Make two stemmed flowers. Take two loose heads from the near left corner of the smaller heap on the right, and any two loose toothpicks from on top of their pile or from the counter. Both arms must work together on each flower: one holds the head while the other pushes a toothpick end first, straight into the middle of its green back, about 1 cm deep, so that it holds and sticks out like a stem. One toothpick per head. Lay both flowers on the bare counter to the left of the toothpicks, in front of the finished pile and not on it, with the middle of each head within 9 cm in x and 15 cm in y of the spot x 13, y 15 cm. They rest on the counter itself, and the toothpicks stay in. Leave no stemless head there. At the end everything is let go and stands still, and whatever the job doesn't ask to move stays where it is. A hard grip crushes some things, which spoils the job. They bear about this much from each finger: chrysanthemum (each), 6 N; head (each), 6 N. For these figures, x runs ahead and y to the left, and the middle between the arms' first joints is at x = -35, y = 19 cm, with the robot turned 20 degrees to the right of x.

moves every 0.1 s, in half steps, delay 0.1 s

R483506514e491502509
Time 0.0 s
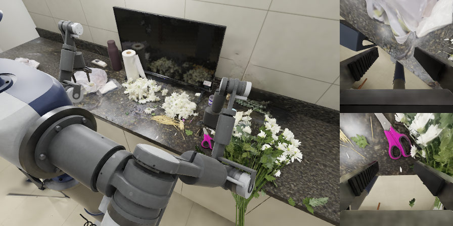C548 R548688376498600496588500452074e542654318 L359675475494600494597507524075e360650428

R440516553500502504500e468502538
R379526595500500509500e439502572 L501504497
R324528624502498508500e411496596
R292522633e393486605
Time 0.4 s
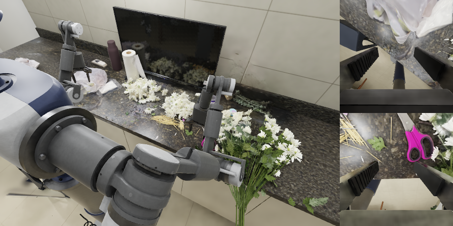C548 R530694389495600495587502450074e534654327 L359675475494600494597507524075e360650428

R282510622504492498500e386474605
R296496601505490493500e393466592
R336488575507492492500e411466571
R398486546506494494500e443476542
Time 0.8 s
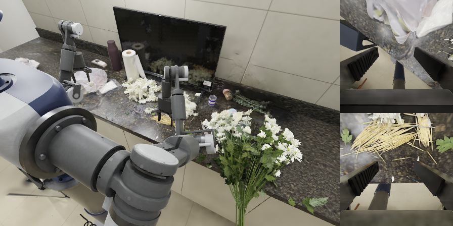C548 R489697411497600497588501452074e514651345 L359675475494600494597507524075e360650428

R459490520e478488519
R493494508
R505496504
R505496504
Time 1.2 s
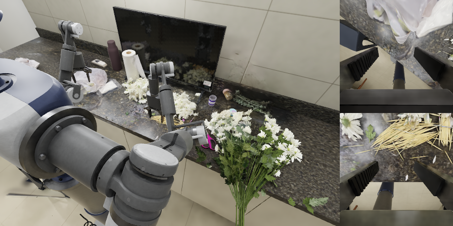C548 R480696414499600499589500454074e507648350 L359675475494600494597507524075e360650428

R505496504
R503496505
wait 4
L504500507502504499500e499500503
L516500525508512498500e496498505
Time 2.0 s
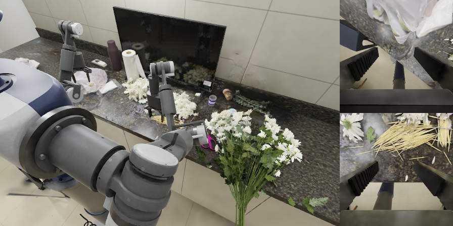C548 R480695415499600499589500454074e507648350 L359675475494600494597507524075e360650428

L532500551514524497500e491498509
L551500573520538494500e487498514
L571498585523548492500e483498518
L593494588527556492500e479498520
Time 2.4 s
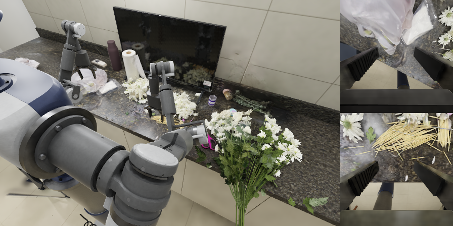C548 R480695415499600499589500454074e507648350 L369675487499600507600501502075e358650430

L616492585529564491500e477498521
L638494571530570488500e474496523
L656496552529572487500e472496524
L665500527526574486500e472494524
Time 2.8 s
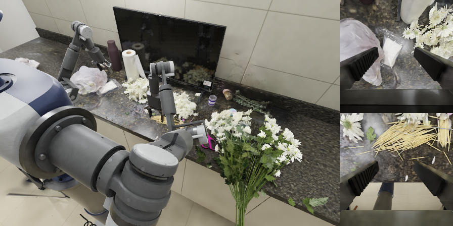C548 R480695415499600499589500454074e507648350 L402672505520594527585497447075e353649435

L670506499522574486500e470492525
L666514474519570485500e470492525
L656520452516566483500e469494523
L641526433513562482500e470494521
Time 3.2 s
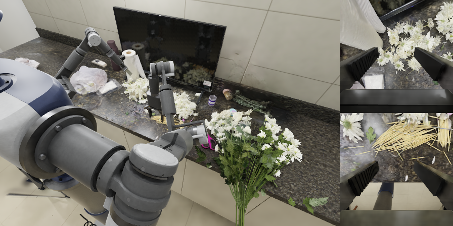C548 R480695415499600499589500454074e507648350 L435673502544587525550499414075e348648440

L620530424508556482500e472494520
L601534418505548484500e474492519
L581534422503540485500e477492517
L564532429501532486500e478494514
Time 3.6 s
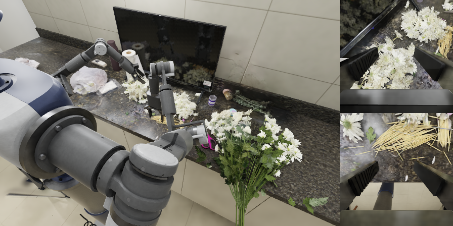C548 R480695415499600499589500454074e507648350 L461678485563577508512501401075e343646443

L546530439500524487500e481496510
L532526451500520491500e484496509
L520520466499514494500e489496506
L511512483500506496500e493498504
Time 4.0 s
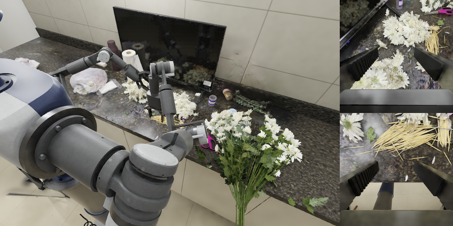C548 R480695415499600499589500454074e507648350 L472684472571571495493500400075e339645446

L502506495e494500501
hold
hold
hold
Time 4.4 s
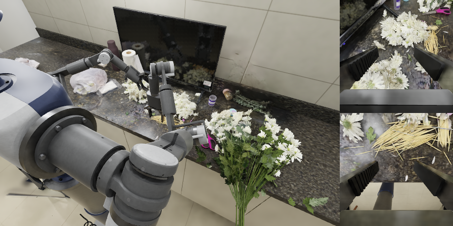C548 R480695415499600499589500454074e508648349 L472684471571570495492501400075e339645446

hold
R508504507505498497500e511502494
R529512525519490492500e539508479
R551518540532480487500e573512458
R560520540541470483500e599510440
R552522524542460482500e617504421
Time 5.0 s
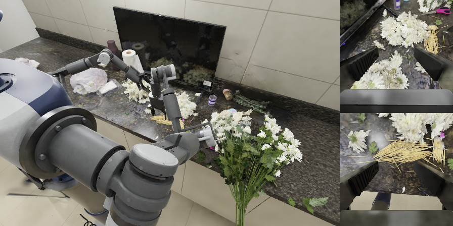C548 R486697423504598518593503464074e518649344 L472684471571570495492501400075e338645446

R528524496539454484500e620496410
R504526466531454490500e613488407
R487526441522456495500e597482411
R481524435512466498500e576480427
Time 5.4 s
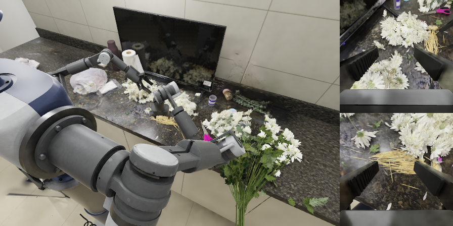C548 R487701422500589546600501498074e540648328 L472684471571570495492501400075e338645446

R487516450506480499500e546484455
R498506479502492499500e519494481
R503502494
hold
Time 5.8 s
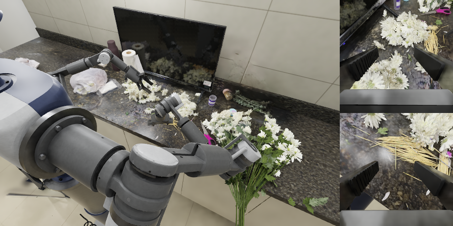C548 R485704414494587549599500511074e549645319 L472684471571570495492501400075e338645446

hold
hold
hold
R500500500500500500460 L500500500500500500460
R500500500500500500460 L500500500500500500460
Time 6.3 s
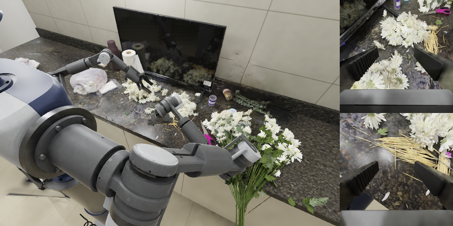C548 R485704414494587549599500511070e549646319 L472684471571570495492501400070e338645446

R500500500500500500460 L500500500500500500461
R500500500500500500469 L500500500500500500481
R498500501500500500488
hold
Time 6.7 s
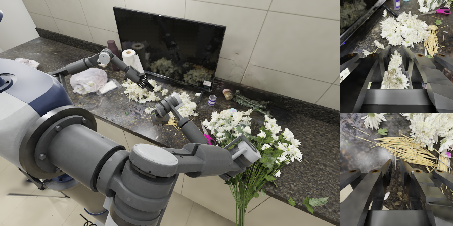C548 R485704414494587549599500511014e549646319 L472684471571570495492501400025e338645446

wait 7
R500502500
R500504500
R497504499
R497504499e511482508
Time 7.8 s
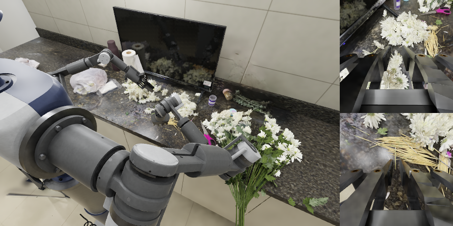C548 R485704414494587549599500511014e549645319 L472684471571570495492501400025e338645446

R498504501e515476510
R504502503
R503504501
R500504500
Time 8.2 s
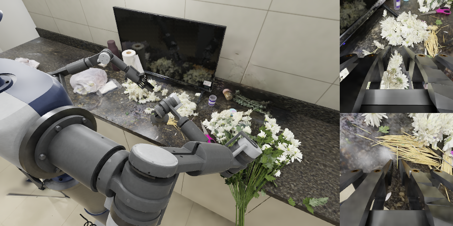C548 R484705414494587549599501511014e550643320 L472684471571570495492501400025e338645446

R500506500e511482508
R500504500e514476509
R504502503
R501504502
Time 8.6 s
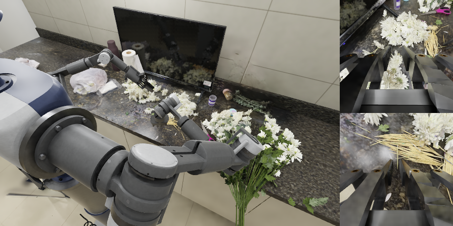C548 R484706414494587549599500511014e551641321 L472684471571570495492501400025e338645446

hold
R500502500500500500495e507484505
R500500500500500500495e507484505
R504498503502500499494
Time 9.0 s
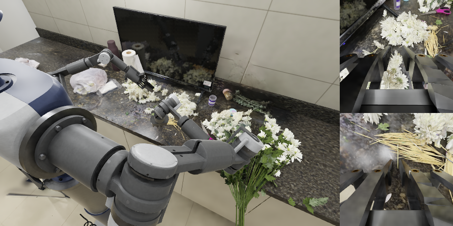C548 R484707414494587549599501511012e552640322 L472684471571570495492501400025e338645446

R500502500500500500495
R501502497500500500495
R499500498500500500495
R500502500
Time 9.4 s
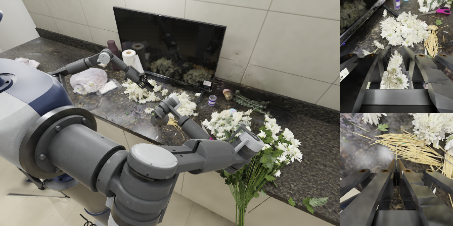C548 R484707414494587549599500511001e552639322 L472684471571570495492501400025e338645446

hold
hold
R500500500500500500506
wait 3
R500488500
R500476500
R500470500
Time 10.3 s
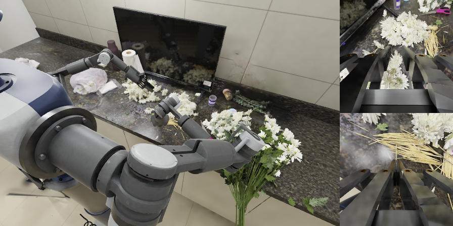C548 R484705413495587548599500511001e553637323 L472684471571570495492501400025e338645446

R501470502e513466516
R499470503e515460519
R503468505
R501474502
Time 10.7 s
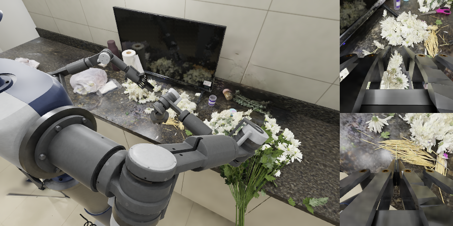C548 R484700414494587549599500511001e555633325 L472684471571570495492501400025e338645446

R501476502
R500474500e513458516
R501482502e512462514
R505490504
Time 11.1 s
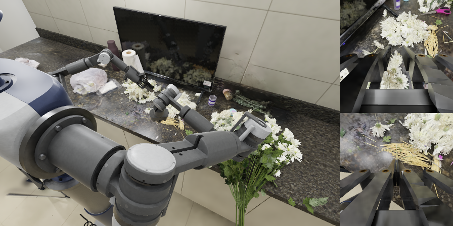C548 R484694414494587549599500511001e556628327 L472684471571570495492501400025e339645446

hold
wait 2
L533534469e525512482
L595590403e566534446
L609598373e578538433
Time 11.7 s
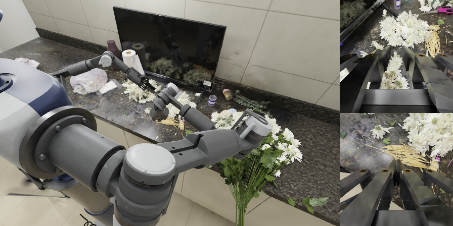C548 R484694414494587549599500511001e557626328 L477689468571570497494502400025e341647444

L561550415e544520460
L515510474
hold
hold
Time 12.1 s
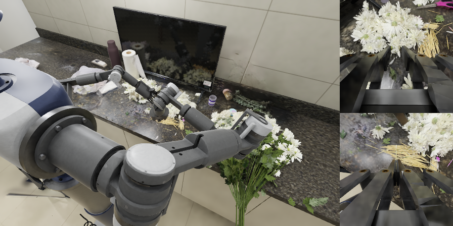C548 R484694414494587549599500511001e557626328 L488700453571571494492500400025e350651437

hold
L504502500
L506504499
L505506502
L506504499
L506504499
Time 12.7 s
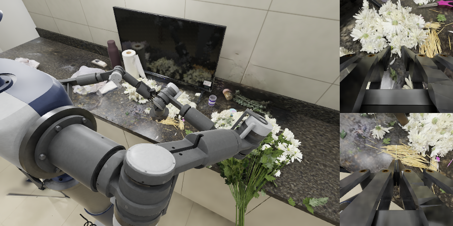C548 R484694414494587549599500511001e557626328 L489701454571571495493500400025e350651436

L506504499
L504502500
L504500500e504506491
L504502500e504506491
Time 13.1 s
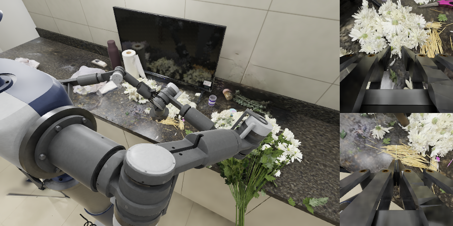C548 R484694414494587549599500511001e557626328 L490701454571571495493500400025e351651436

L505502497
L504502498502498499500
L504502500
L505504497
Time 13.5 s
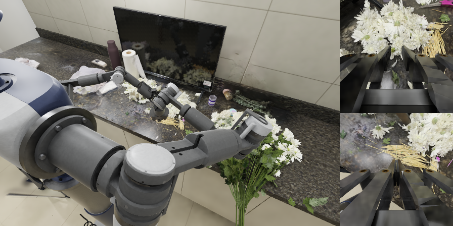C548 R484694414494587549599500511001e557626328 L491701455571570496494501400025e352651435

L504502498
L504502498
L504504500
L504502500
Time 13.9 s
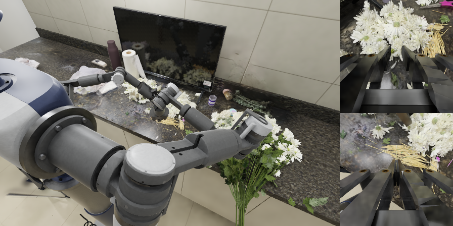C548 R484694414494587549599500511001e557626328 L491702455571570496494501400025e353652434

hold
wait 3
L501502497
L500504496
L500504496
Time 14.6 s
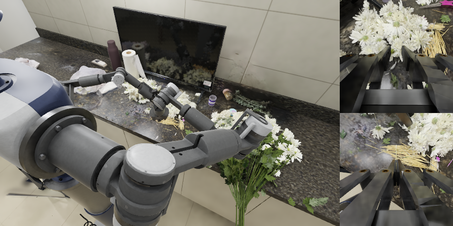C548 R484694414494587549599500511001e557626328 L492702454571570496494501400025e353652434

L500502496
L501502497
hold
hold
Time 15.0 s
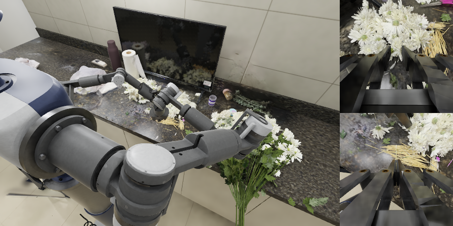C548 R484694414494587549599500511001e557626328 L492703454571570496494501400025e353652434

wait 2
L501500497
L500500496
L499500498498502501495
L500500500498502501495
L499500503500500500495
L500500500500500500495
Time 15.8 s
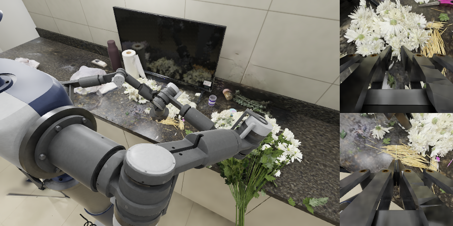C548 R484694414494587549599500511001e557626328 L492703453571570495493501400020e353652434

L500500500500500500495
L500500500500500500495
L500500500500500500495
L500500500500500500495
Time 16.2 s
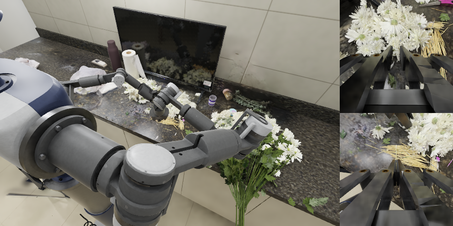C548 R484694414494587549599500511001e557626328 L492703453571570495493501400016e353652434

L500500500500500500495
L500500500500500500495
L500500500500500500495
hold
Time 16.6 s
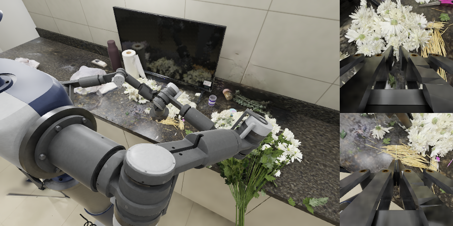C548 R484694414494587549599500511001e557626328 L492703453571570495493501400012e353652434

hold
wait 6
L496498500501500502500
L494498501501500506500
L496498500
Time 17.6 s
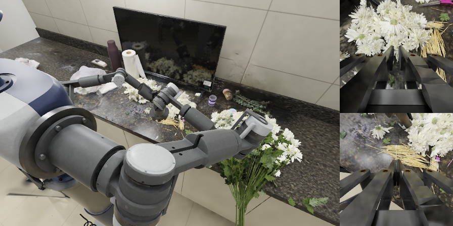C548 R484694414494587549599500511001e557626328 L491703453570571495493500400011e353652434

L496496502500500504500
L494496501
L496494502502500504500
L496498500
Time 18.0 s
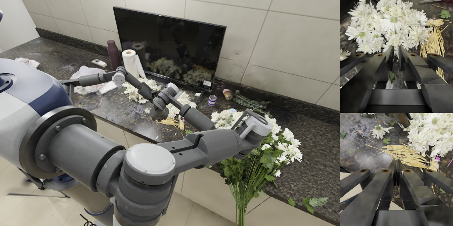C548 R484694414494587549599500511001e557626328 L490703453567574496493500400011e354650435

L496498500500500504500
L496498500
L496496502499500503500
L496498500500500504500
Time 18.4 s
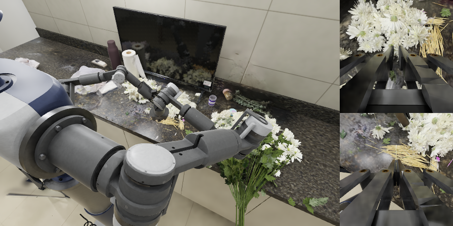C548 R484694414494587549599500511001e557626328 L489703453566575496493500400010e355649435

L496496502
hold
L498498501501500502500
L496500500500500504500
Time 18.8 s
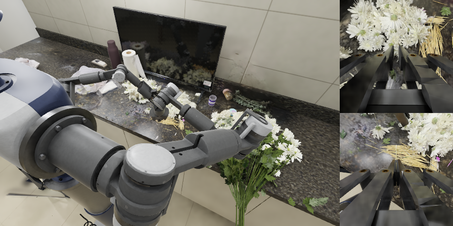C548 R484694414494587549599500511001e557626328 L488702453564577496493500400010e356648436

L496498500
L498496501499500503500
hold
hold
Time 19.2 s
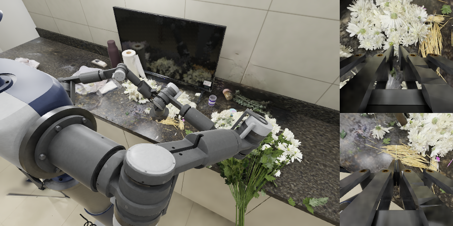C548 R484694414494587549599500511001e557626328 L487702453562578496493500400010e356647436

hold
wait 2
R502502504498500505500 L493498499501500506500
R502502508496500509500 L488498499502500512500
R509502516491502516500 L487496500502500517500
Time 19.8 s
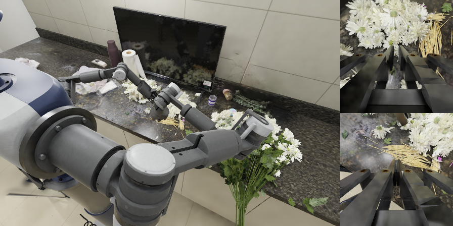C548 R484694414492587548599503512001e557626327 L486702453559580496493500400010e357646437

R507502521487502523500e518478491 L483496502502500520500
R514504526486502525500e516480491 L489498501501502511500
R516502530486500528500 L496500502502502504500
R513502520492504518500 L496502502
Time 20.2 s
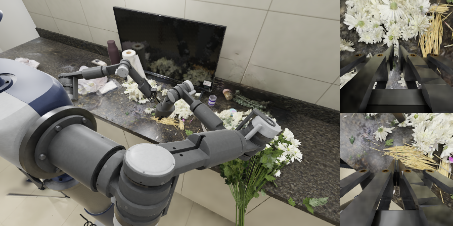C548 R484695419473589538596524512001e560624326 L483702453551586496493500400010e361641438

R510504519491504516500
R504504520487500523500
R509504520490502519500
R506504515491502516500 Le502508492
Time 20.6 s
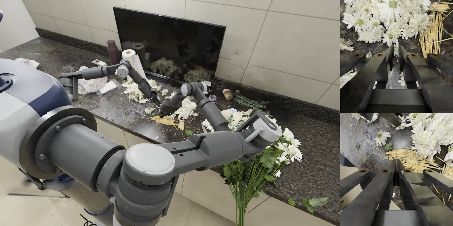C548 R486695422464587533593536509001e559625325 L483702453551586496493500400010e361641438

R502502517490500519500 Le502508492
R504502520490500519500
R502502512495502512500
R501502511494502510500
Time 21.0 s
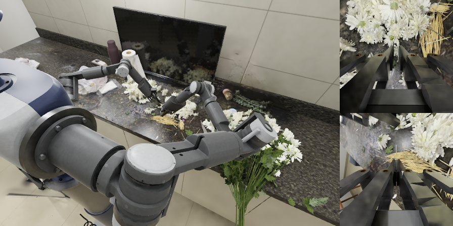C548 R487696425453584527588547506001e557627327 L483702454551586497492501400010e362642438

R501504511493500513500
R501504515493500513500
R502504512492500511500
R499500512494502510500
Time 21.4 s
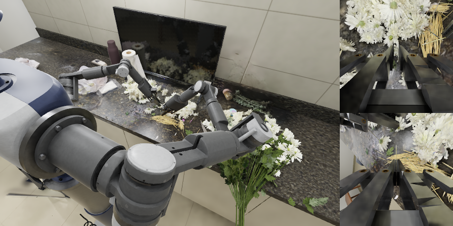C548 R487696428446581523583555504001e554629330 L483702454551586497492501400010e362642438

R499502510497502506500
R500504509
R500504509499500503500
R499502507498500505500
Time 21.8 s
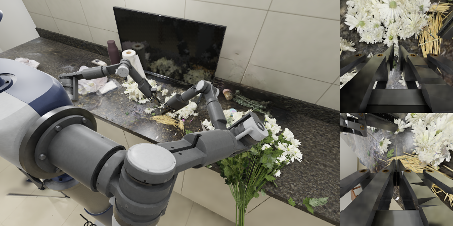C548 R487697430443579522581558502001e552630332 L483702454551586497492501400010e362642438

R499504507
R498504505
R498502505499500503500
R500502504
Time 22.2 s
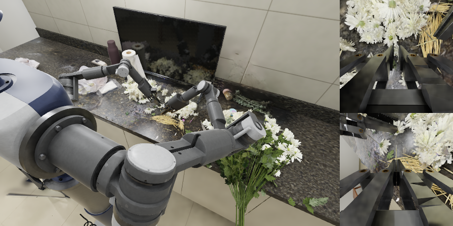C548 R487697431441578521580560501001e551630333 L483702454551586497492501400010e362642438

R500502504498500501500
R498502505498498501500
R497502504
R499502503
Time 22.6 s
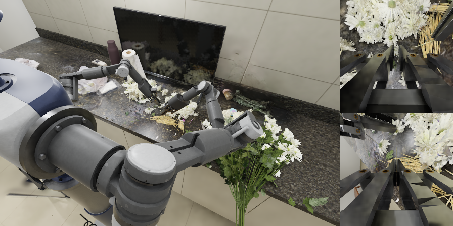C548 R487698431440577520579561501001e549630334 L483702454551586497492501400010e362642438

R499502503
R498502505
R498502505
R500502504
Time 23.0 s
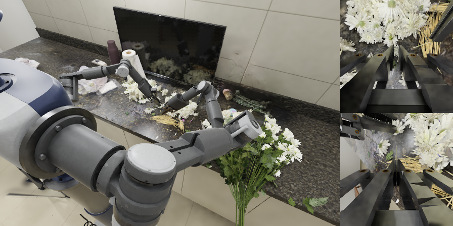C548 R487699432440577519579561501001e549631335 L483702454551586497492501400010e362642438

R499502503499500503500
R499502503
hold
hold
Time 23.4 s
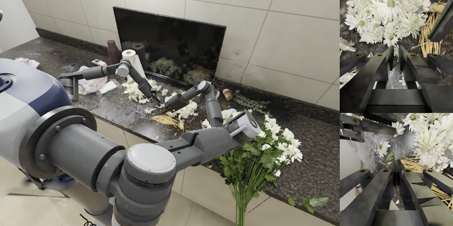C548 R487699433439577519578562501001e548631336 L483702454551586497492501400010e362642438

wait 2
R500498504
R499498507
R498500508
R500498509
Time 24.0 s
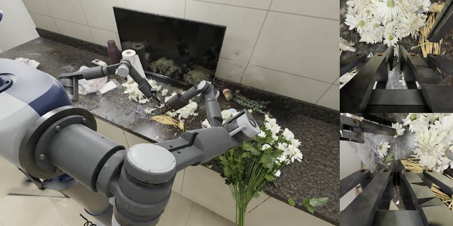C548 R487699433439577519578562501001e547631337 L483702454551586497492501400010e362642438

R499498507
R499498507
R499498507
R498498505
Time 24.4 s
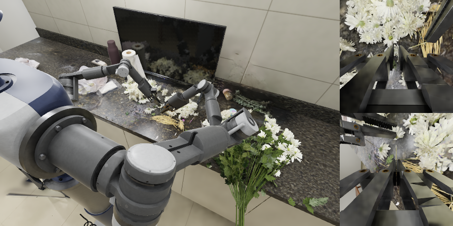C548 R487699435439577519578562501001e546630338 L483702454551586497492501400010e362642438

R498500505
R500500504
hold
R499500503
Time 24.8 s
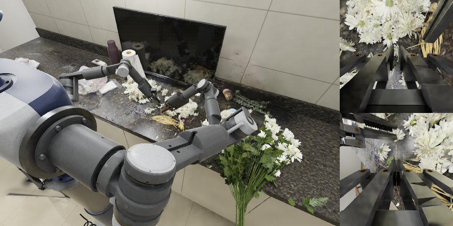C548 R487699436439577519578562501001e546630339 L483702454551586497492501400010e362642438

R500500504
R498500505
R498502505
R498502505
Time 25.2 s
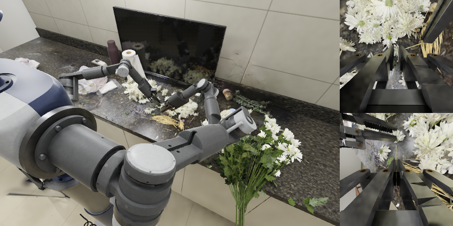C548 R486699437439577519578562501001e545630340 L483702454551586497492501400010e362642438

R498502505
R497500504
R499500503
hold
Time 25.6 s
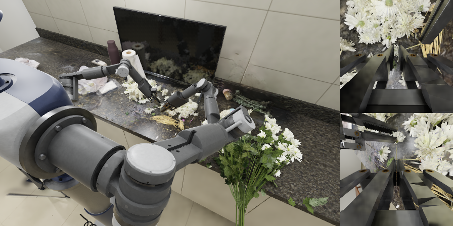C548 R486699437439577519578562501001e544630341 L483702454551586497492501400010e362642438

hold
hold
R499502503
R498502505
R498502508
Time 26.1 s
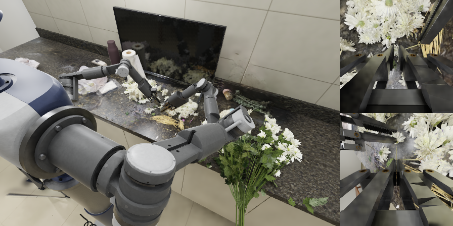C548 R486699438439577519578562501001e544629341 L483702454551586497492501400010e362642438

R498500508
R498500505
R498502505
R498502505
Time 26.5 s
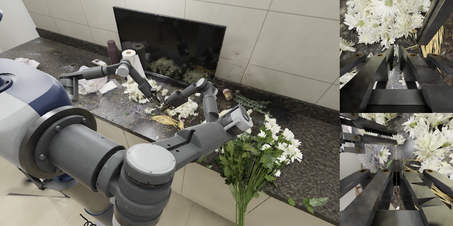C548 R486700439439577519578562501001e543629342 L483702454551586497492501400010e362642438

R498500505
R498500505
R497502504
R497502504
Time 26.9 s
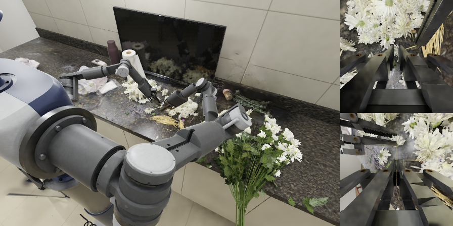C548 R485700440439577519578562501001e542629343 L483702454550586497492501400010e362642438

R498500505
R498500505
R498500505
R498502505
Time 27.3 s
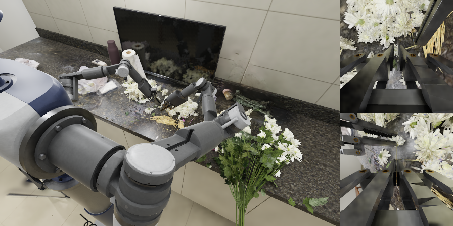C548 R485700441439577519578562501001e541629344 L483702455550587497493501400010e362642438

R498502505
hold
hold
hold
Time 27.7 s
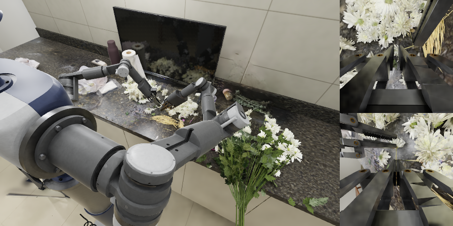C548 R485700442439577519578562501001e540629345 L483702454550587497492501400010e362642438

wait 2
L500500500500500500515
L500500500500498500515
L500500500500498500512
hold
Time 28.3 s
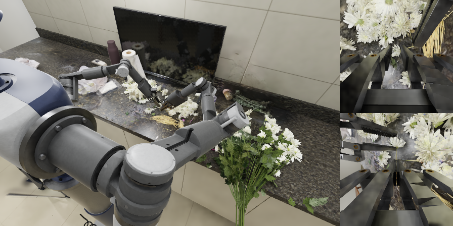C548 R485700442439577519578562501001e540629345 L483702454550586497493501400023e362642438

hold
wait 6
L493490499
L487480500
L490484503
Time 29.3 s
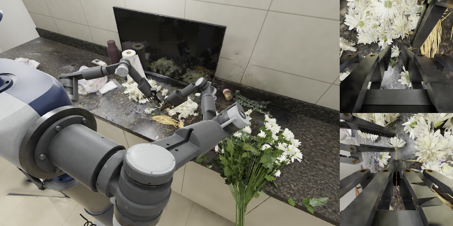C548 R485700442439577519578562501001e540629345 L483700454551586497493501400023e362642438

L490484503
L488478502
R500498500 L488474502
L492482502
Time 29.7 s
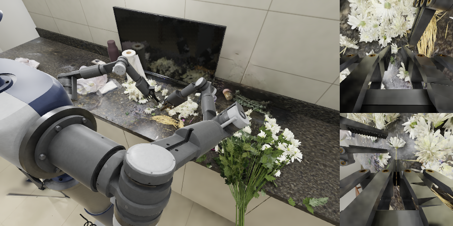C548 R485700442439577519578562501001e541629345 L480697453550586497493500400023e360642439

R499492489 L497486499501498497500
R497486481502500499500 L501488497500498496500
R505486479505502497500 L502490495500498496500
R512486480508502498500 L499494494
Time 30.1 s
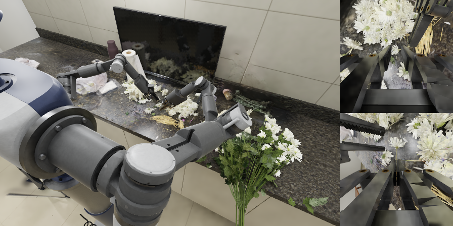C548 R484697440439577521579562502001e543629342 L480693453552585498494501400023e358642440

R515484478508502498500 L500494491500498496500
R515486481508502498500 L499494494
R513492477510502497500 L496496488500498496487
R510498472510502497500 L497494486500498496487
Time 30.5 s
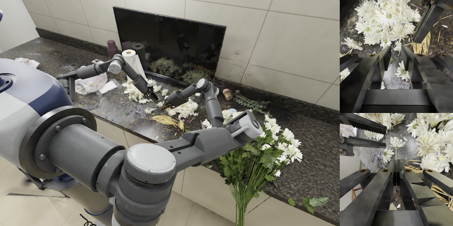C548 R486694437441576527579561504001e550630334 L480691451555584499496501400022e357644439

R510502467510502497500 L495496482500498496491
R510500467510502497500 L496494484502496495500
R509500470510502497500 L496496484
R505506472511502499500 L495498478500498496496
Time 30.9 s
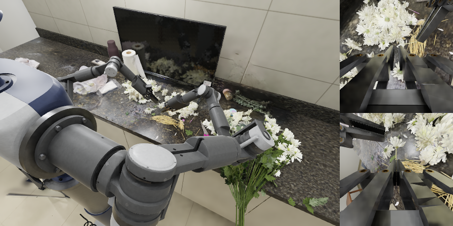C548 R488693431443574535581558508001e556633323 L480690448558581500498502400009e354649436

R501514472511502499500 L496496475500496491500e485536472
R498518471510502497500 L493500470500496491500e484542466
R496514472510502497500 L495500469498496492506
R495514478506502499500 L496502471499496494500
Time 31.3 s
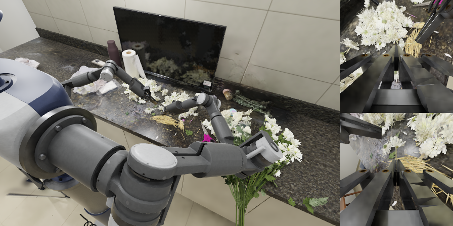C548 R487695427444572541582557512001e559635315 L479689444562578502501502400000e351654433

R495514482504502498500 L494506472499496494500
R493512488504502498500 L495508469501496493500
R493512488504500500500 L493510470501496493500e484538458
R492512486504500500500 L492510468499496494500e485538456
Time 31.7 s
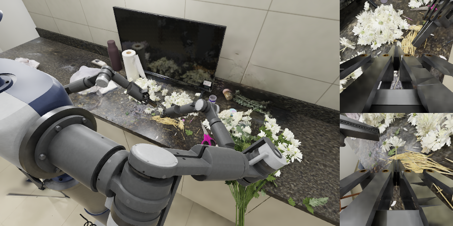C548 R486698424446571544582555513001e560636310 L478689438566575505505502400000e348660427

R494512485504502500500 L495508466498496492500
R493510488504500498500 L496506471499498494500
R494510489502500499500 L495514473499498494500
R496506493503500501500 L498516476499496494500e487530455
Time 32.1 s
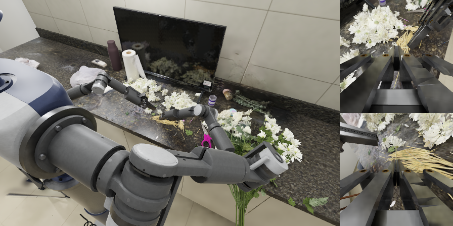C548 R485700422446570547583554514001e561638306 L477690433570571507508502400000e345666420

R496508493502500499500 L497520474500496496500e489530449
R496508493502502499500 L501516472499496494500
R496504493 L498516476499498494500
R498506492502500499500 L497516477498498496500
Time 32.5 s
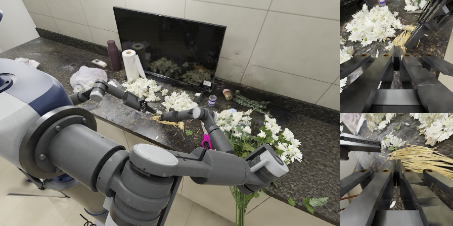C548 R484701420447569549583554515001e561639304 L477694428574567509511501401000e342672411

R498504496 L498512483499498498500
R498502496 L501514488
L501514493501498497500e496512471
L501514493e495514469
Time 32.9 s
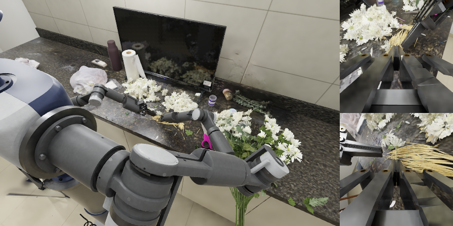C548 R484701420447569549583553515001e561639303 L477695425574566510512501401000e340674408

L500516491
L502512495499500498500
L500510496
L498510496
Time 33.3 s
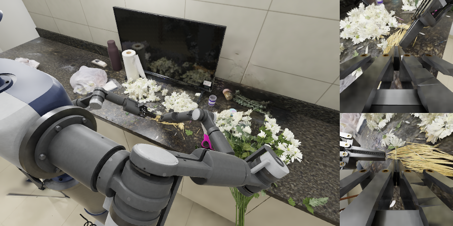C548 R484701420447569549583553515001e561639303 L477698424575565510512501401000e339676404

L501510497
L501510497500498500500e498506483
L501508497e498506480
L500506496
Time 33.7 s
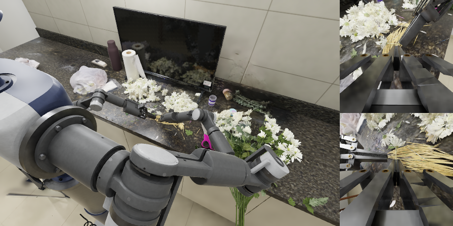C548 R484701420447569549583553515001e561639303 L477700423575565511513501401000e339676402

L501504497499500498500
L501506497
L499506498
L498506501
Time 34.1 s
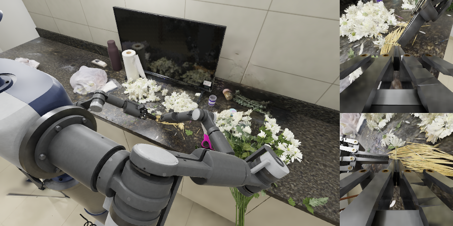C548 R484701420447569549583553515001e561639303 L478700422576564510513500401000e339677400

L499504503
L499506503
L499506503
Re507490501 L498506501
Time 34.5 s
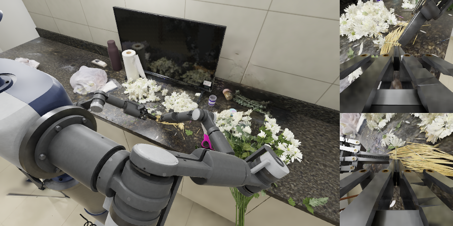C548 R484701420447569549583553515001e561639303 L478701423576564510513500401000e338677400

Re507490501 L498506501
L498506501
L499506503
L501506502
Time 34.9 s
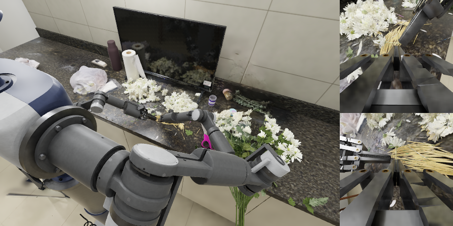C548 R483702419447569549583553515001e561638303 L478702423576564510513500401000e338677400

L500502500
hold
hold
hold
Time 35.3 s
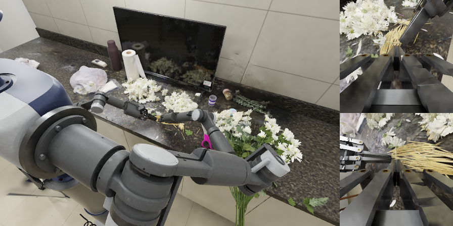C548 R483702419447569549583553515001e561638303 L478703423576564510513500401000e338677400

L501502502
L504502503
L505500502
L505500502
L505500502
L505500502
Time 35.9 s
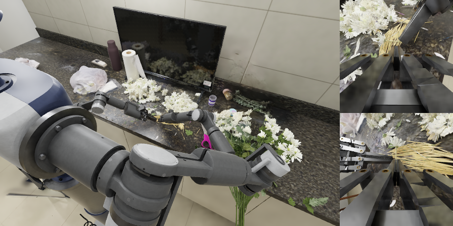C548 R483702419447569549583553515001e561638303 L478704423576565510513500401000e338677400

L504498503
L504498503
L505500502
L505500502
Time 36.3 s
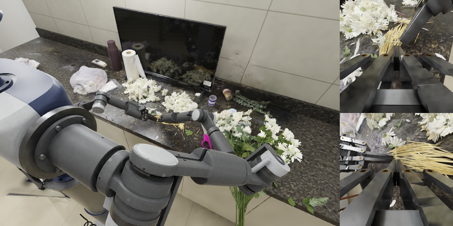C548 R483702419447569549583553515001e561638303 L479704423576565510513500401000e339677400

L505500502
L505500502
L505500502
L505500502
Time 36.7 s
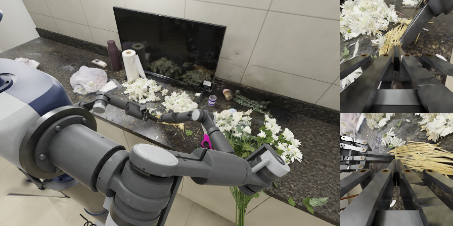C548 R483702419447569549583553515001e561638303 L480704423576565510513500401000e340677400

hold
hold
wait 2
L493492499
L485486501
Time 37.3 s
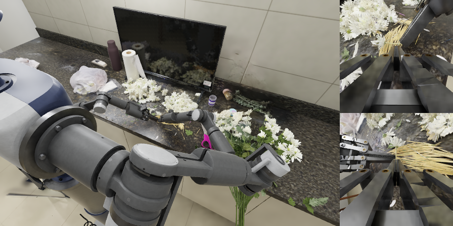C548 R483702419447569549583553515001e562638303 L480704423575565510513500401000e340677400

L492486502
L504490503
L505496502
L505500502
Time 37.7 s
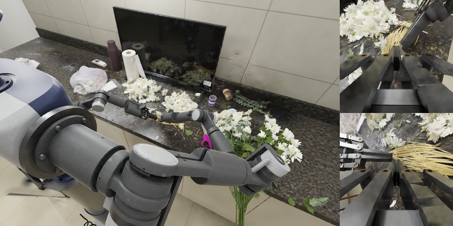C548 R483701419447569549583553515001e562638303 L479701424576564510513500401000e340676401

L504502500
L504502500
L504504500
L503504501
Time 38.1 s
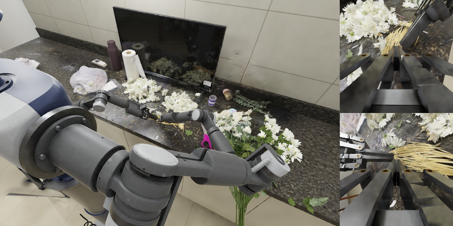C548 R483701419447569549583553515001e562638303 L480702424576565510513500401000e340676401

L503502501
L504504500
L504504500
L504502500
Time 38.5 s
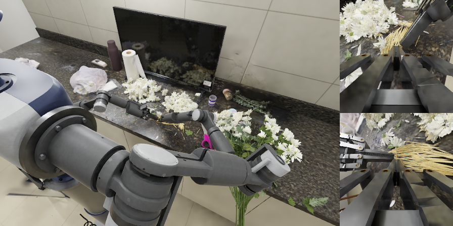C548 R484702419447569549583553515001e562638303 L481703424576565510513500401000e341676401

hold
hold
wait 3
L503502501
L503502501
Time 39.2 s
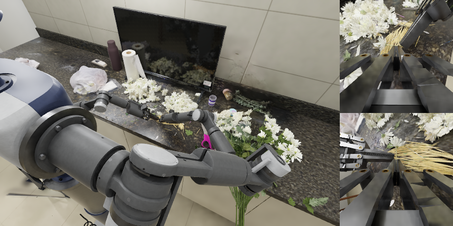C548 R485702419447570549584553514001e562638303 L481703424576565510513500401000e341676401

L504502500
L504502500
hold
hold
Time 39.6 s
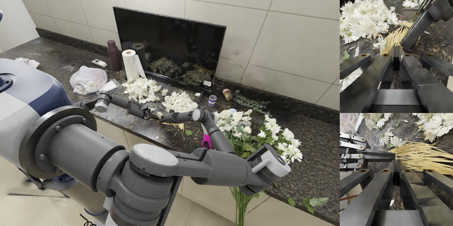C548 R485702419447570549584553514001e562638303 L482703424576565510513500401000e342676401

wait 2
L502502499
L503502501
L505502502
L503502501
hold
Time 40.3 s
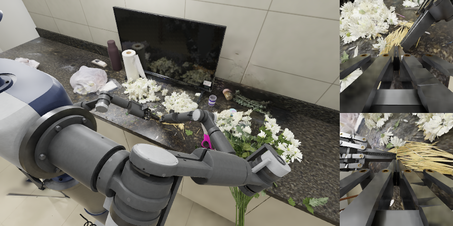C548 R485702419448570549584553514001e562638303 L483704424576565510513500401000e342676401

hold
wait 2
L493494499
L485486497
L482480501
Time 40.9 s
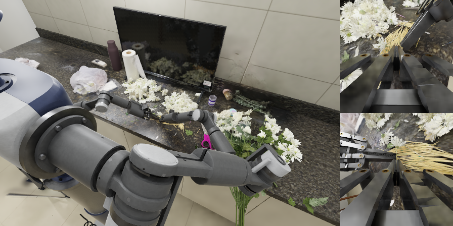C548 R484702419447569549583553515001e562638303 L482703424576565510513500401000e342676401

L484476504
L485476506
L485476506501502502500
L484476504
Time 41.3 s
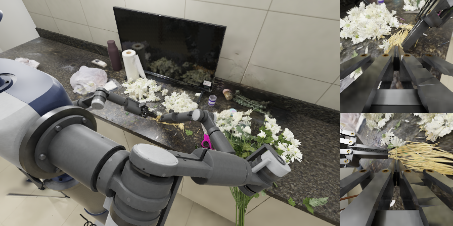C548 R484702419447569549583553515001e562638303 L478698425575565510513500401000e341676403

L491480505
L497486511501502502500
L499484519500504504500
L503480526500504504500
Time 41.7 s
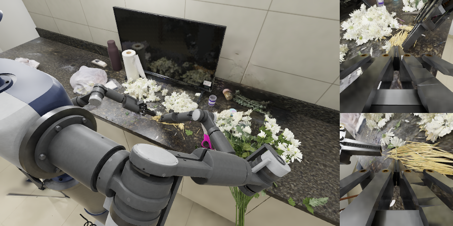C548 R484702419447569549583553515001e562638303 L477695426574566508511500401000e341674406

L504480528500504504500
L504480528500504504500
L502482524502504504500
L504486525502504504500
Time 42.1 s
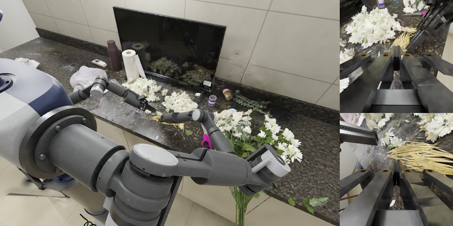C548 R484702419447569549583553515001e562638303 L477691430573569506508500400000e344670413

R499500498 L508492527500504504500
R499500498501500497500 L512494530500504504500e513470545
R499500498e508486502 L512494530501504506500e511468546
R496498497e508486502 L509494534503504505500
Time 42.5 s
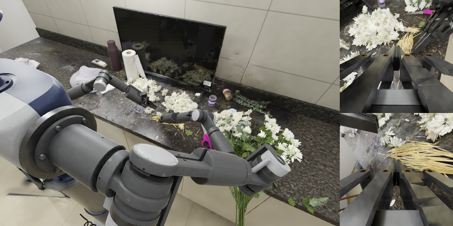C548 R484702419447570549584553515001e562637303 L479690435570571503504500400000e347665420

R499498498501502497500 L511492533502506504500
R501498497 L509492529500504504500
L507492521
R496498497500500496500 L509496518501502502500e507476526
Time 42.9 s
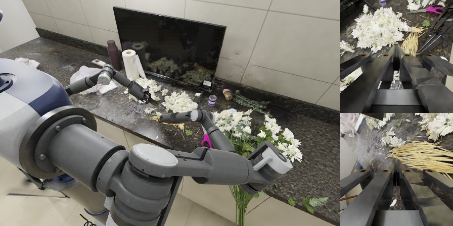C548 R483702419448570550584552514001e563636304 L480689441568574501501501400000e350660427

R493498495501502493500 L510502522500504504500e510470531
R492494493502502492500 L510502531501504506500
R491496491501500490500 L512500530500504504500
R492494493500500491500 L513500529499504503500
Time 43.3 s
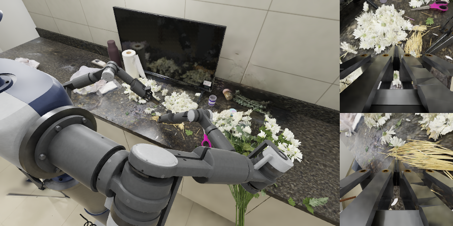C548 R483701417454573551587547513001e563634304 L482690446565576499497501400000e352654432

R490492494501502493500 L513500529500502504500
R490494494502502492500 L512500527500502504500
R484496495502500492500e505480518 L513500525501504502500e510466527
R478494498502500492500e503480526 L512502527501504502500e508466527
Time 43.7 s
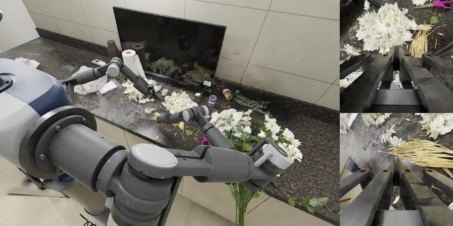C548 R481701416458575551590542512001e564633306 L485690450563578497495500400000e355649435

R479492500501500490500 L508506532503504505500
R477492499501502490500 L512504530
R475492500501502490500 L514502526499502503500
R474492498501500490500 L513504525500502504500
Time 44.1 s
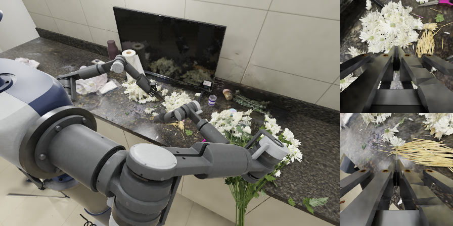C548 R477700416465578552593535510001e563631312 L487692457560580496492501400000e359643439

R475492500501500490500e491488534 L514502526500502504500
R482494501e498482526 L509500513e509470518
R482494505502500495500 L506498511e502476517
R477498508502502492500 L501504515501502502500
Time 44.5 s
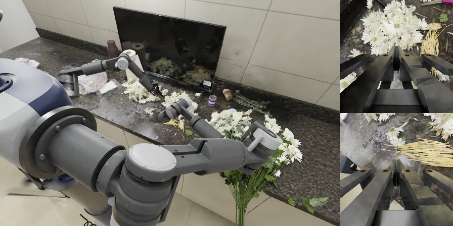C548 R474699416469579553595531509001e561630318 L489692460559580495491500400000e362638441

R465494507502500492500 L504504516
R465494507501500493500e480492543 L506502515501502502500
R468494508502502492500e479488545 L507500512
R468494508502500492500 L507500512
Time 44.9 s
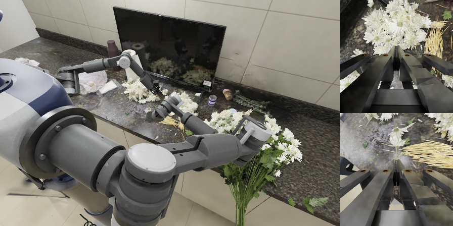C548 R468699417476581554597524507001e556630326 L490693463558581494489500401000e364634442

R465494507502500492500 L507502510499502503500
R470496512502502492500 L506500506e509478509
R466496514e473490542 L504496503e500486509
R468498513502500495500e474484544
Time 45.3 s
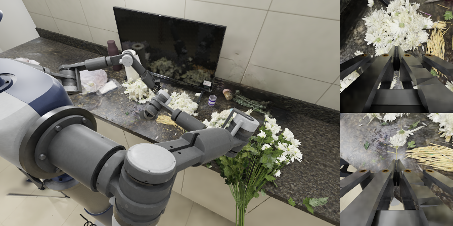C548 R463699419480582554598519507001e550630333 L491694464557582493488499401000e366631442

R474496514502500492500
R469496514501500493500
R469498514501502493500
R469498514502502495500
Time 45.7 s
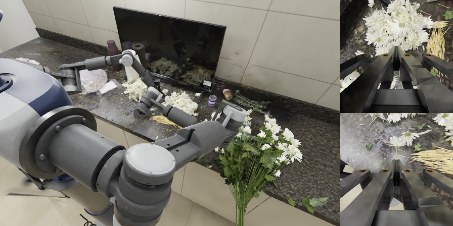C548 R458699421485582555599514506001e544629341 L491694464557582493488500401000e366631443

R469498514502500495500e469486535
R474500519e471482534
R476498522502500495500
R477500521502502495500
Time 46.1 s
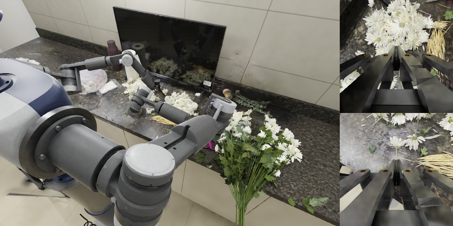C548 R453699425489583555599510505001e537627348 L491694464557582493488500401000e365631443

R474500519502500495500
R477502517502500495500
R479500516
R483500514501502497500e478488519
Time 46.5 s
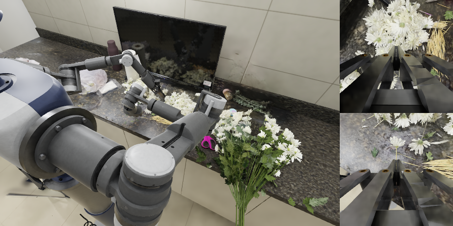C548 R448700429493583555600506505001e530627353 L491694464557582493488500401000e365631443

R488502516e480486518
R489500517
R491502516503500496500
R491500514
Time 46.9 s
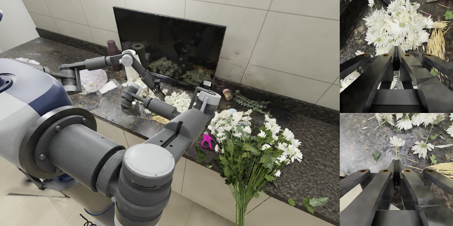C548 R446701431495583556600504504001e527626355 L491694464557582493488500401000e365631443

R490500510
R492502511
R494502510
R495500507501500497500
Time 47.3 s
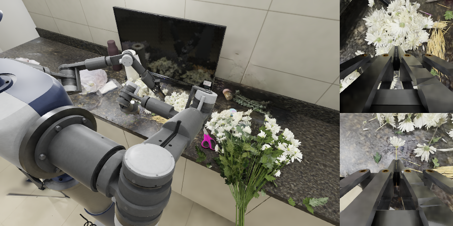C548 R445701433495583556600503504001e524626357 L491694464557582493488500401000e365631443

R495500507
R493498508
R495500507
R496500505
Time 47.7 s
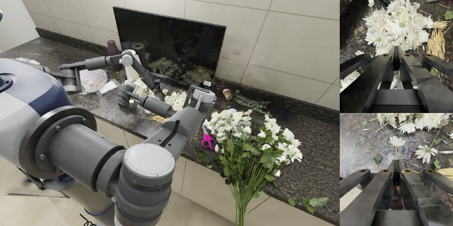C548 R444702435496583556600502504001e522626358 L491694464557582493488500401000e365631443

R497500504
R497498506
R497498506
R497498506502502499500
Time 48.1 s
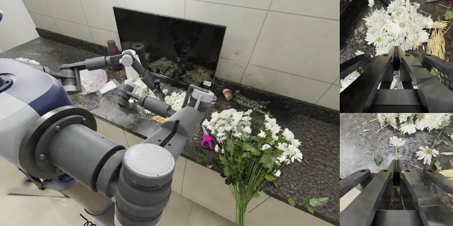C548 R443702436497583556600501504001e521626358 L491694464557582493488500401000e365631443

R498500505
R496500505
R496500505
R498500505
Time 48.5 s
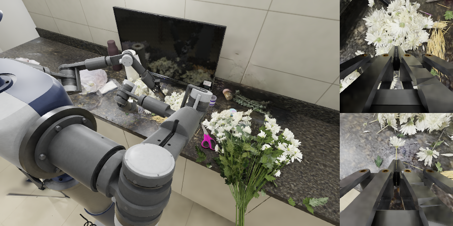C548 R443702437497583556600501503001e520626358 L491694464557582493488500401000e365631443

R498500505
R498500505
R496498505501500497500
R497498504
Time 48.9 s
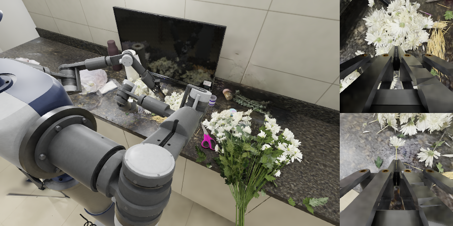C548 R443702437498583556600501503001e520626359 L491694464557582493488500401000e365631443

R496498502e496510497
Re500512496
hold
hold
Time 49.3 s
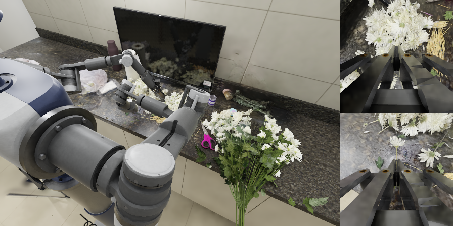C548 R442702438498583556600500503001e518627359 L491694464557582493488500401000e365631443

hold
R500506500500500500490 L500500500500500500540
R500514500 L500500500500500500540
R498516501 L500500500500500500532
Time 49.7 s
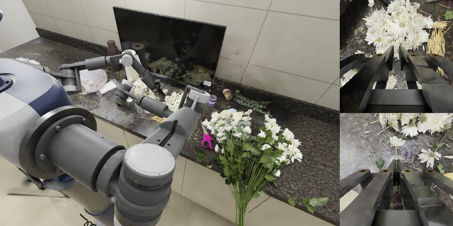C548 R442702438498582557600500503001e518628359 L491694464557582493488500401021e365631443

R500514500 L500500500500500500513
R499508498
hold
R500500500500500500515
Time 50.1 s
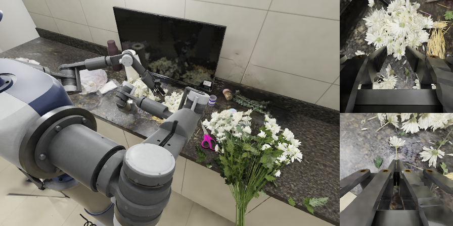C548 R442705438498583556600500503001e518629358 L491694464557582493488500401042e365631443

R500500500500500500515
R500500500500500500513
hold
hold
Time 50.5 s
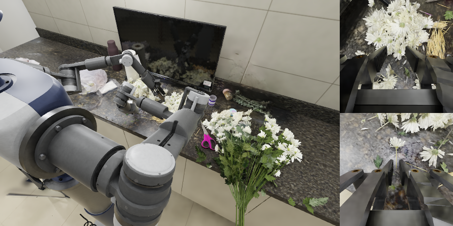C548 R442705438498583556600500503013e518629358 L491694464557582493488500401042e365631443

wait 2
R500494500
R501486497
R501482497
R499484498
R501486497e501506497
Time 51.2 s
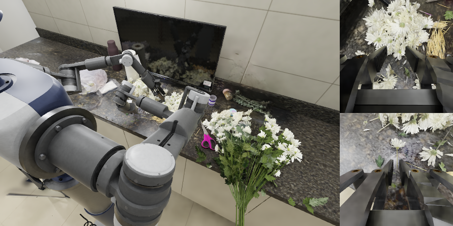C548 R442703437498583556600500504013e518628358 L491694464557582493488500401042e365631443

R501486497e501506497
R500490496
R499490498
R499490498
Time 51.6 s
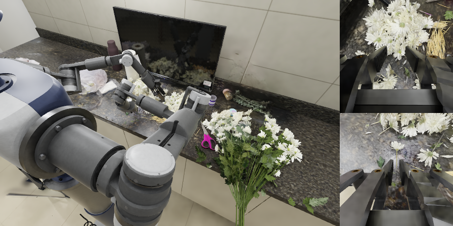C548 R442700436498583556600500503013e519628358 L491694464557582493488500401042e365631443

R501492497
R501492497
R500494500
R500494500
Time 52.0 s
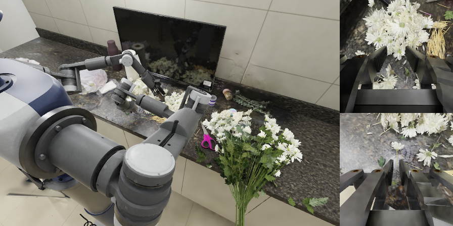C548 R442699436498583556600500504013e519628358 L491694464557582493488500401042e365631443

R501494497
R501494497
R500494500
R500494500
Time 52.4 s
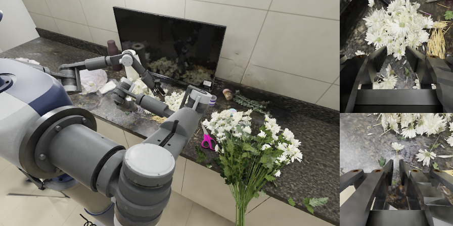C548 R442698435498583556600500503013e519627358 L491694464557582493488500401042e365631443

R499496498
R501496497
R501494497
R500494500
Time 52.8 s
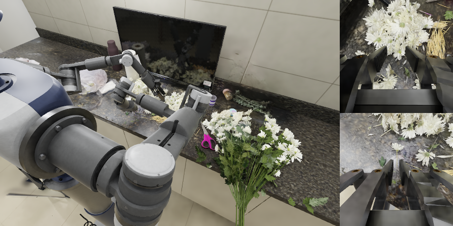C548 R442697435498583556600500504013e519627359 L491694464557582493488500401042e365631443

R500496500
R501496497
R499496498
hold
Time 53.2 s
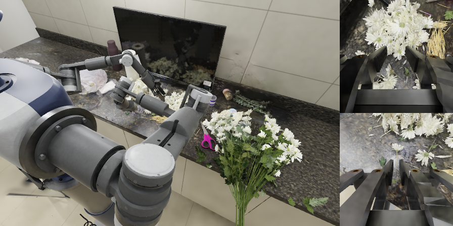C548 R442696435498583556600500504013e519627359 L491694464557582493488500401042e365631443

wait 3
L494498501501500497500e488510502
L478492501498500492500e460530506
L455484506498500488500e431550510
L438482511497498486500e412558509
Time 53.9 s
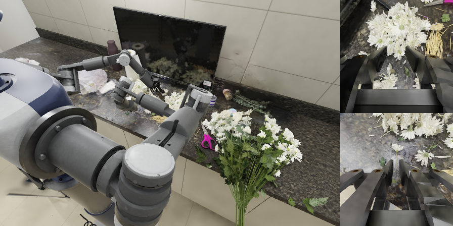C548 R442696435498583556600500503013e519626359 L488690464561579493488501401042e360634444

L435482510498498488500e414554505
L450490509500498491500e439536501
L477498503e470516500
L492502502
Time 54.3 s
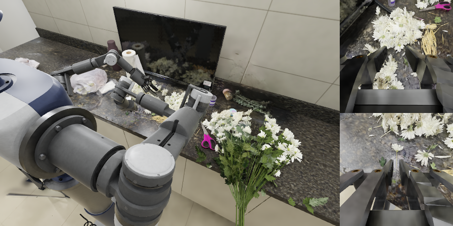C548 R442696435498583556600500503013e519626359 L478687466567574493489501401042e347643445

hold
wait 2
R500496500e501506497
R502488504499500503500e501520488
R507478510498500505500e502540478
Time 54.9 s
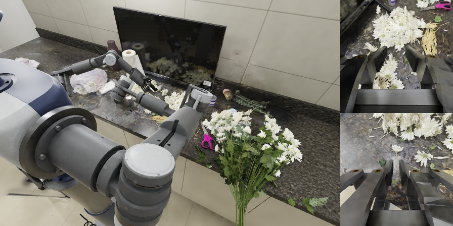C548 R442694435498583556600500504013e519628358 L478687466567574493489501401042e346643445

R523474513497502506500e501558468
R543474516497504506500e500570457
R569480515497506506500e499576448
R597490511494510506500e500576441
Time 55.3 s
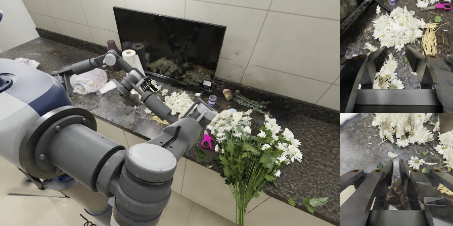C548 R449688439496583555600503504013e519639351 L478687466567574493489501401042e346643445

R621504501492512502500e496574438
R633516490491514500500e498568437
R634526478490514499500e497558440
R621530471490512499500e497548447
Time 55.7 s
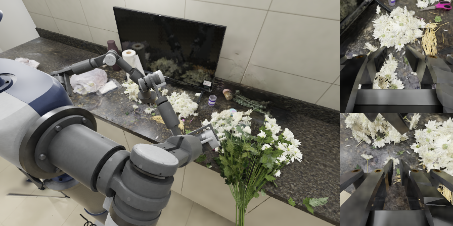C548 R474689439500586551600502496013e519652340 L478687466567574493489501401042e346643445

R595530469490510499500e498536458
R558520478493506499500e500520475
R522508490e501508488
R505502497
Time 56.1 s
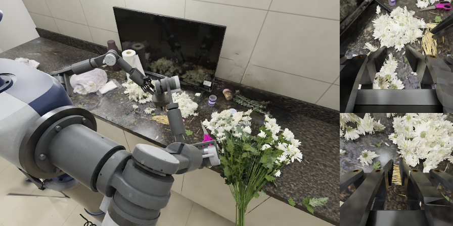C548 R490693434504589546600500491013e518659333 L478687466567574493489501401042e346643445

hold
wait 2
R504502512e497498504
R509502538e494488519
R517504570e490476537
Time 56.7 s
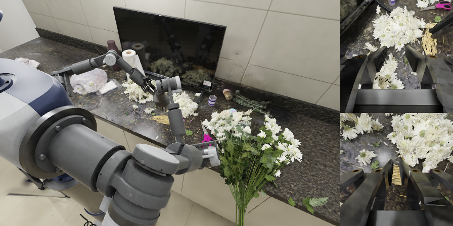C548 R491694435504589546600500491013e518658334 L478687466567574493489501401042e346643445

R522502595503502501500e486464551
R524502603e484456559
R523504597e480452561
R516504585e480452556
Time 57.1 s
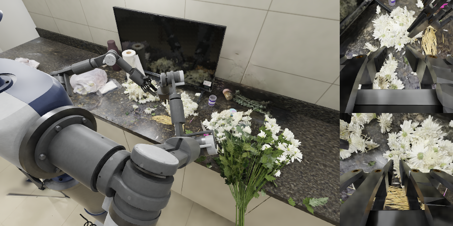C548 R496696454504588547600501490013e515652343 L478687466567574493489501401042e346643445

R510504565e483458543
R505500538497498499500e488472529
R501498515e494486514
R500496504
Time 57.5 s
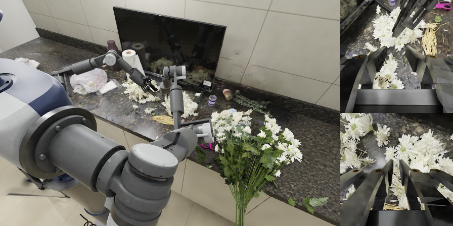C548 R498697465504589546600500491013e512645351 L478687466567574493489501401042e346643445

hold
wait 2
R499508503
R500516504
R499518503
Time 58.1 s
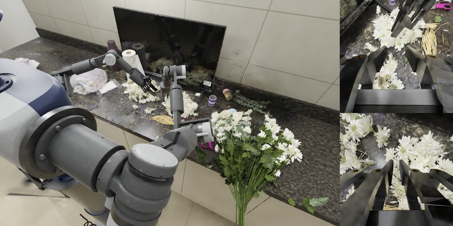C548 R499697466504589546600500491013e512644351 L478687466567574493489501401042e346643445

R498516501
R498514501
R499512498
R499512498
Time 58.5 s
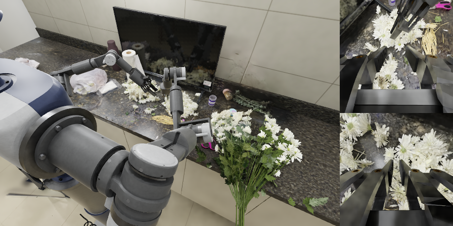C548 R499700467504589546600500491013e512645351 L478687466567574493489501401042e346643445

R499512498
R500508500
R498504496
R498502492
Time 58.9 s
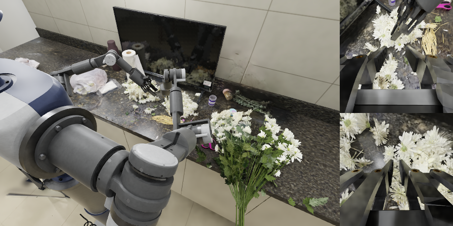C548 R499701467504589546600500491013e511646350 L478687466567574493489501401042e346643445

R498502492
R499502494
R501502493
R501502493
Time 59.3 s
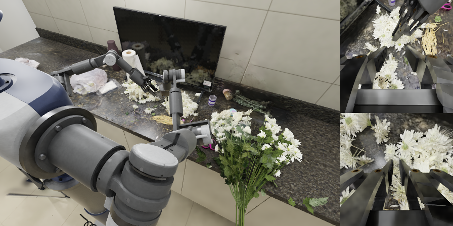C548 R498702465504589546600500491013e511647350 L478687466567574493489501401042e346643445

R500502496
R500502496
R500500496
R499500494
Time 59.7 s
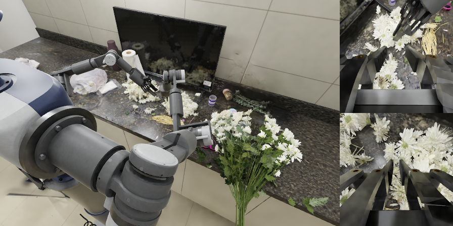C548 R498702465504589546600500491013e512647349 L478687466567574493489501401042e346643445

R499502494
R499502494
R500502496
R500502496
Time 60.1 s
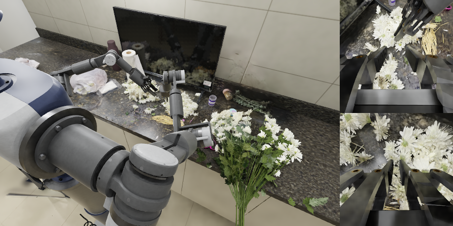C548 R498702463504589546600500491013e512648348 L478687466567574493489501401042e346643445

R499500494
R499500494
hold
hold
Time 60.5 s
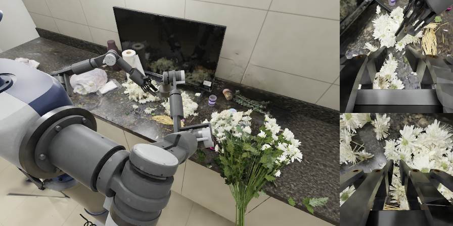C548 R498702463504589546600500491013e512648347 L478687466567574493489501401042e346643445

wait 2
R500500496
R501500493
R501500493
R499500494
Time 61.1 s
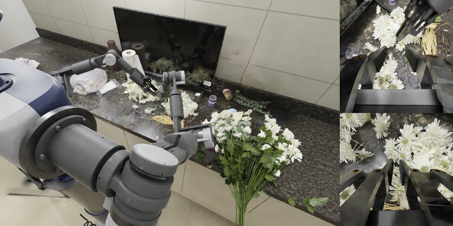C548 R498702462504589546600500491013e513649347 L478687466567574493489501401042e346643445

R499502494
R501502493
R501500493
R499500494
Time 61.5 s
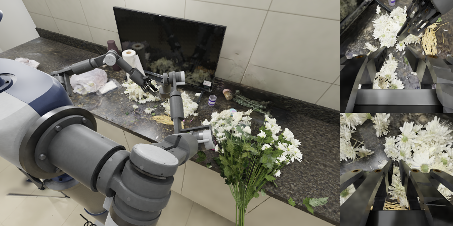C548 R498702460504589546600500491013e513650346 L478687466567574493489501401042e346643445

R500500496
R500500496
hold
R500500496
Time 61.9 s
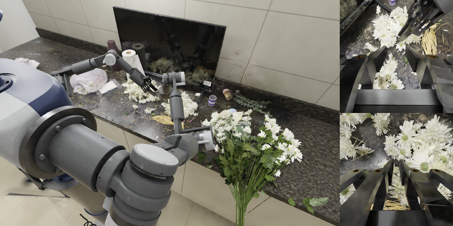C548 R497702459504589546600500491013e514650345 L478687466567574493489501401042e346643445

R500500496
R500502496
R500502496
R502500495
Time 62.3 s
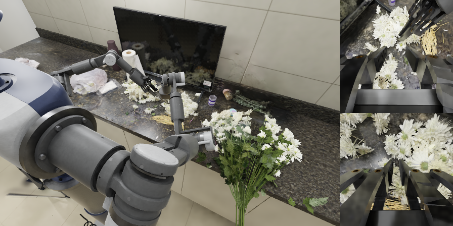C548 R497702458504589546600500491013e514651344 L478687466567574493489501401042e346643445

R502500495
R500500496
hold
hold
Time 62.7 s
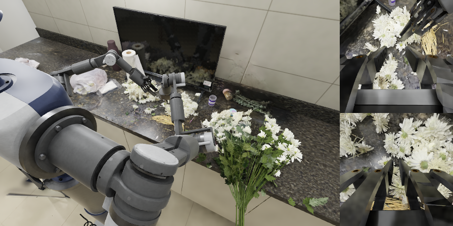C548 R497702458504589546600500491013e514651344 L478687466567574493489501401042e346643445

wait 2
R502500492
R504500486
R504494491
R504488498
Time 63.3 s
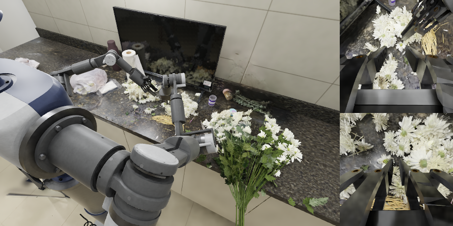C548 R498702456504589546600500491013e515652343 L478687466567574493489501401042e346643445

R502478504
R502472504
R501476506
R501476502
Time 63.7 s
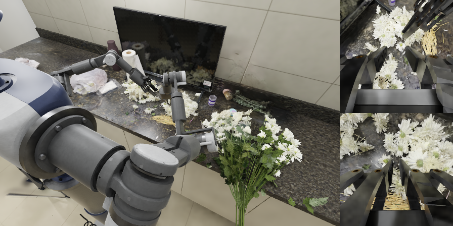C548 R499698456504589545600500491013e516651344 L478687466567574493489501401042e346643445

R500472496
R499470494
R498476496
R500488500
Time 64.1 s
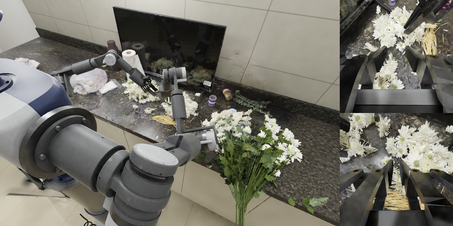C548 R498693455504589545600500491013e516649345 L478687466567574493489501401042e346643445

hold
hold
hold
R496504493500504500500e496506497
R485512481499512498500e487512493
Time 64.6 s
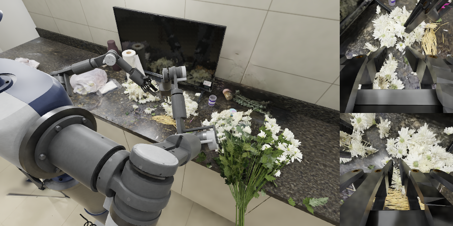C548 R498692455504589546600500491013e516649345 L478687466567574493489501401042e346643445

R472520465497520495500e476518493
R458524452498526492500e463524490
R451518447503532489500e455528488
R448506446509536491500e452528487
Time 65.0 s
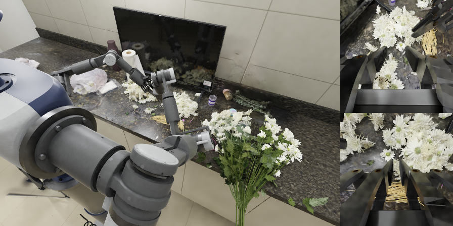C548 R494695447517589543596495471013e511653343 L478687466567574493489501401042e346643445

R447496449513534495500e454526486
R453490455514530497500e458522486
R463488465512522498500e467516490
R473490480509512500500e478510494
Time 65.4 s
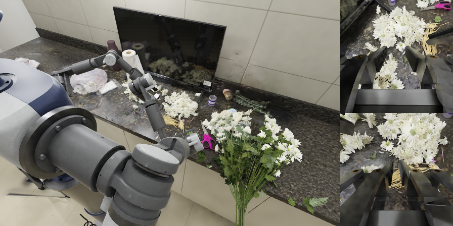C548 R486694437532583545585496447013e503657341 L478687466567574493489501401042e346643445

R486496491e492504498
R495500498
hold
hold
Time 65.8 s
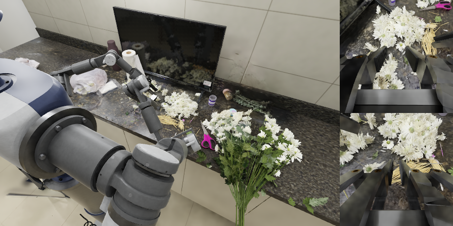C548 R483693435534582546583497444013e500658340 L478687466567574493489501401042e346643445

hold
R496506497500504500500e494500501
R486518491498514501500e478500505
R472532486498524501500e458498511
R459538479500530500500e441494513
R453536476503534496500e431492515
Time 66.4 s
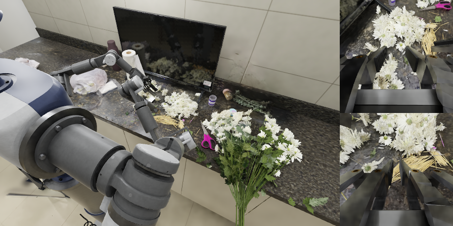C548 R480698433540582541574498433013e495658342 L478687466567574493489501401042e346643445

R450530475505536493500e424488516
R450518475507534492500e426484515
R456508478510528490500e436484512
R466500484511522492500e449488507
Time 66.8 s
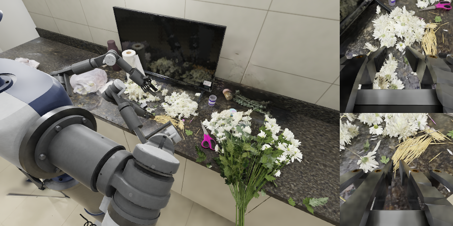C548 R472703428554578532553499415013e482656345 L478687466567574493489501401042e346643445

R478498489506512494500e468492504
R489500497e485496501
hold
hold
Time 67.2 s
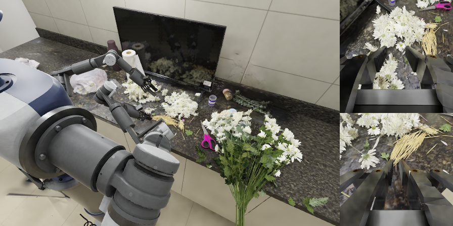C548 R469703426559574531546500411013e475654345 L478687466567574493489501401042e346643445

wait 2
R500502500
R498504501
R498506501
R498506501
R500506500e514494509
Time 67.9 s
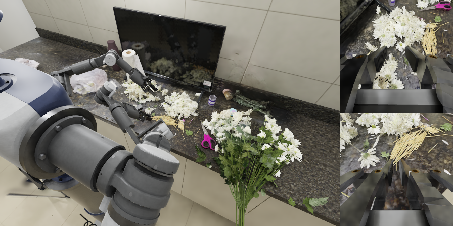C548 R468704426559574531546500411013e475654345 L478687466567574493489501401042e346643445

R500506500e516492509
R504500503
R503502501
R502504499
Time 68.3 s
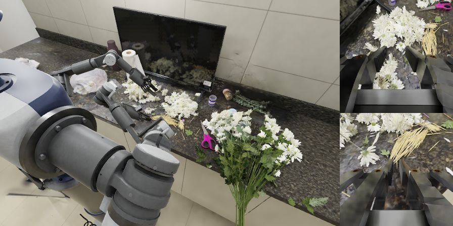C548 R467705426559575531546500411013e476653346 L478687466567574493489501401042e346643445

R500506500
R500506500
Re513494507
R500504500e515494508
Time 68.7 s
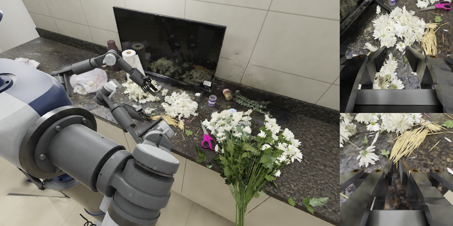C548 R467707426558575531546500411013e477653347 L478687466567574493489501401042e346643445

R505502504
R503504501
R500502500500498500495
R500500500500498500495
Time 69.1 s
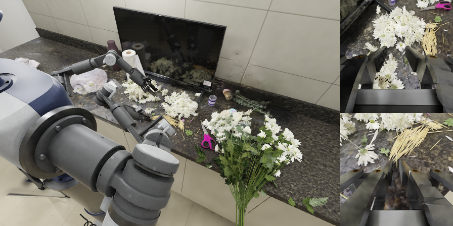C548 R468707426559575531546500411013e478653347 L478687466567574493489501401042e346643445

R502500499500500500494
R502500499500500500495
R500500500500500500495
hold
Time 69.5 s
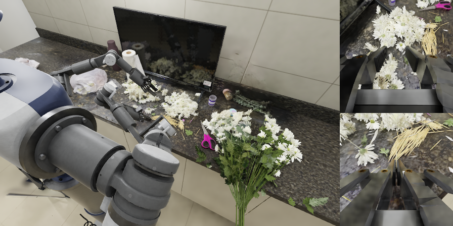C548 R468707426559575531547501412001e478653347 L478687466567574493489501401042e346643445

hold
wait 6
R500488500
R500476500
R499476503
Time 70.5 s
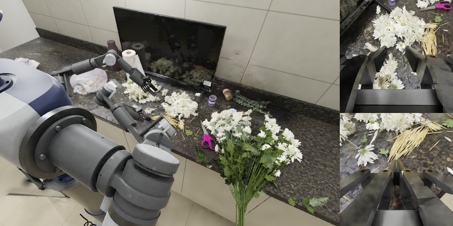C548 R468706426559575531547500412000e478652347 L478687466567574493489501401042e346643445

R501476502
R501472502
R501470502
R499470503e512482518
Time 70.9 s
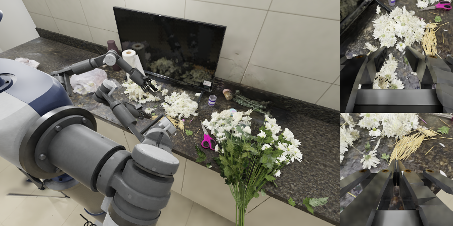C548 R468700426559574531547500411001e479651349 L478687466567574493489501401042e346643445

R499470503e513480520
R502470504
R501472502
R499472503
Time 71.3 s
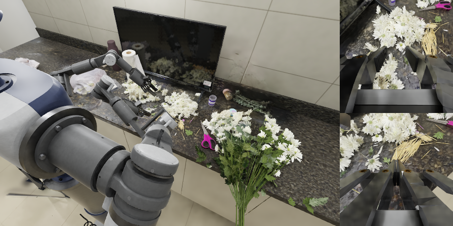C548 R468695426559574531546500411001e480648352 L478687466567574493489501401042e346643445

R499470503
R498470501
R500470500e511478517
R501472502e512478518
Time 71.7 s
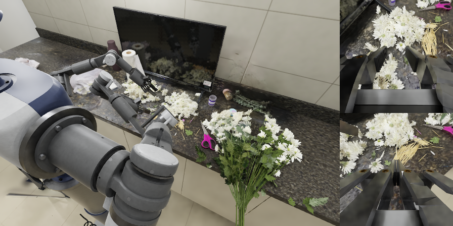C548 R468689426559575531546500411000e481645354 L478687466567574493489501401042e346643445

R503468505
R499470503
R501476502
R501486502
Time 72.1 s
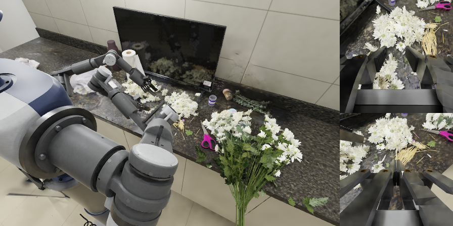C548 R468683426559574531546500411000e482642357 L478687466567574493489501401042e346643445

R498496501
hold
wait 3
L517520493e517498493
L550562480501500506500e552496479
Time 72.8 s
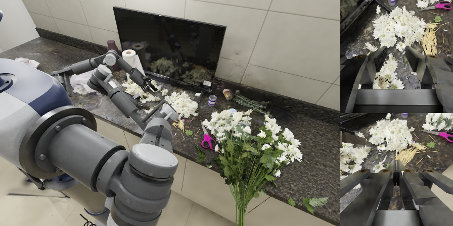C548 R468682426559574531547500411000e482641357 L478688466567574493489501401042e347643444

L571592464501500511500e581492465
L562572460499502507500e569492467
L528530476e534496484
L508504493
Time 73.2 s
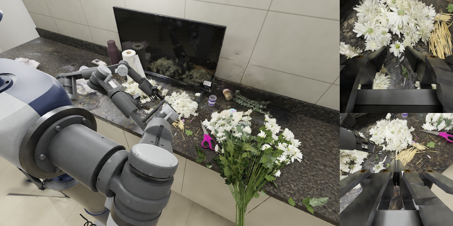C548 R468682426559574531547500411001e482641357 L488703460563578493489500401042e358643440

L502500499
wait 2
L503504501
L503506501
L502506499
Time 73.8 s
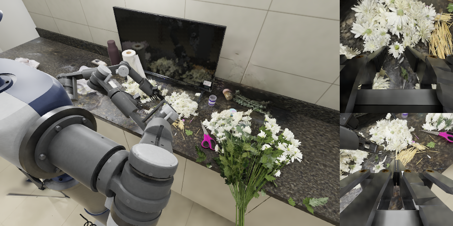C548 R468682426559574531547500411001e482641357 L489704460563577493489500401042e359643439

L502504499
L504504498
L504504498
L504504498
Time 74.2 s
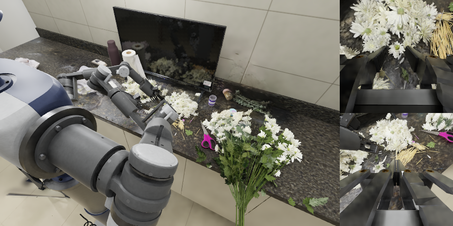C548 R468682426559574531547500411001e482641357 L490704460563577493489500401042e359643439

L504504500
L504504500
L504504498502500499500
L504504498
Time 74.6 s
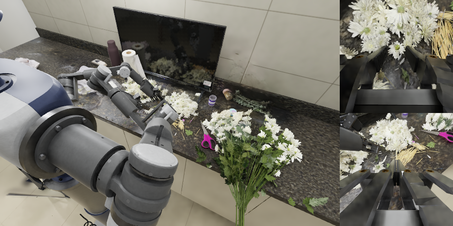C548 R468682426559574531547500411001e482641357 L490705461563577494489501401042e360643438

L502506499
L502502499
L504502498
L506502499
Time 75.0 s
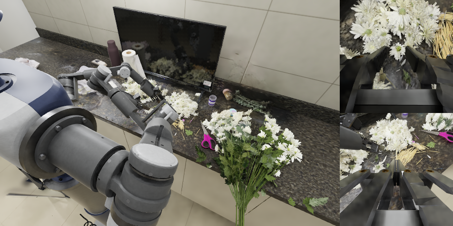C548 R468682426559574531547500411001e482641357 L491705461563577494489501401042e360643438

L506502499
hold
L502500499500500500495
L501500497500500500495
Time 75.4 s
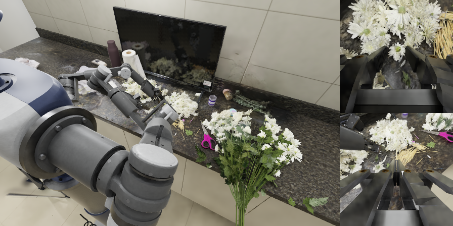C548 R468682426559574531547500411001e482641357 L492706460563577494489501401042e361642438

L502500499500500500495
L500500500500500500495
L500500500500500500495
L500500500500500500495
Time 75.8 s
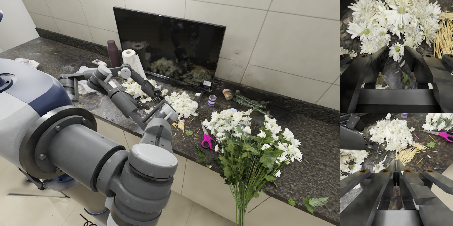C548 R468682426559574531547500411001e482641357 L492706460563577494489501401033e361642438

L500500500500500500495
L500500500500500500495
L500500500500500500495
L500500500500500500495
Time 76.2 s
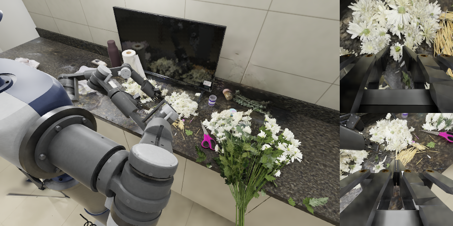C548 R468682426559574531547500411001e482641357 L492706460563577494489501401028e361642438

hold
hold
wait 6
L497500499
L496502500
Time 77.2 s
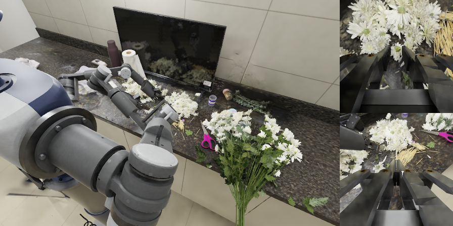C548 R468682426559574531547500411001e482641357 L492706460563577494489501401026e361643438

L496502500
L496502500
L496502500
L496502500
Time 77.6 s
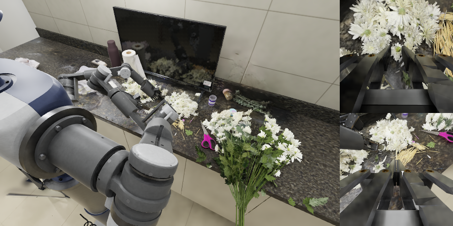C548 R468682426559574531547500411001e482641357 L492706461564577494489501401025e360643438

L496502500
hold
hold
hold
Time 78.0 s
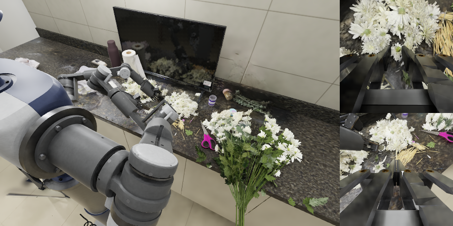C548 R468682426559574531547500411001e482641357 L491706461564577494489501401025e360643438

L498500501500500500508
L498500501500500500508
L500500500500500500507
hold
hold
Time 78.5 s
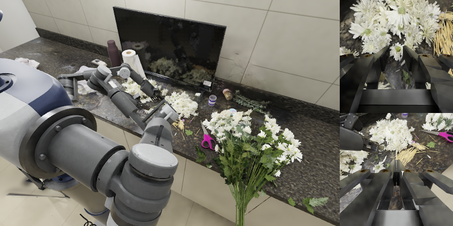C548 R468682426559574531547500411001e482641357 L491706461564577494489501401031e360643438

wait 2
L502500499
L504500500
L504500500
L504500500
hold
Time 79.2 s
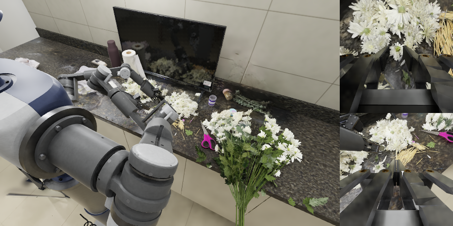C548 R468682426559574531547500411001e482641357 L491707460563577494489501401031e360643438

L504500500
L504500500
L506498499
L506500499
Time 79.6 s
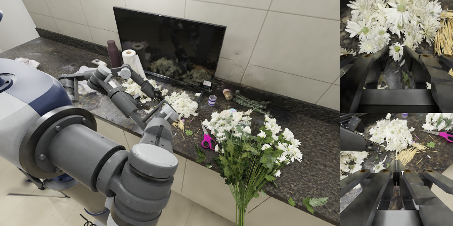C548 R468682426559574531547500411001e482641357 L492707460563577494489500401032e361643437

L504500500
L502500499501500502495e501490506
L500498500501500502495e499492507
L499498503500500500495
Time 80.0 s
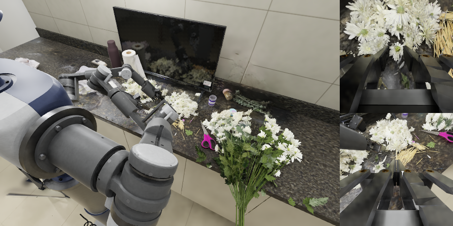C548 R468682426559574531547500411001e482641357 L493707459563577494489501401030e362642438

L501500502500500500495
L500500500500500500495
L500500500500500500495
L500500500500500500509
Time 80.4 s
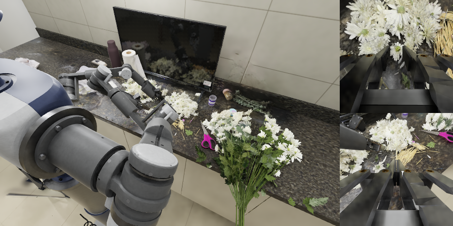C548 R468682426559574531547500411001e482641357 L492707460563577494489501401028e362642438

hold
hold
hold
R505504502500502504500e507502501
R519518501499508514500e524504498
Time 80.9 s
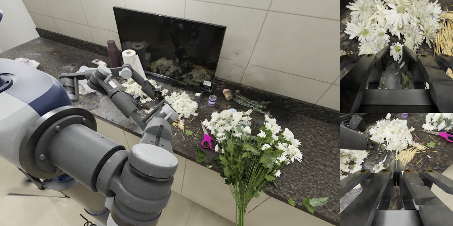C548 R468682426559575531546501411001e483642357 L492707460563577494489501401028e362642438

R536534503496518527500e548506497
R552540508499526539500e568506495
R565534515501534547500e587506489
R577518520506540554500e599502485
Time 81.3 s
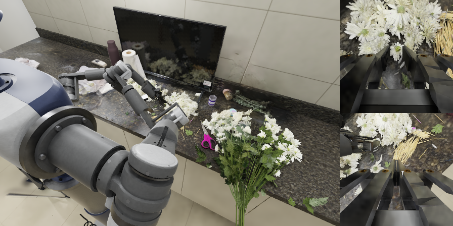C548 R474689427543588523532509406001e493642356 L492707460563577494489501401028e362642438

R584494530512544555500e608498481
R592468539516546555500e608492476
R594444545520546553500e602488474
R596428544521542548500e594486472
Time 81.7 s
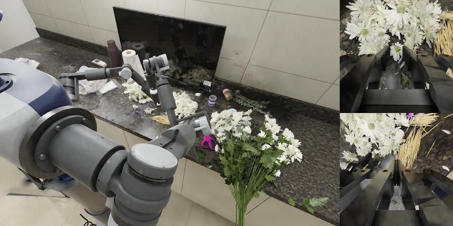C548 R488686434510597523495524403001e513642352 L492707460563577494489501401028e362642438

R589422538521534539500e579486473
R572432527517526527500e560488477
R547456516510516515500e537492485
R522482506505506504500e517496493
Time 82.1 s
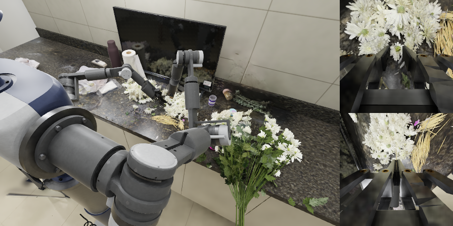C548 R503672441491593535466531411001e527639348 L492707460563577494489501401028e362642438

R505496502
hold
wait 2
R496506505503502505500e502506495
R480520518507508517500e502518483
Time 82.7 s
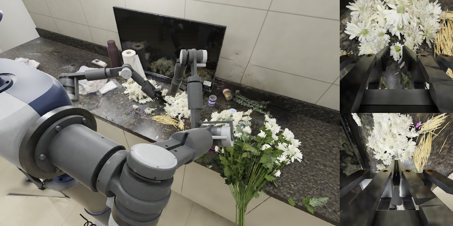C548 R504670442490592537464532412001e529640347 L492707460563577494489501401028e362642438

R465540528509516529500e504534470
R455552535511522542500e506546456
R455554538511528551500e506554444
R464552535512534555500e505554438
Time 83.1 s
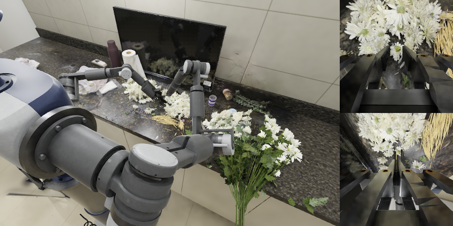C548 R496676450473584548445528421001e530646340 L492707460563577494489501401028e362642438

R479544532509536554500e504552436
R494538523506534549500e503544442
R504528516503530539500e501534452
R508522507500518525500e502520470
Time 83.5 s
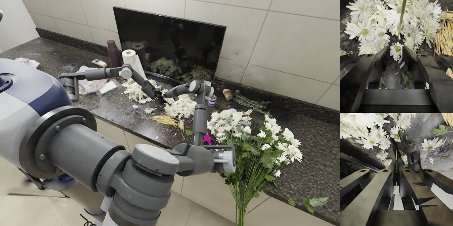C548 R492683458458564564419504442001e531655329 L492707460563577494489501401028e362642438

R504512500500506509500e501508488
R502506499
hold
hold
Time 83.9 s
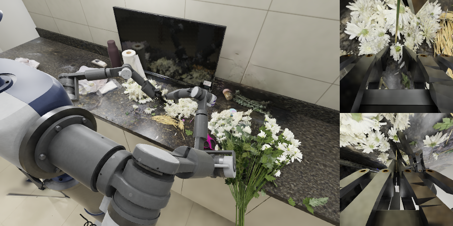C548 R492685458457563565417501444001e531657326 L492707460563577494489501401028e362642438

hold
R501504497499500498500
R503508496
R503508496498500496500
R503508496
R501506497
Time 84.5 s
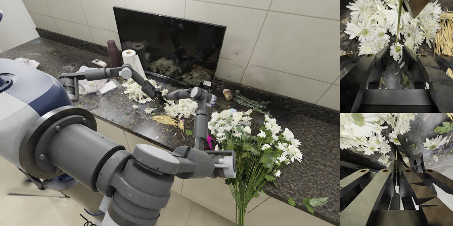C548 R493686458458564565417502445001e531657326 L492707460563577494489501401028e362642438

R501506497499500498500
R501506497
R502506499
R502506499499500498500
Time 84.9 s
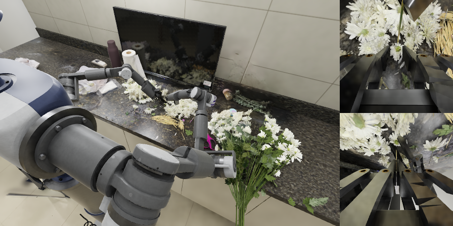C548 R493687458459564564417502445001e531657325 L492707460563577494489501401028e362642438

R501504497
hold
R500504500
R500506500
R500506500
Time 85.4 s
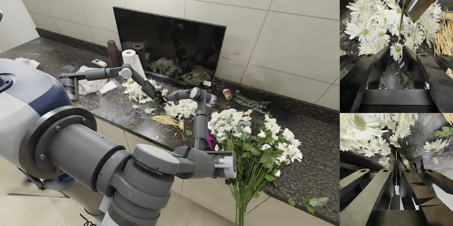C548 R493688457459565564417503445001e531657325 L492707460563577494489501401028e362642438

R500506500
R500506500
R500504500
R500506500
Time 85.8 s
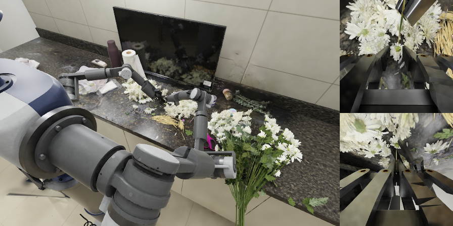C548 R494689457460565564417503445001e531658325 L492707460563577494489501401028e362642438

R500504500
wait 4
R497502499
R496504497
R497504499
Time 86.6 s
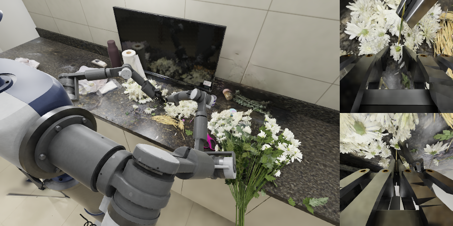C548 R494690457460565564417503445001e531658325 L492707460563577494489501401028e362642438

R497504499
hold
hold
hold
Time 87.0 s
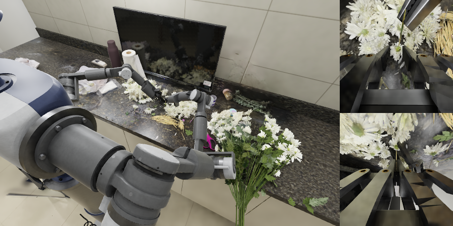C548 R493691457460565564417503445001e530658324 L492707460563577494489501401028e362642438

hold
R500502500
R500506500
R500508500
R498506501
R500506500
R500506500
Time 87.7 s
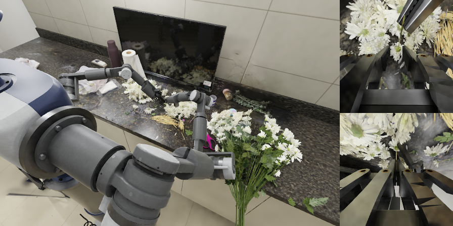C548 R493692457460565564417503445001e530659324 L492707460563577494489501401028e362642438

R501506502
R500504500
R500504500
hold
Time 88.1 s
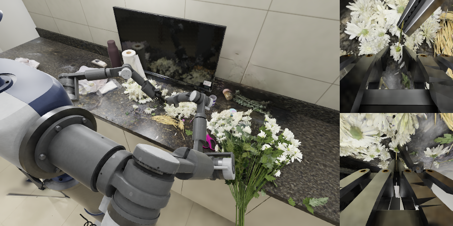C548 R493693457460565564417503445001e530659324 L492707460563577494489501401028e362642438

R500504500
R500504500
R500504500
R500506500
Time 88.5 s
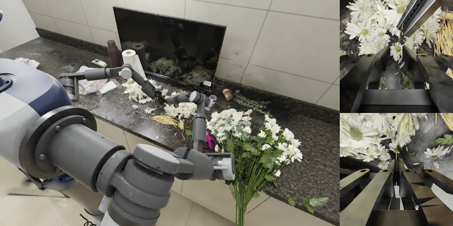C548 R493693457460565564417503445001e530659324 L492707460563577494489501401028e362642438

R501506502
R500504500
hold
hold
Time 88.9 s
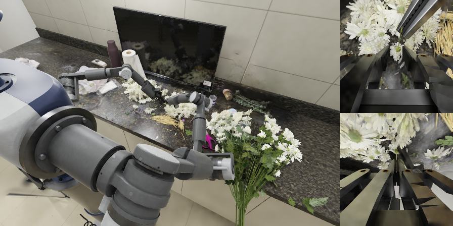C548 R493694457460565564417503445001e529659324 L492707460563577494489501401028e362642438

hold
hold
L500500500500500500514
L500500500500500500509
L500500500500500500506
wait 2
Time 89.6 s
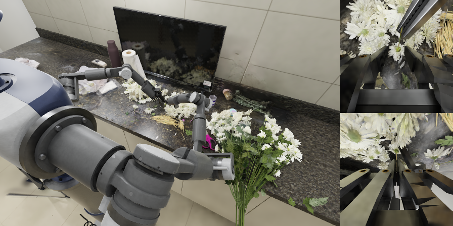C548 R493694457460565564417503445001e529659324 L492707460563577494489501401037e361642438

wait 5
L493492499
L485482501
L488486502
L486486503
L481482503
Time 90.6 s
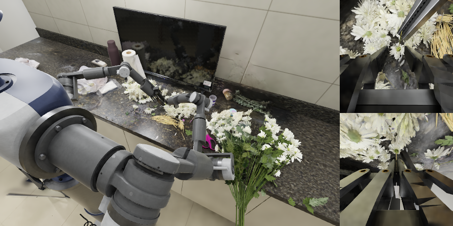C548 R493694457460565564417503445001e529659324 L491703460563577494489501401037e359642439

L480480506
L480480506
L480480504
L486486503
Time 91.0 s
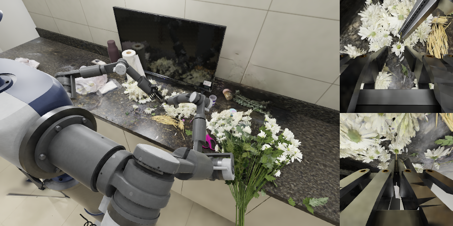C548 R493694457460565564417503445001e529659324 L487699461563577494489501401037e355642442

R501498502 L485488506
R501494502 L480486506
R500492500 L479484507
R500492500 L477482508
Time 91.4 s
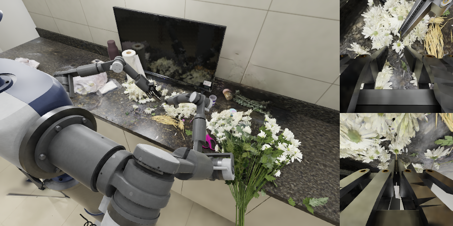C548 R493694457460565564417503445001e529659324 L483696462563577494489501401037e352642443

R500492500 L476482506
R500492500 L477484508e484508500
R501492502 L477484508e486508499
R501496502 L488490502
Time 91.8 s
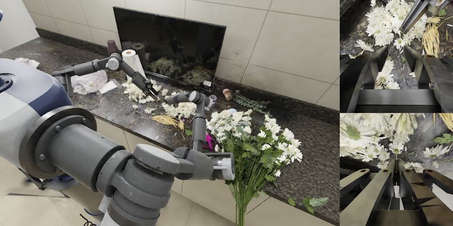C548 R492693457459565564417502445001e530659324 L478692463563577494489501401037e348643444

R500492500 L487490505
R500488500 L480486506
R500484500 L477484508
R500486500 L477482508
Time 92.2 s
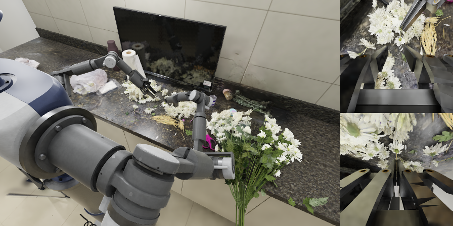C548 R492691457459565564417502445001e530659325 L474689464563577494489501401037e345643446

R500486500 L476482506
R502486499 L477482508
R502484499 L477484508
R501490502 L485488506
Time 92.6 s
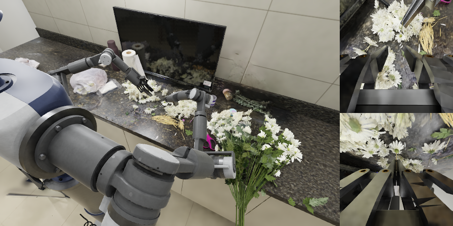C548 R492689457459565564417502444001e531658325 L470686465563577494489501401037e342643447

R500490500 L485488506
R500486496 L480486506
R500484496 L477484508
R501484497 L477482508
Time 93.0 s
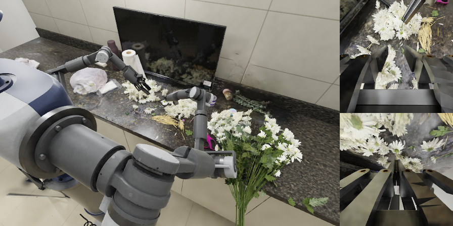C548 R492686456459565564417502444001e531657325 L467684465563577494489501401037e338643448

R501484497 L477482508
R501484497 L477482508
R500486496 L477482508
R501490497 L483488507
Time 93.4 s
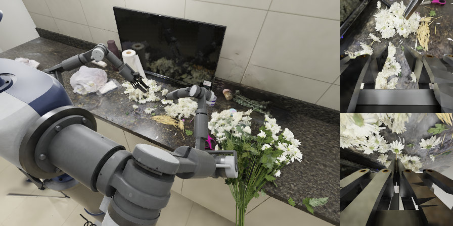C548 R492683455459565564417502444001e532657325 L462680466563577494489501401037e335642450

R501492497 L483488507
R501492497 L480486506
R501492497 L479484507
R502494499 L480486506
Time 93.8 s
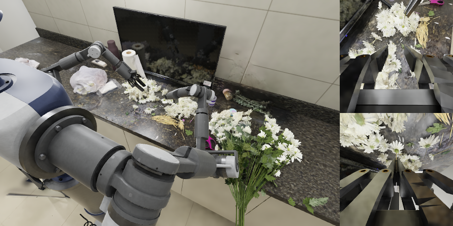C548 R492682455459565564417503445001e533656325 L458678467563577494489501401037e332641451

R500494500 L482486505
R500494500 L485486506
R502494499 L485488506
R501496497 L487490505
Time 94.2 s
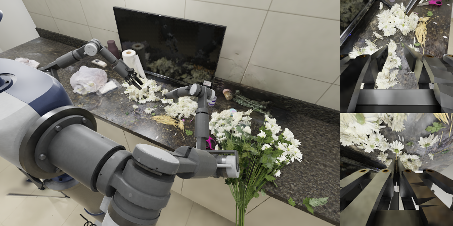C548 R492681454459565564417503445001e533656325 L454675468563577494489501401037e329640452

R499496498 L488492504
R500496500 L491492505
R502496499 L491492505
L493492504
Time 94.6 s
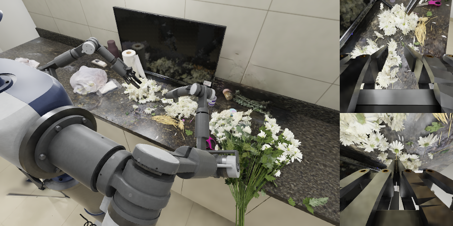C548 R492680454459565564417503445001e533656325 L452674469563577494489501401037e327640452

L492494502
L492494502
L493494504
L495496503
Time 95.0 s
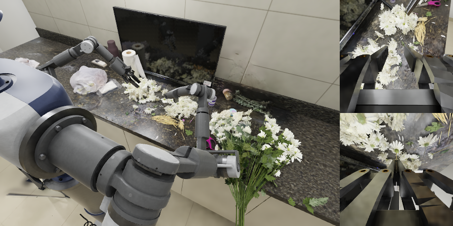C548 R492680454459565564417503445001e534656325 L451672469563577494489501401037e326639453

L496496502
L496496502e491488509
L495496503e491488509
L493496504
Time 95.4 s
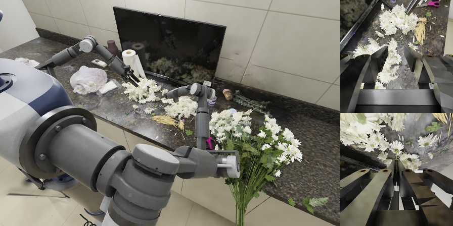C548 R492680454459565564417503445001e534656325 L450671470563577494489501401037e325638454

L496496502
L496496502
L496496502
L496498502
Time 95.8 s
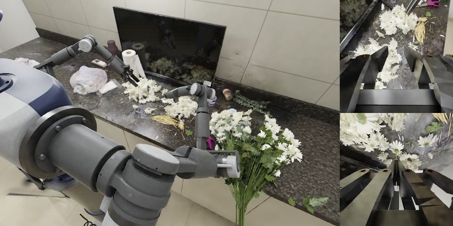C548 R492680454460565564417503445001e534656325 L449671470563577494489501401037e324638454

L496498500
L496496500
L496496502
L496496502
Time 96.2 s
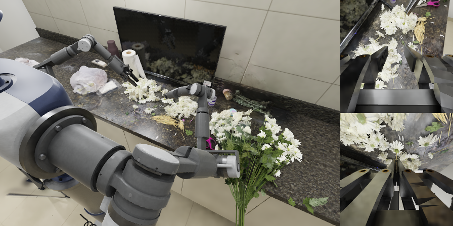C548 R492680454460565564417503445001e534656325 L448670470563577494489501401037e323637454

hold
Le496492505
Le496492505
hold
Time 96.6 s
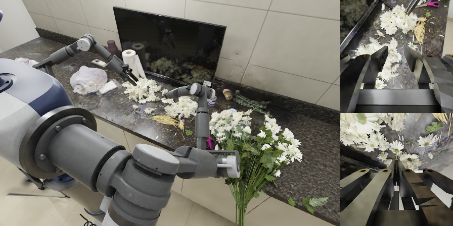C548 R492680454460565564417503445001e534656325 L447670470563577494489501401037e322637455

hold
hold
R496498500502498495500e504496503
R480488497507488483500e513486507
R462478493514474467500e525472512
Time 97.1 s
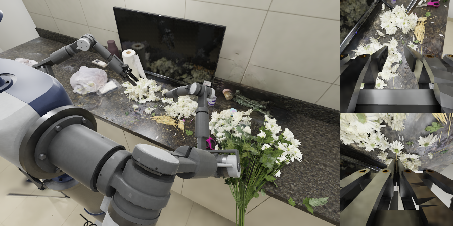C548 R491679454460566564418506443001e535655326 L447670470563577494489501401037e322636455

R449472486520462453500e535460515
R443472474524454444500e543448516
R442476463526450438500e549440515
R444488451526446434500e551432514
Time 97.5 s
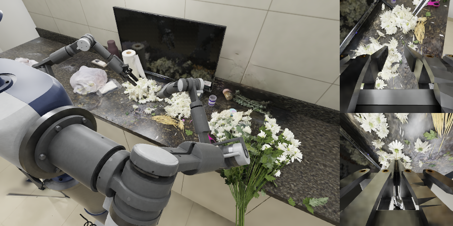C548 R480674449466569563446541426000e542646328 L447670470563577494489501401037e322636455

R450496441524444435500e551428511
R462504434521448441500e548430506
R476512434519452447500e544434501
R485516438515460456500e536442499
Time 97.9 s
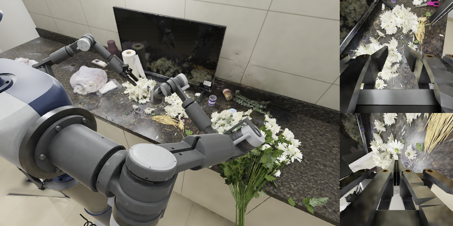C548 R470675437473572563502566425000e551633330 L447670470563577494489501401037e322636455

R493514449510470467500e527456499
R497508470505482479500e515472499
R501504488501494493500e505488502
hold
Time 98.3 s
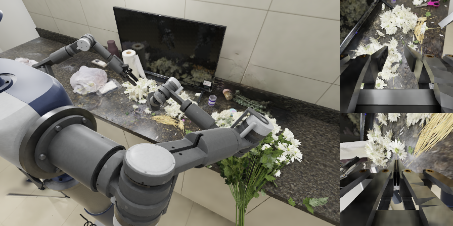C548 R469677428476574563529568432000e556625330 L447670470563577494489501401037e322636455

hold
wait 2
R497506499502496495500e498502501
R487526493506484481500e490506510
R474550485509470466500e480512518
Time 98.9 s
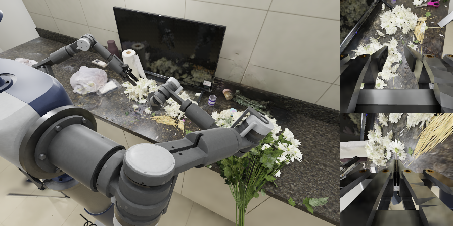C548 R469679428478574564537567435000e555625331 L447670470563577494489501401037e322636455

R461564478513458452500e469520526
R447570474517448443500e461524533
R438566470520440437500e453526535
R431558469522438436500e451526536
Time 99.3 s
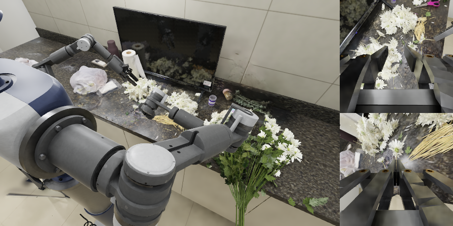C548 R460693424485573567581548466000e548629337 L447670470563577494489501401037e322636455

R428544473523438438500e449528532
R426532472524442444500e452524528
R432518475523450454500e460514526
R446510479518462465500e469510519
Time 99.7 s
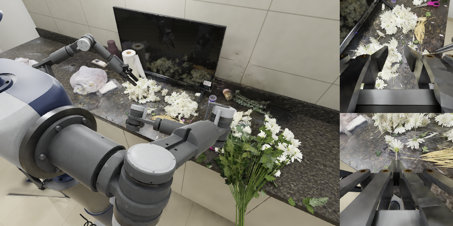C548 R449699420486567573599513507000e540632342 L447670470563577494489501401037e322636455

R467504489512478480500e482506512
R486502494503492494500e493502504
R496502497
hold
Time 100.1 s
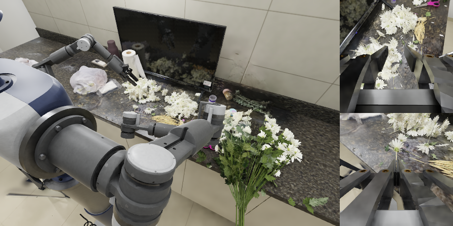C548 R443700418484564575598500521000e537633344 L447670470563577494489501401037e322636455

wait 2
R497508499
R497516499
R497518499
R497518499e493492513
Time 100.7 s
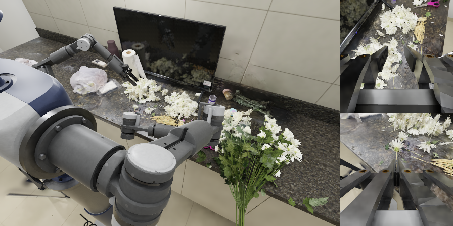C548 R443702417484564575598500521000e536634344 L447670470563577494489501401037e322636455

R497518499e492486515
R496514502
R498508501
hold
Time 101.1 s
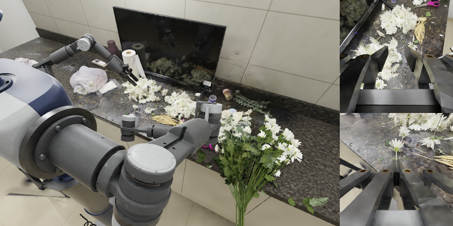C548 R442705417484564575598500521000e535633346 L447670470563577494489501401037e322636455

R500500500500500500515
R500500500500500500515
R500500500500500500513
hold
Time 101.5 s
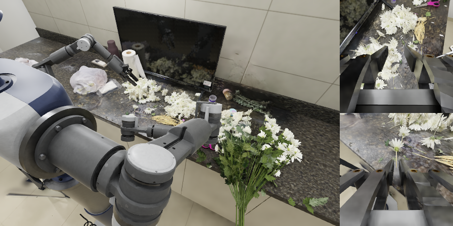C548 R442705417484564575598500521012e535633346 L447670470563577494489501401037e322636455

hold
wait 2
R502490499
R501482497
R501474497
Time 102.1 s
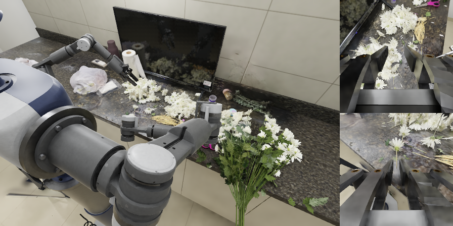C548 R442704417484564575598500521014e535632346 L447670470563577494489501401037e322636455

R501472497e501466522
R501470497e496442539
R499466498
R500468500
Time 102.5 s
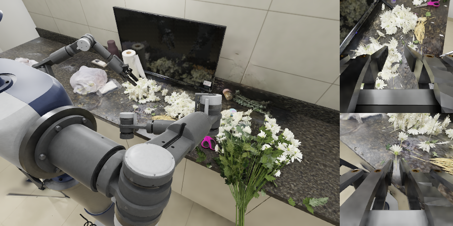C548 R443699416484565575598501520014e534623352 L447670470563577494489501401037e322636455

R500466504504496495500
R499464503503496496500
R497466504502496495500
R498476505503496494500e449420528
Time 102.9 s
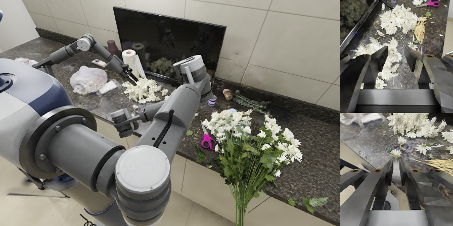C548 R443694415484565575598501519014e525597365 L447670470563577494489501401037e322636455

R496492502e478470510
hold
hold
hold
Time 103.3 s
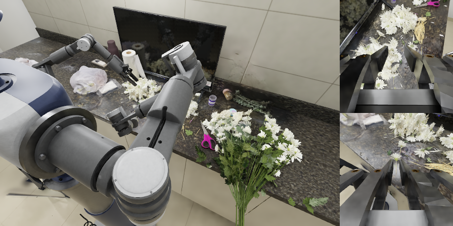C548 R443692415485564575598500520014e519588368 L447670470563577494489501401037e322636455

hold
hold
hold
hold
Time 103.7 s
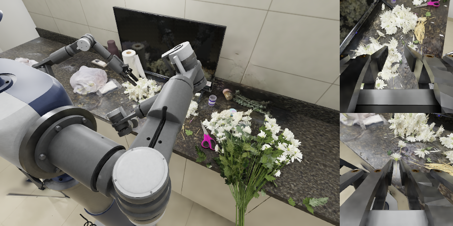C548 R443692415485564575598500520014e519588368 L447670470563577494489501401037e322636455

hold
hold
hold
hold
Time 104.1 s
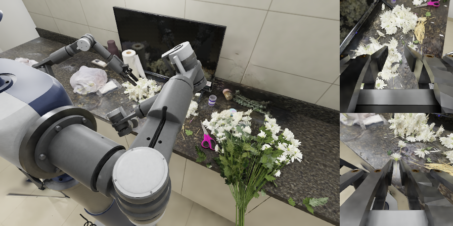C548 R443692415485564575598500520014e519588368 L447670470563577494489501401037e322636455

hold
hold
hold
hold
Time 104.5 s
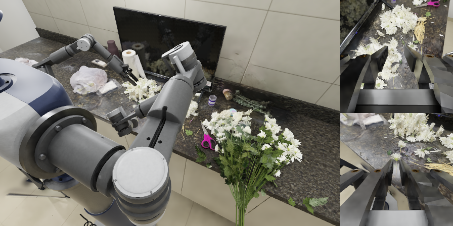C548 R443692415485564575598500520014e519588368 L447670470563577494489501401037e322636455

done
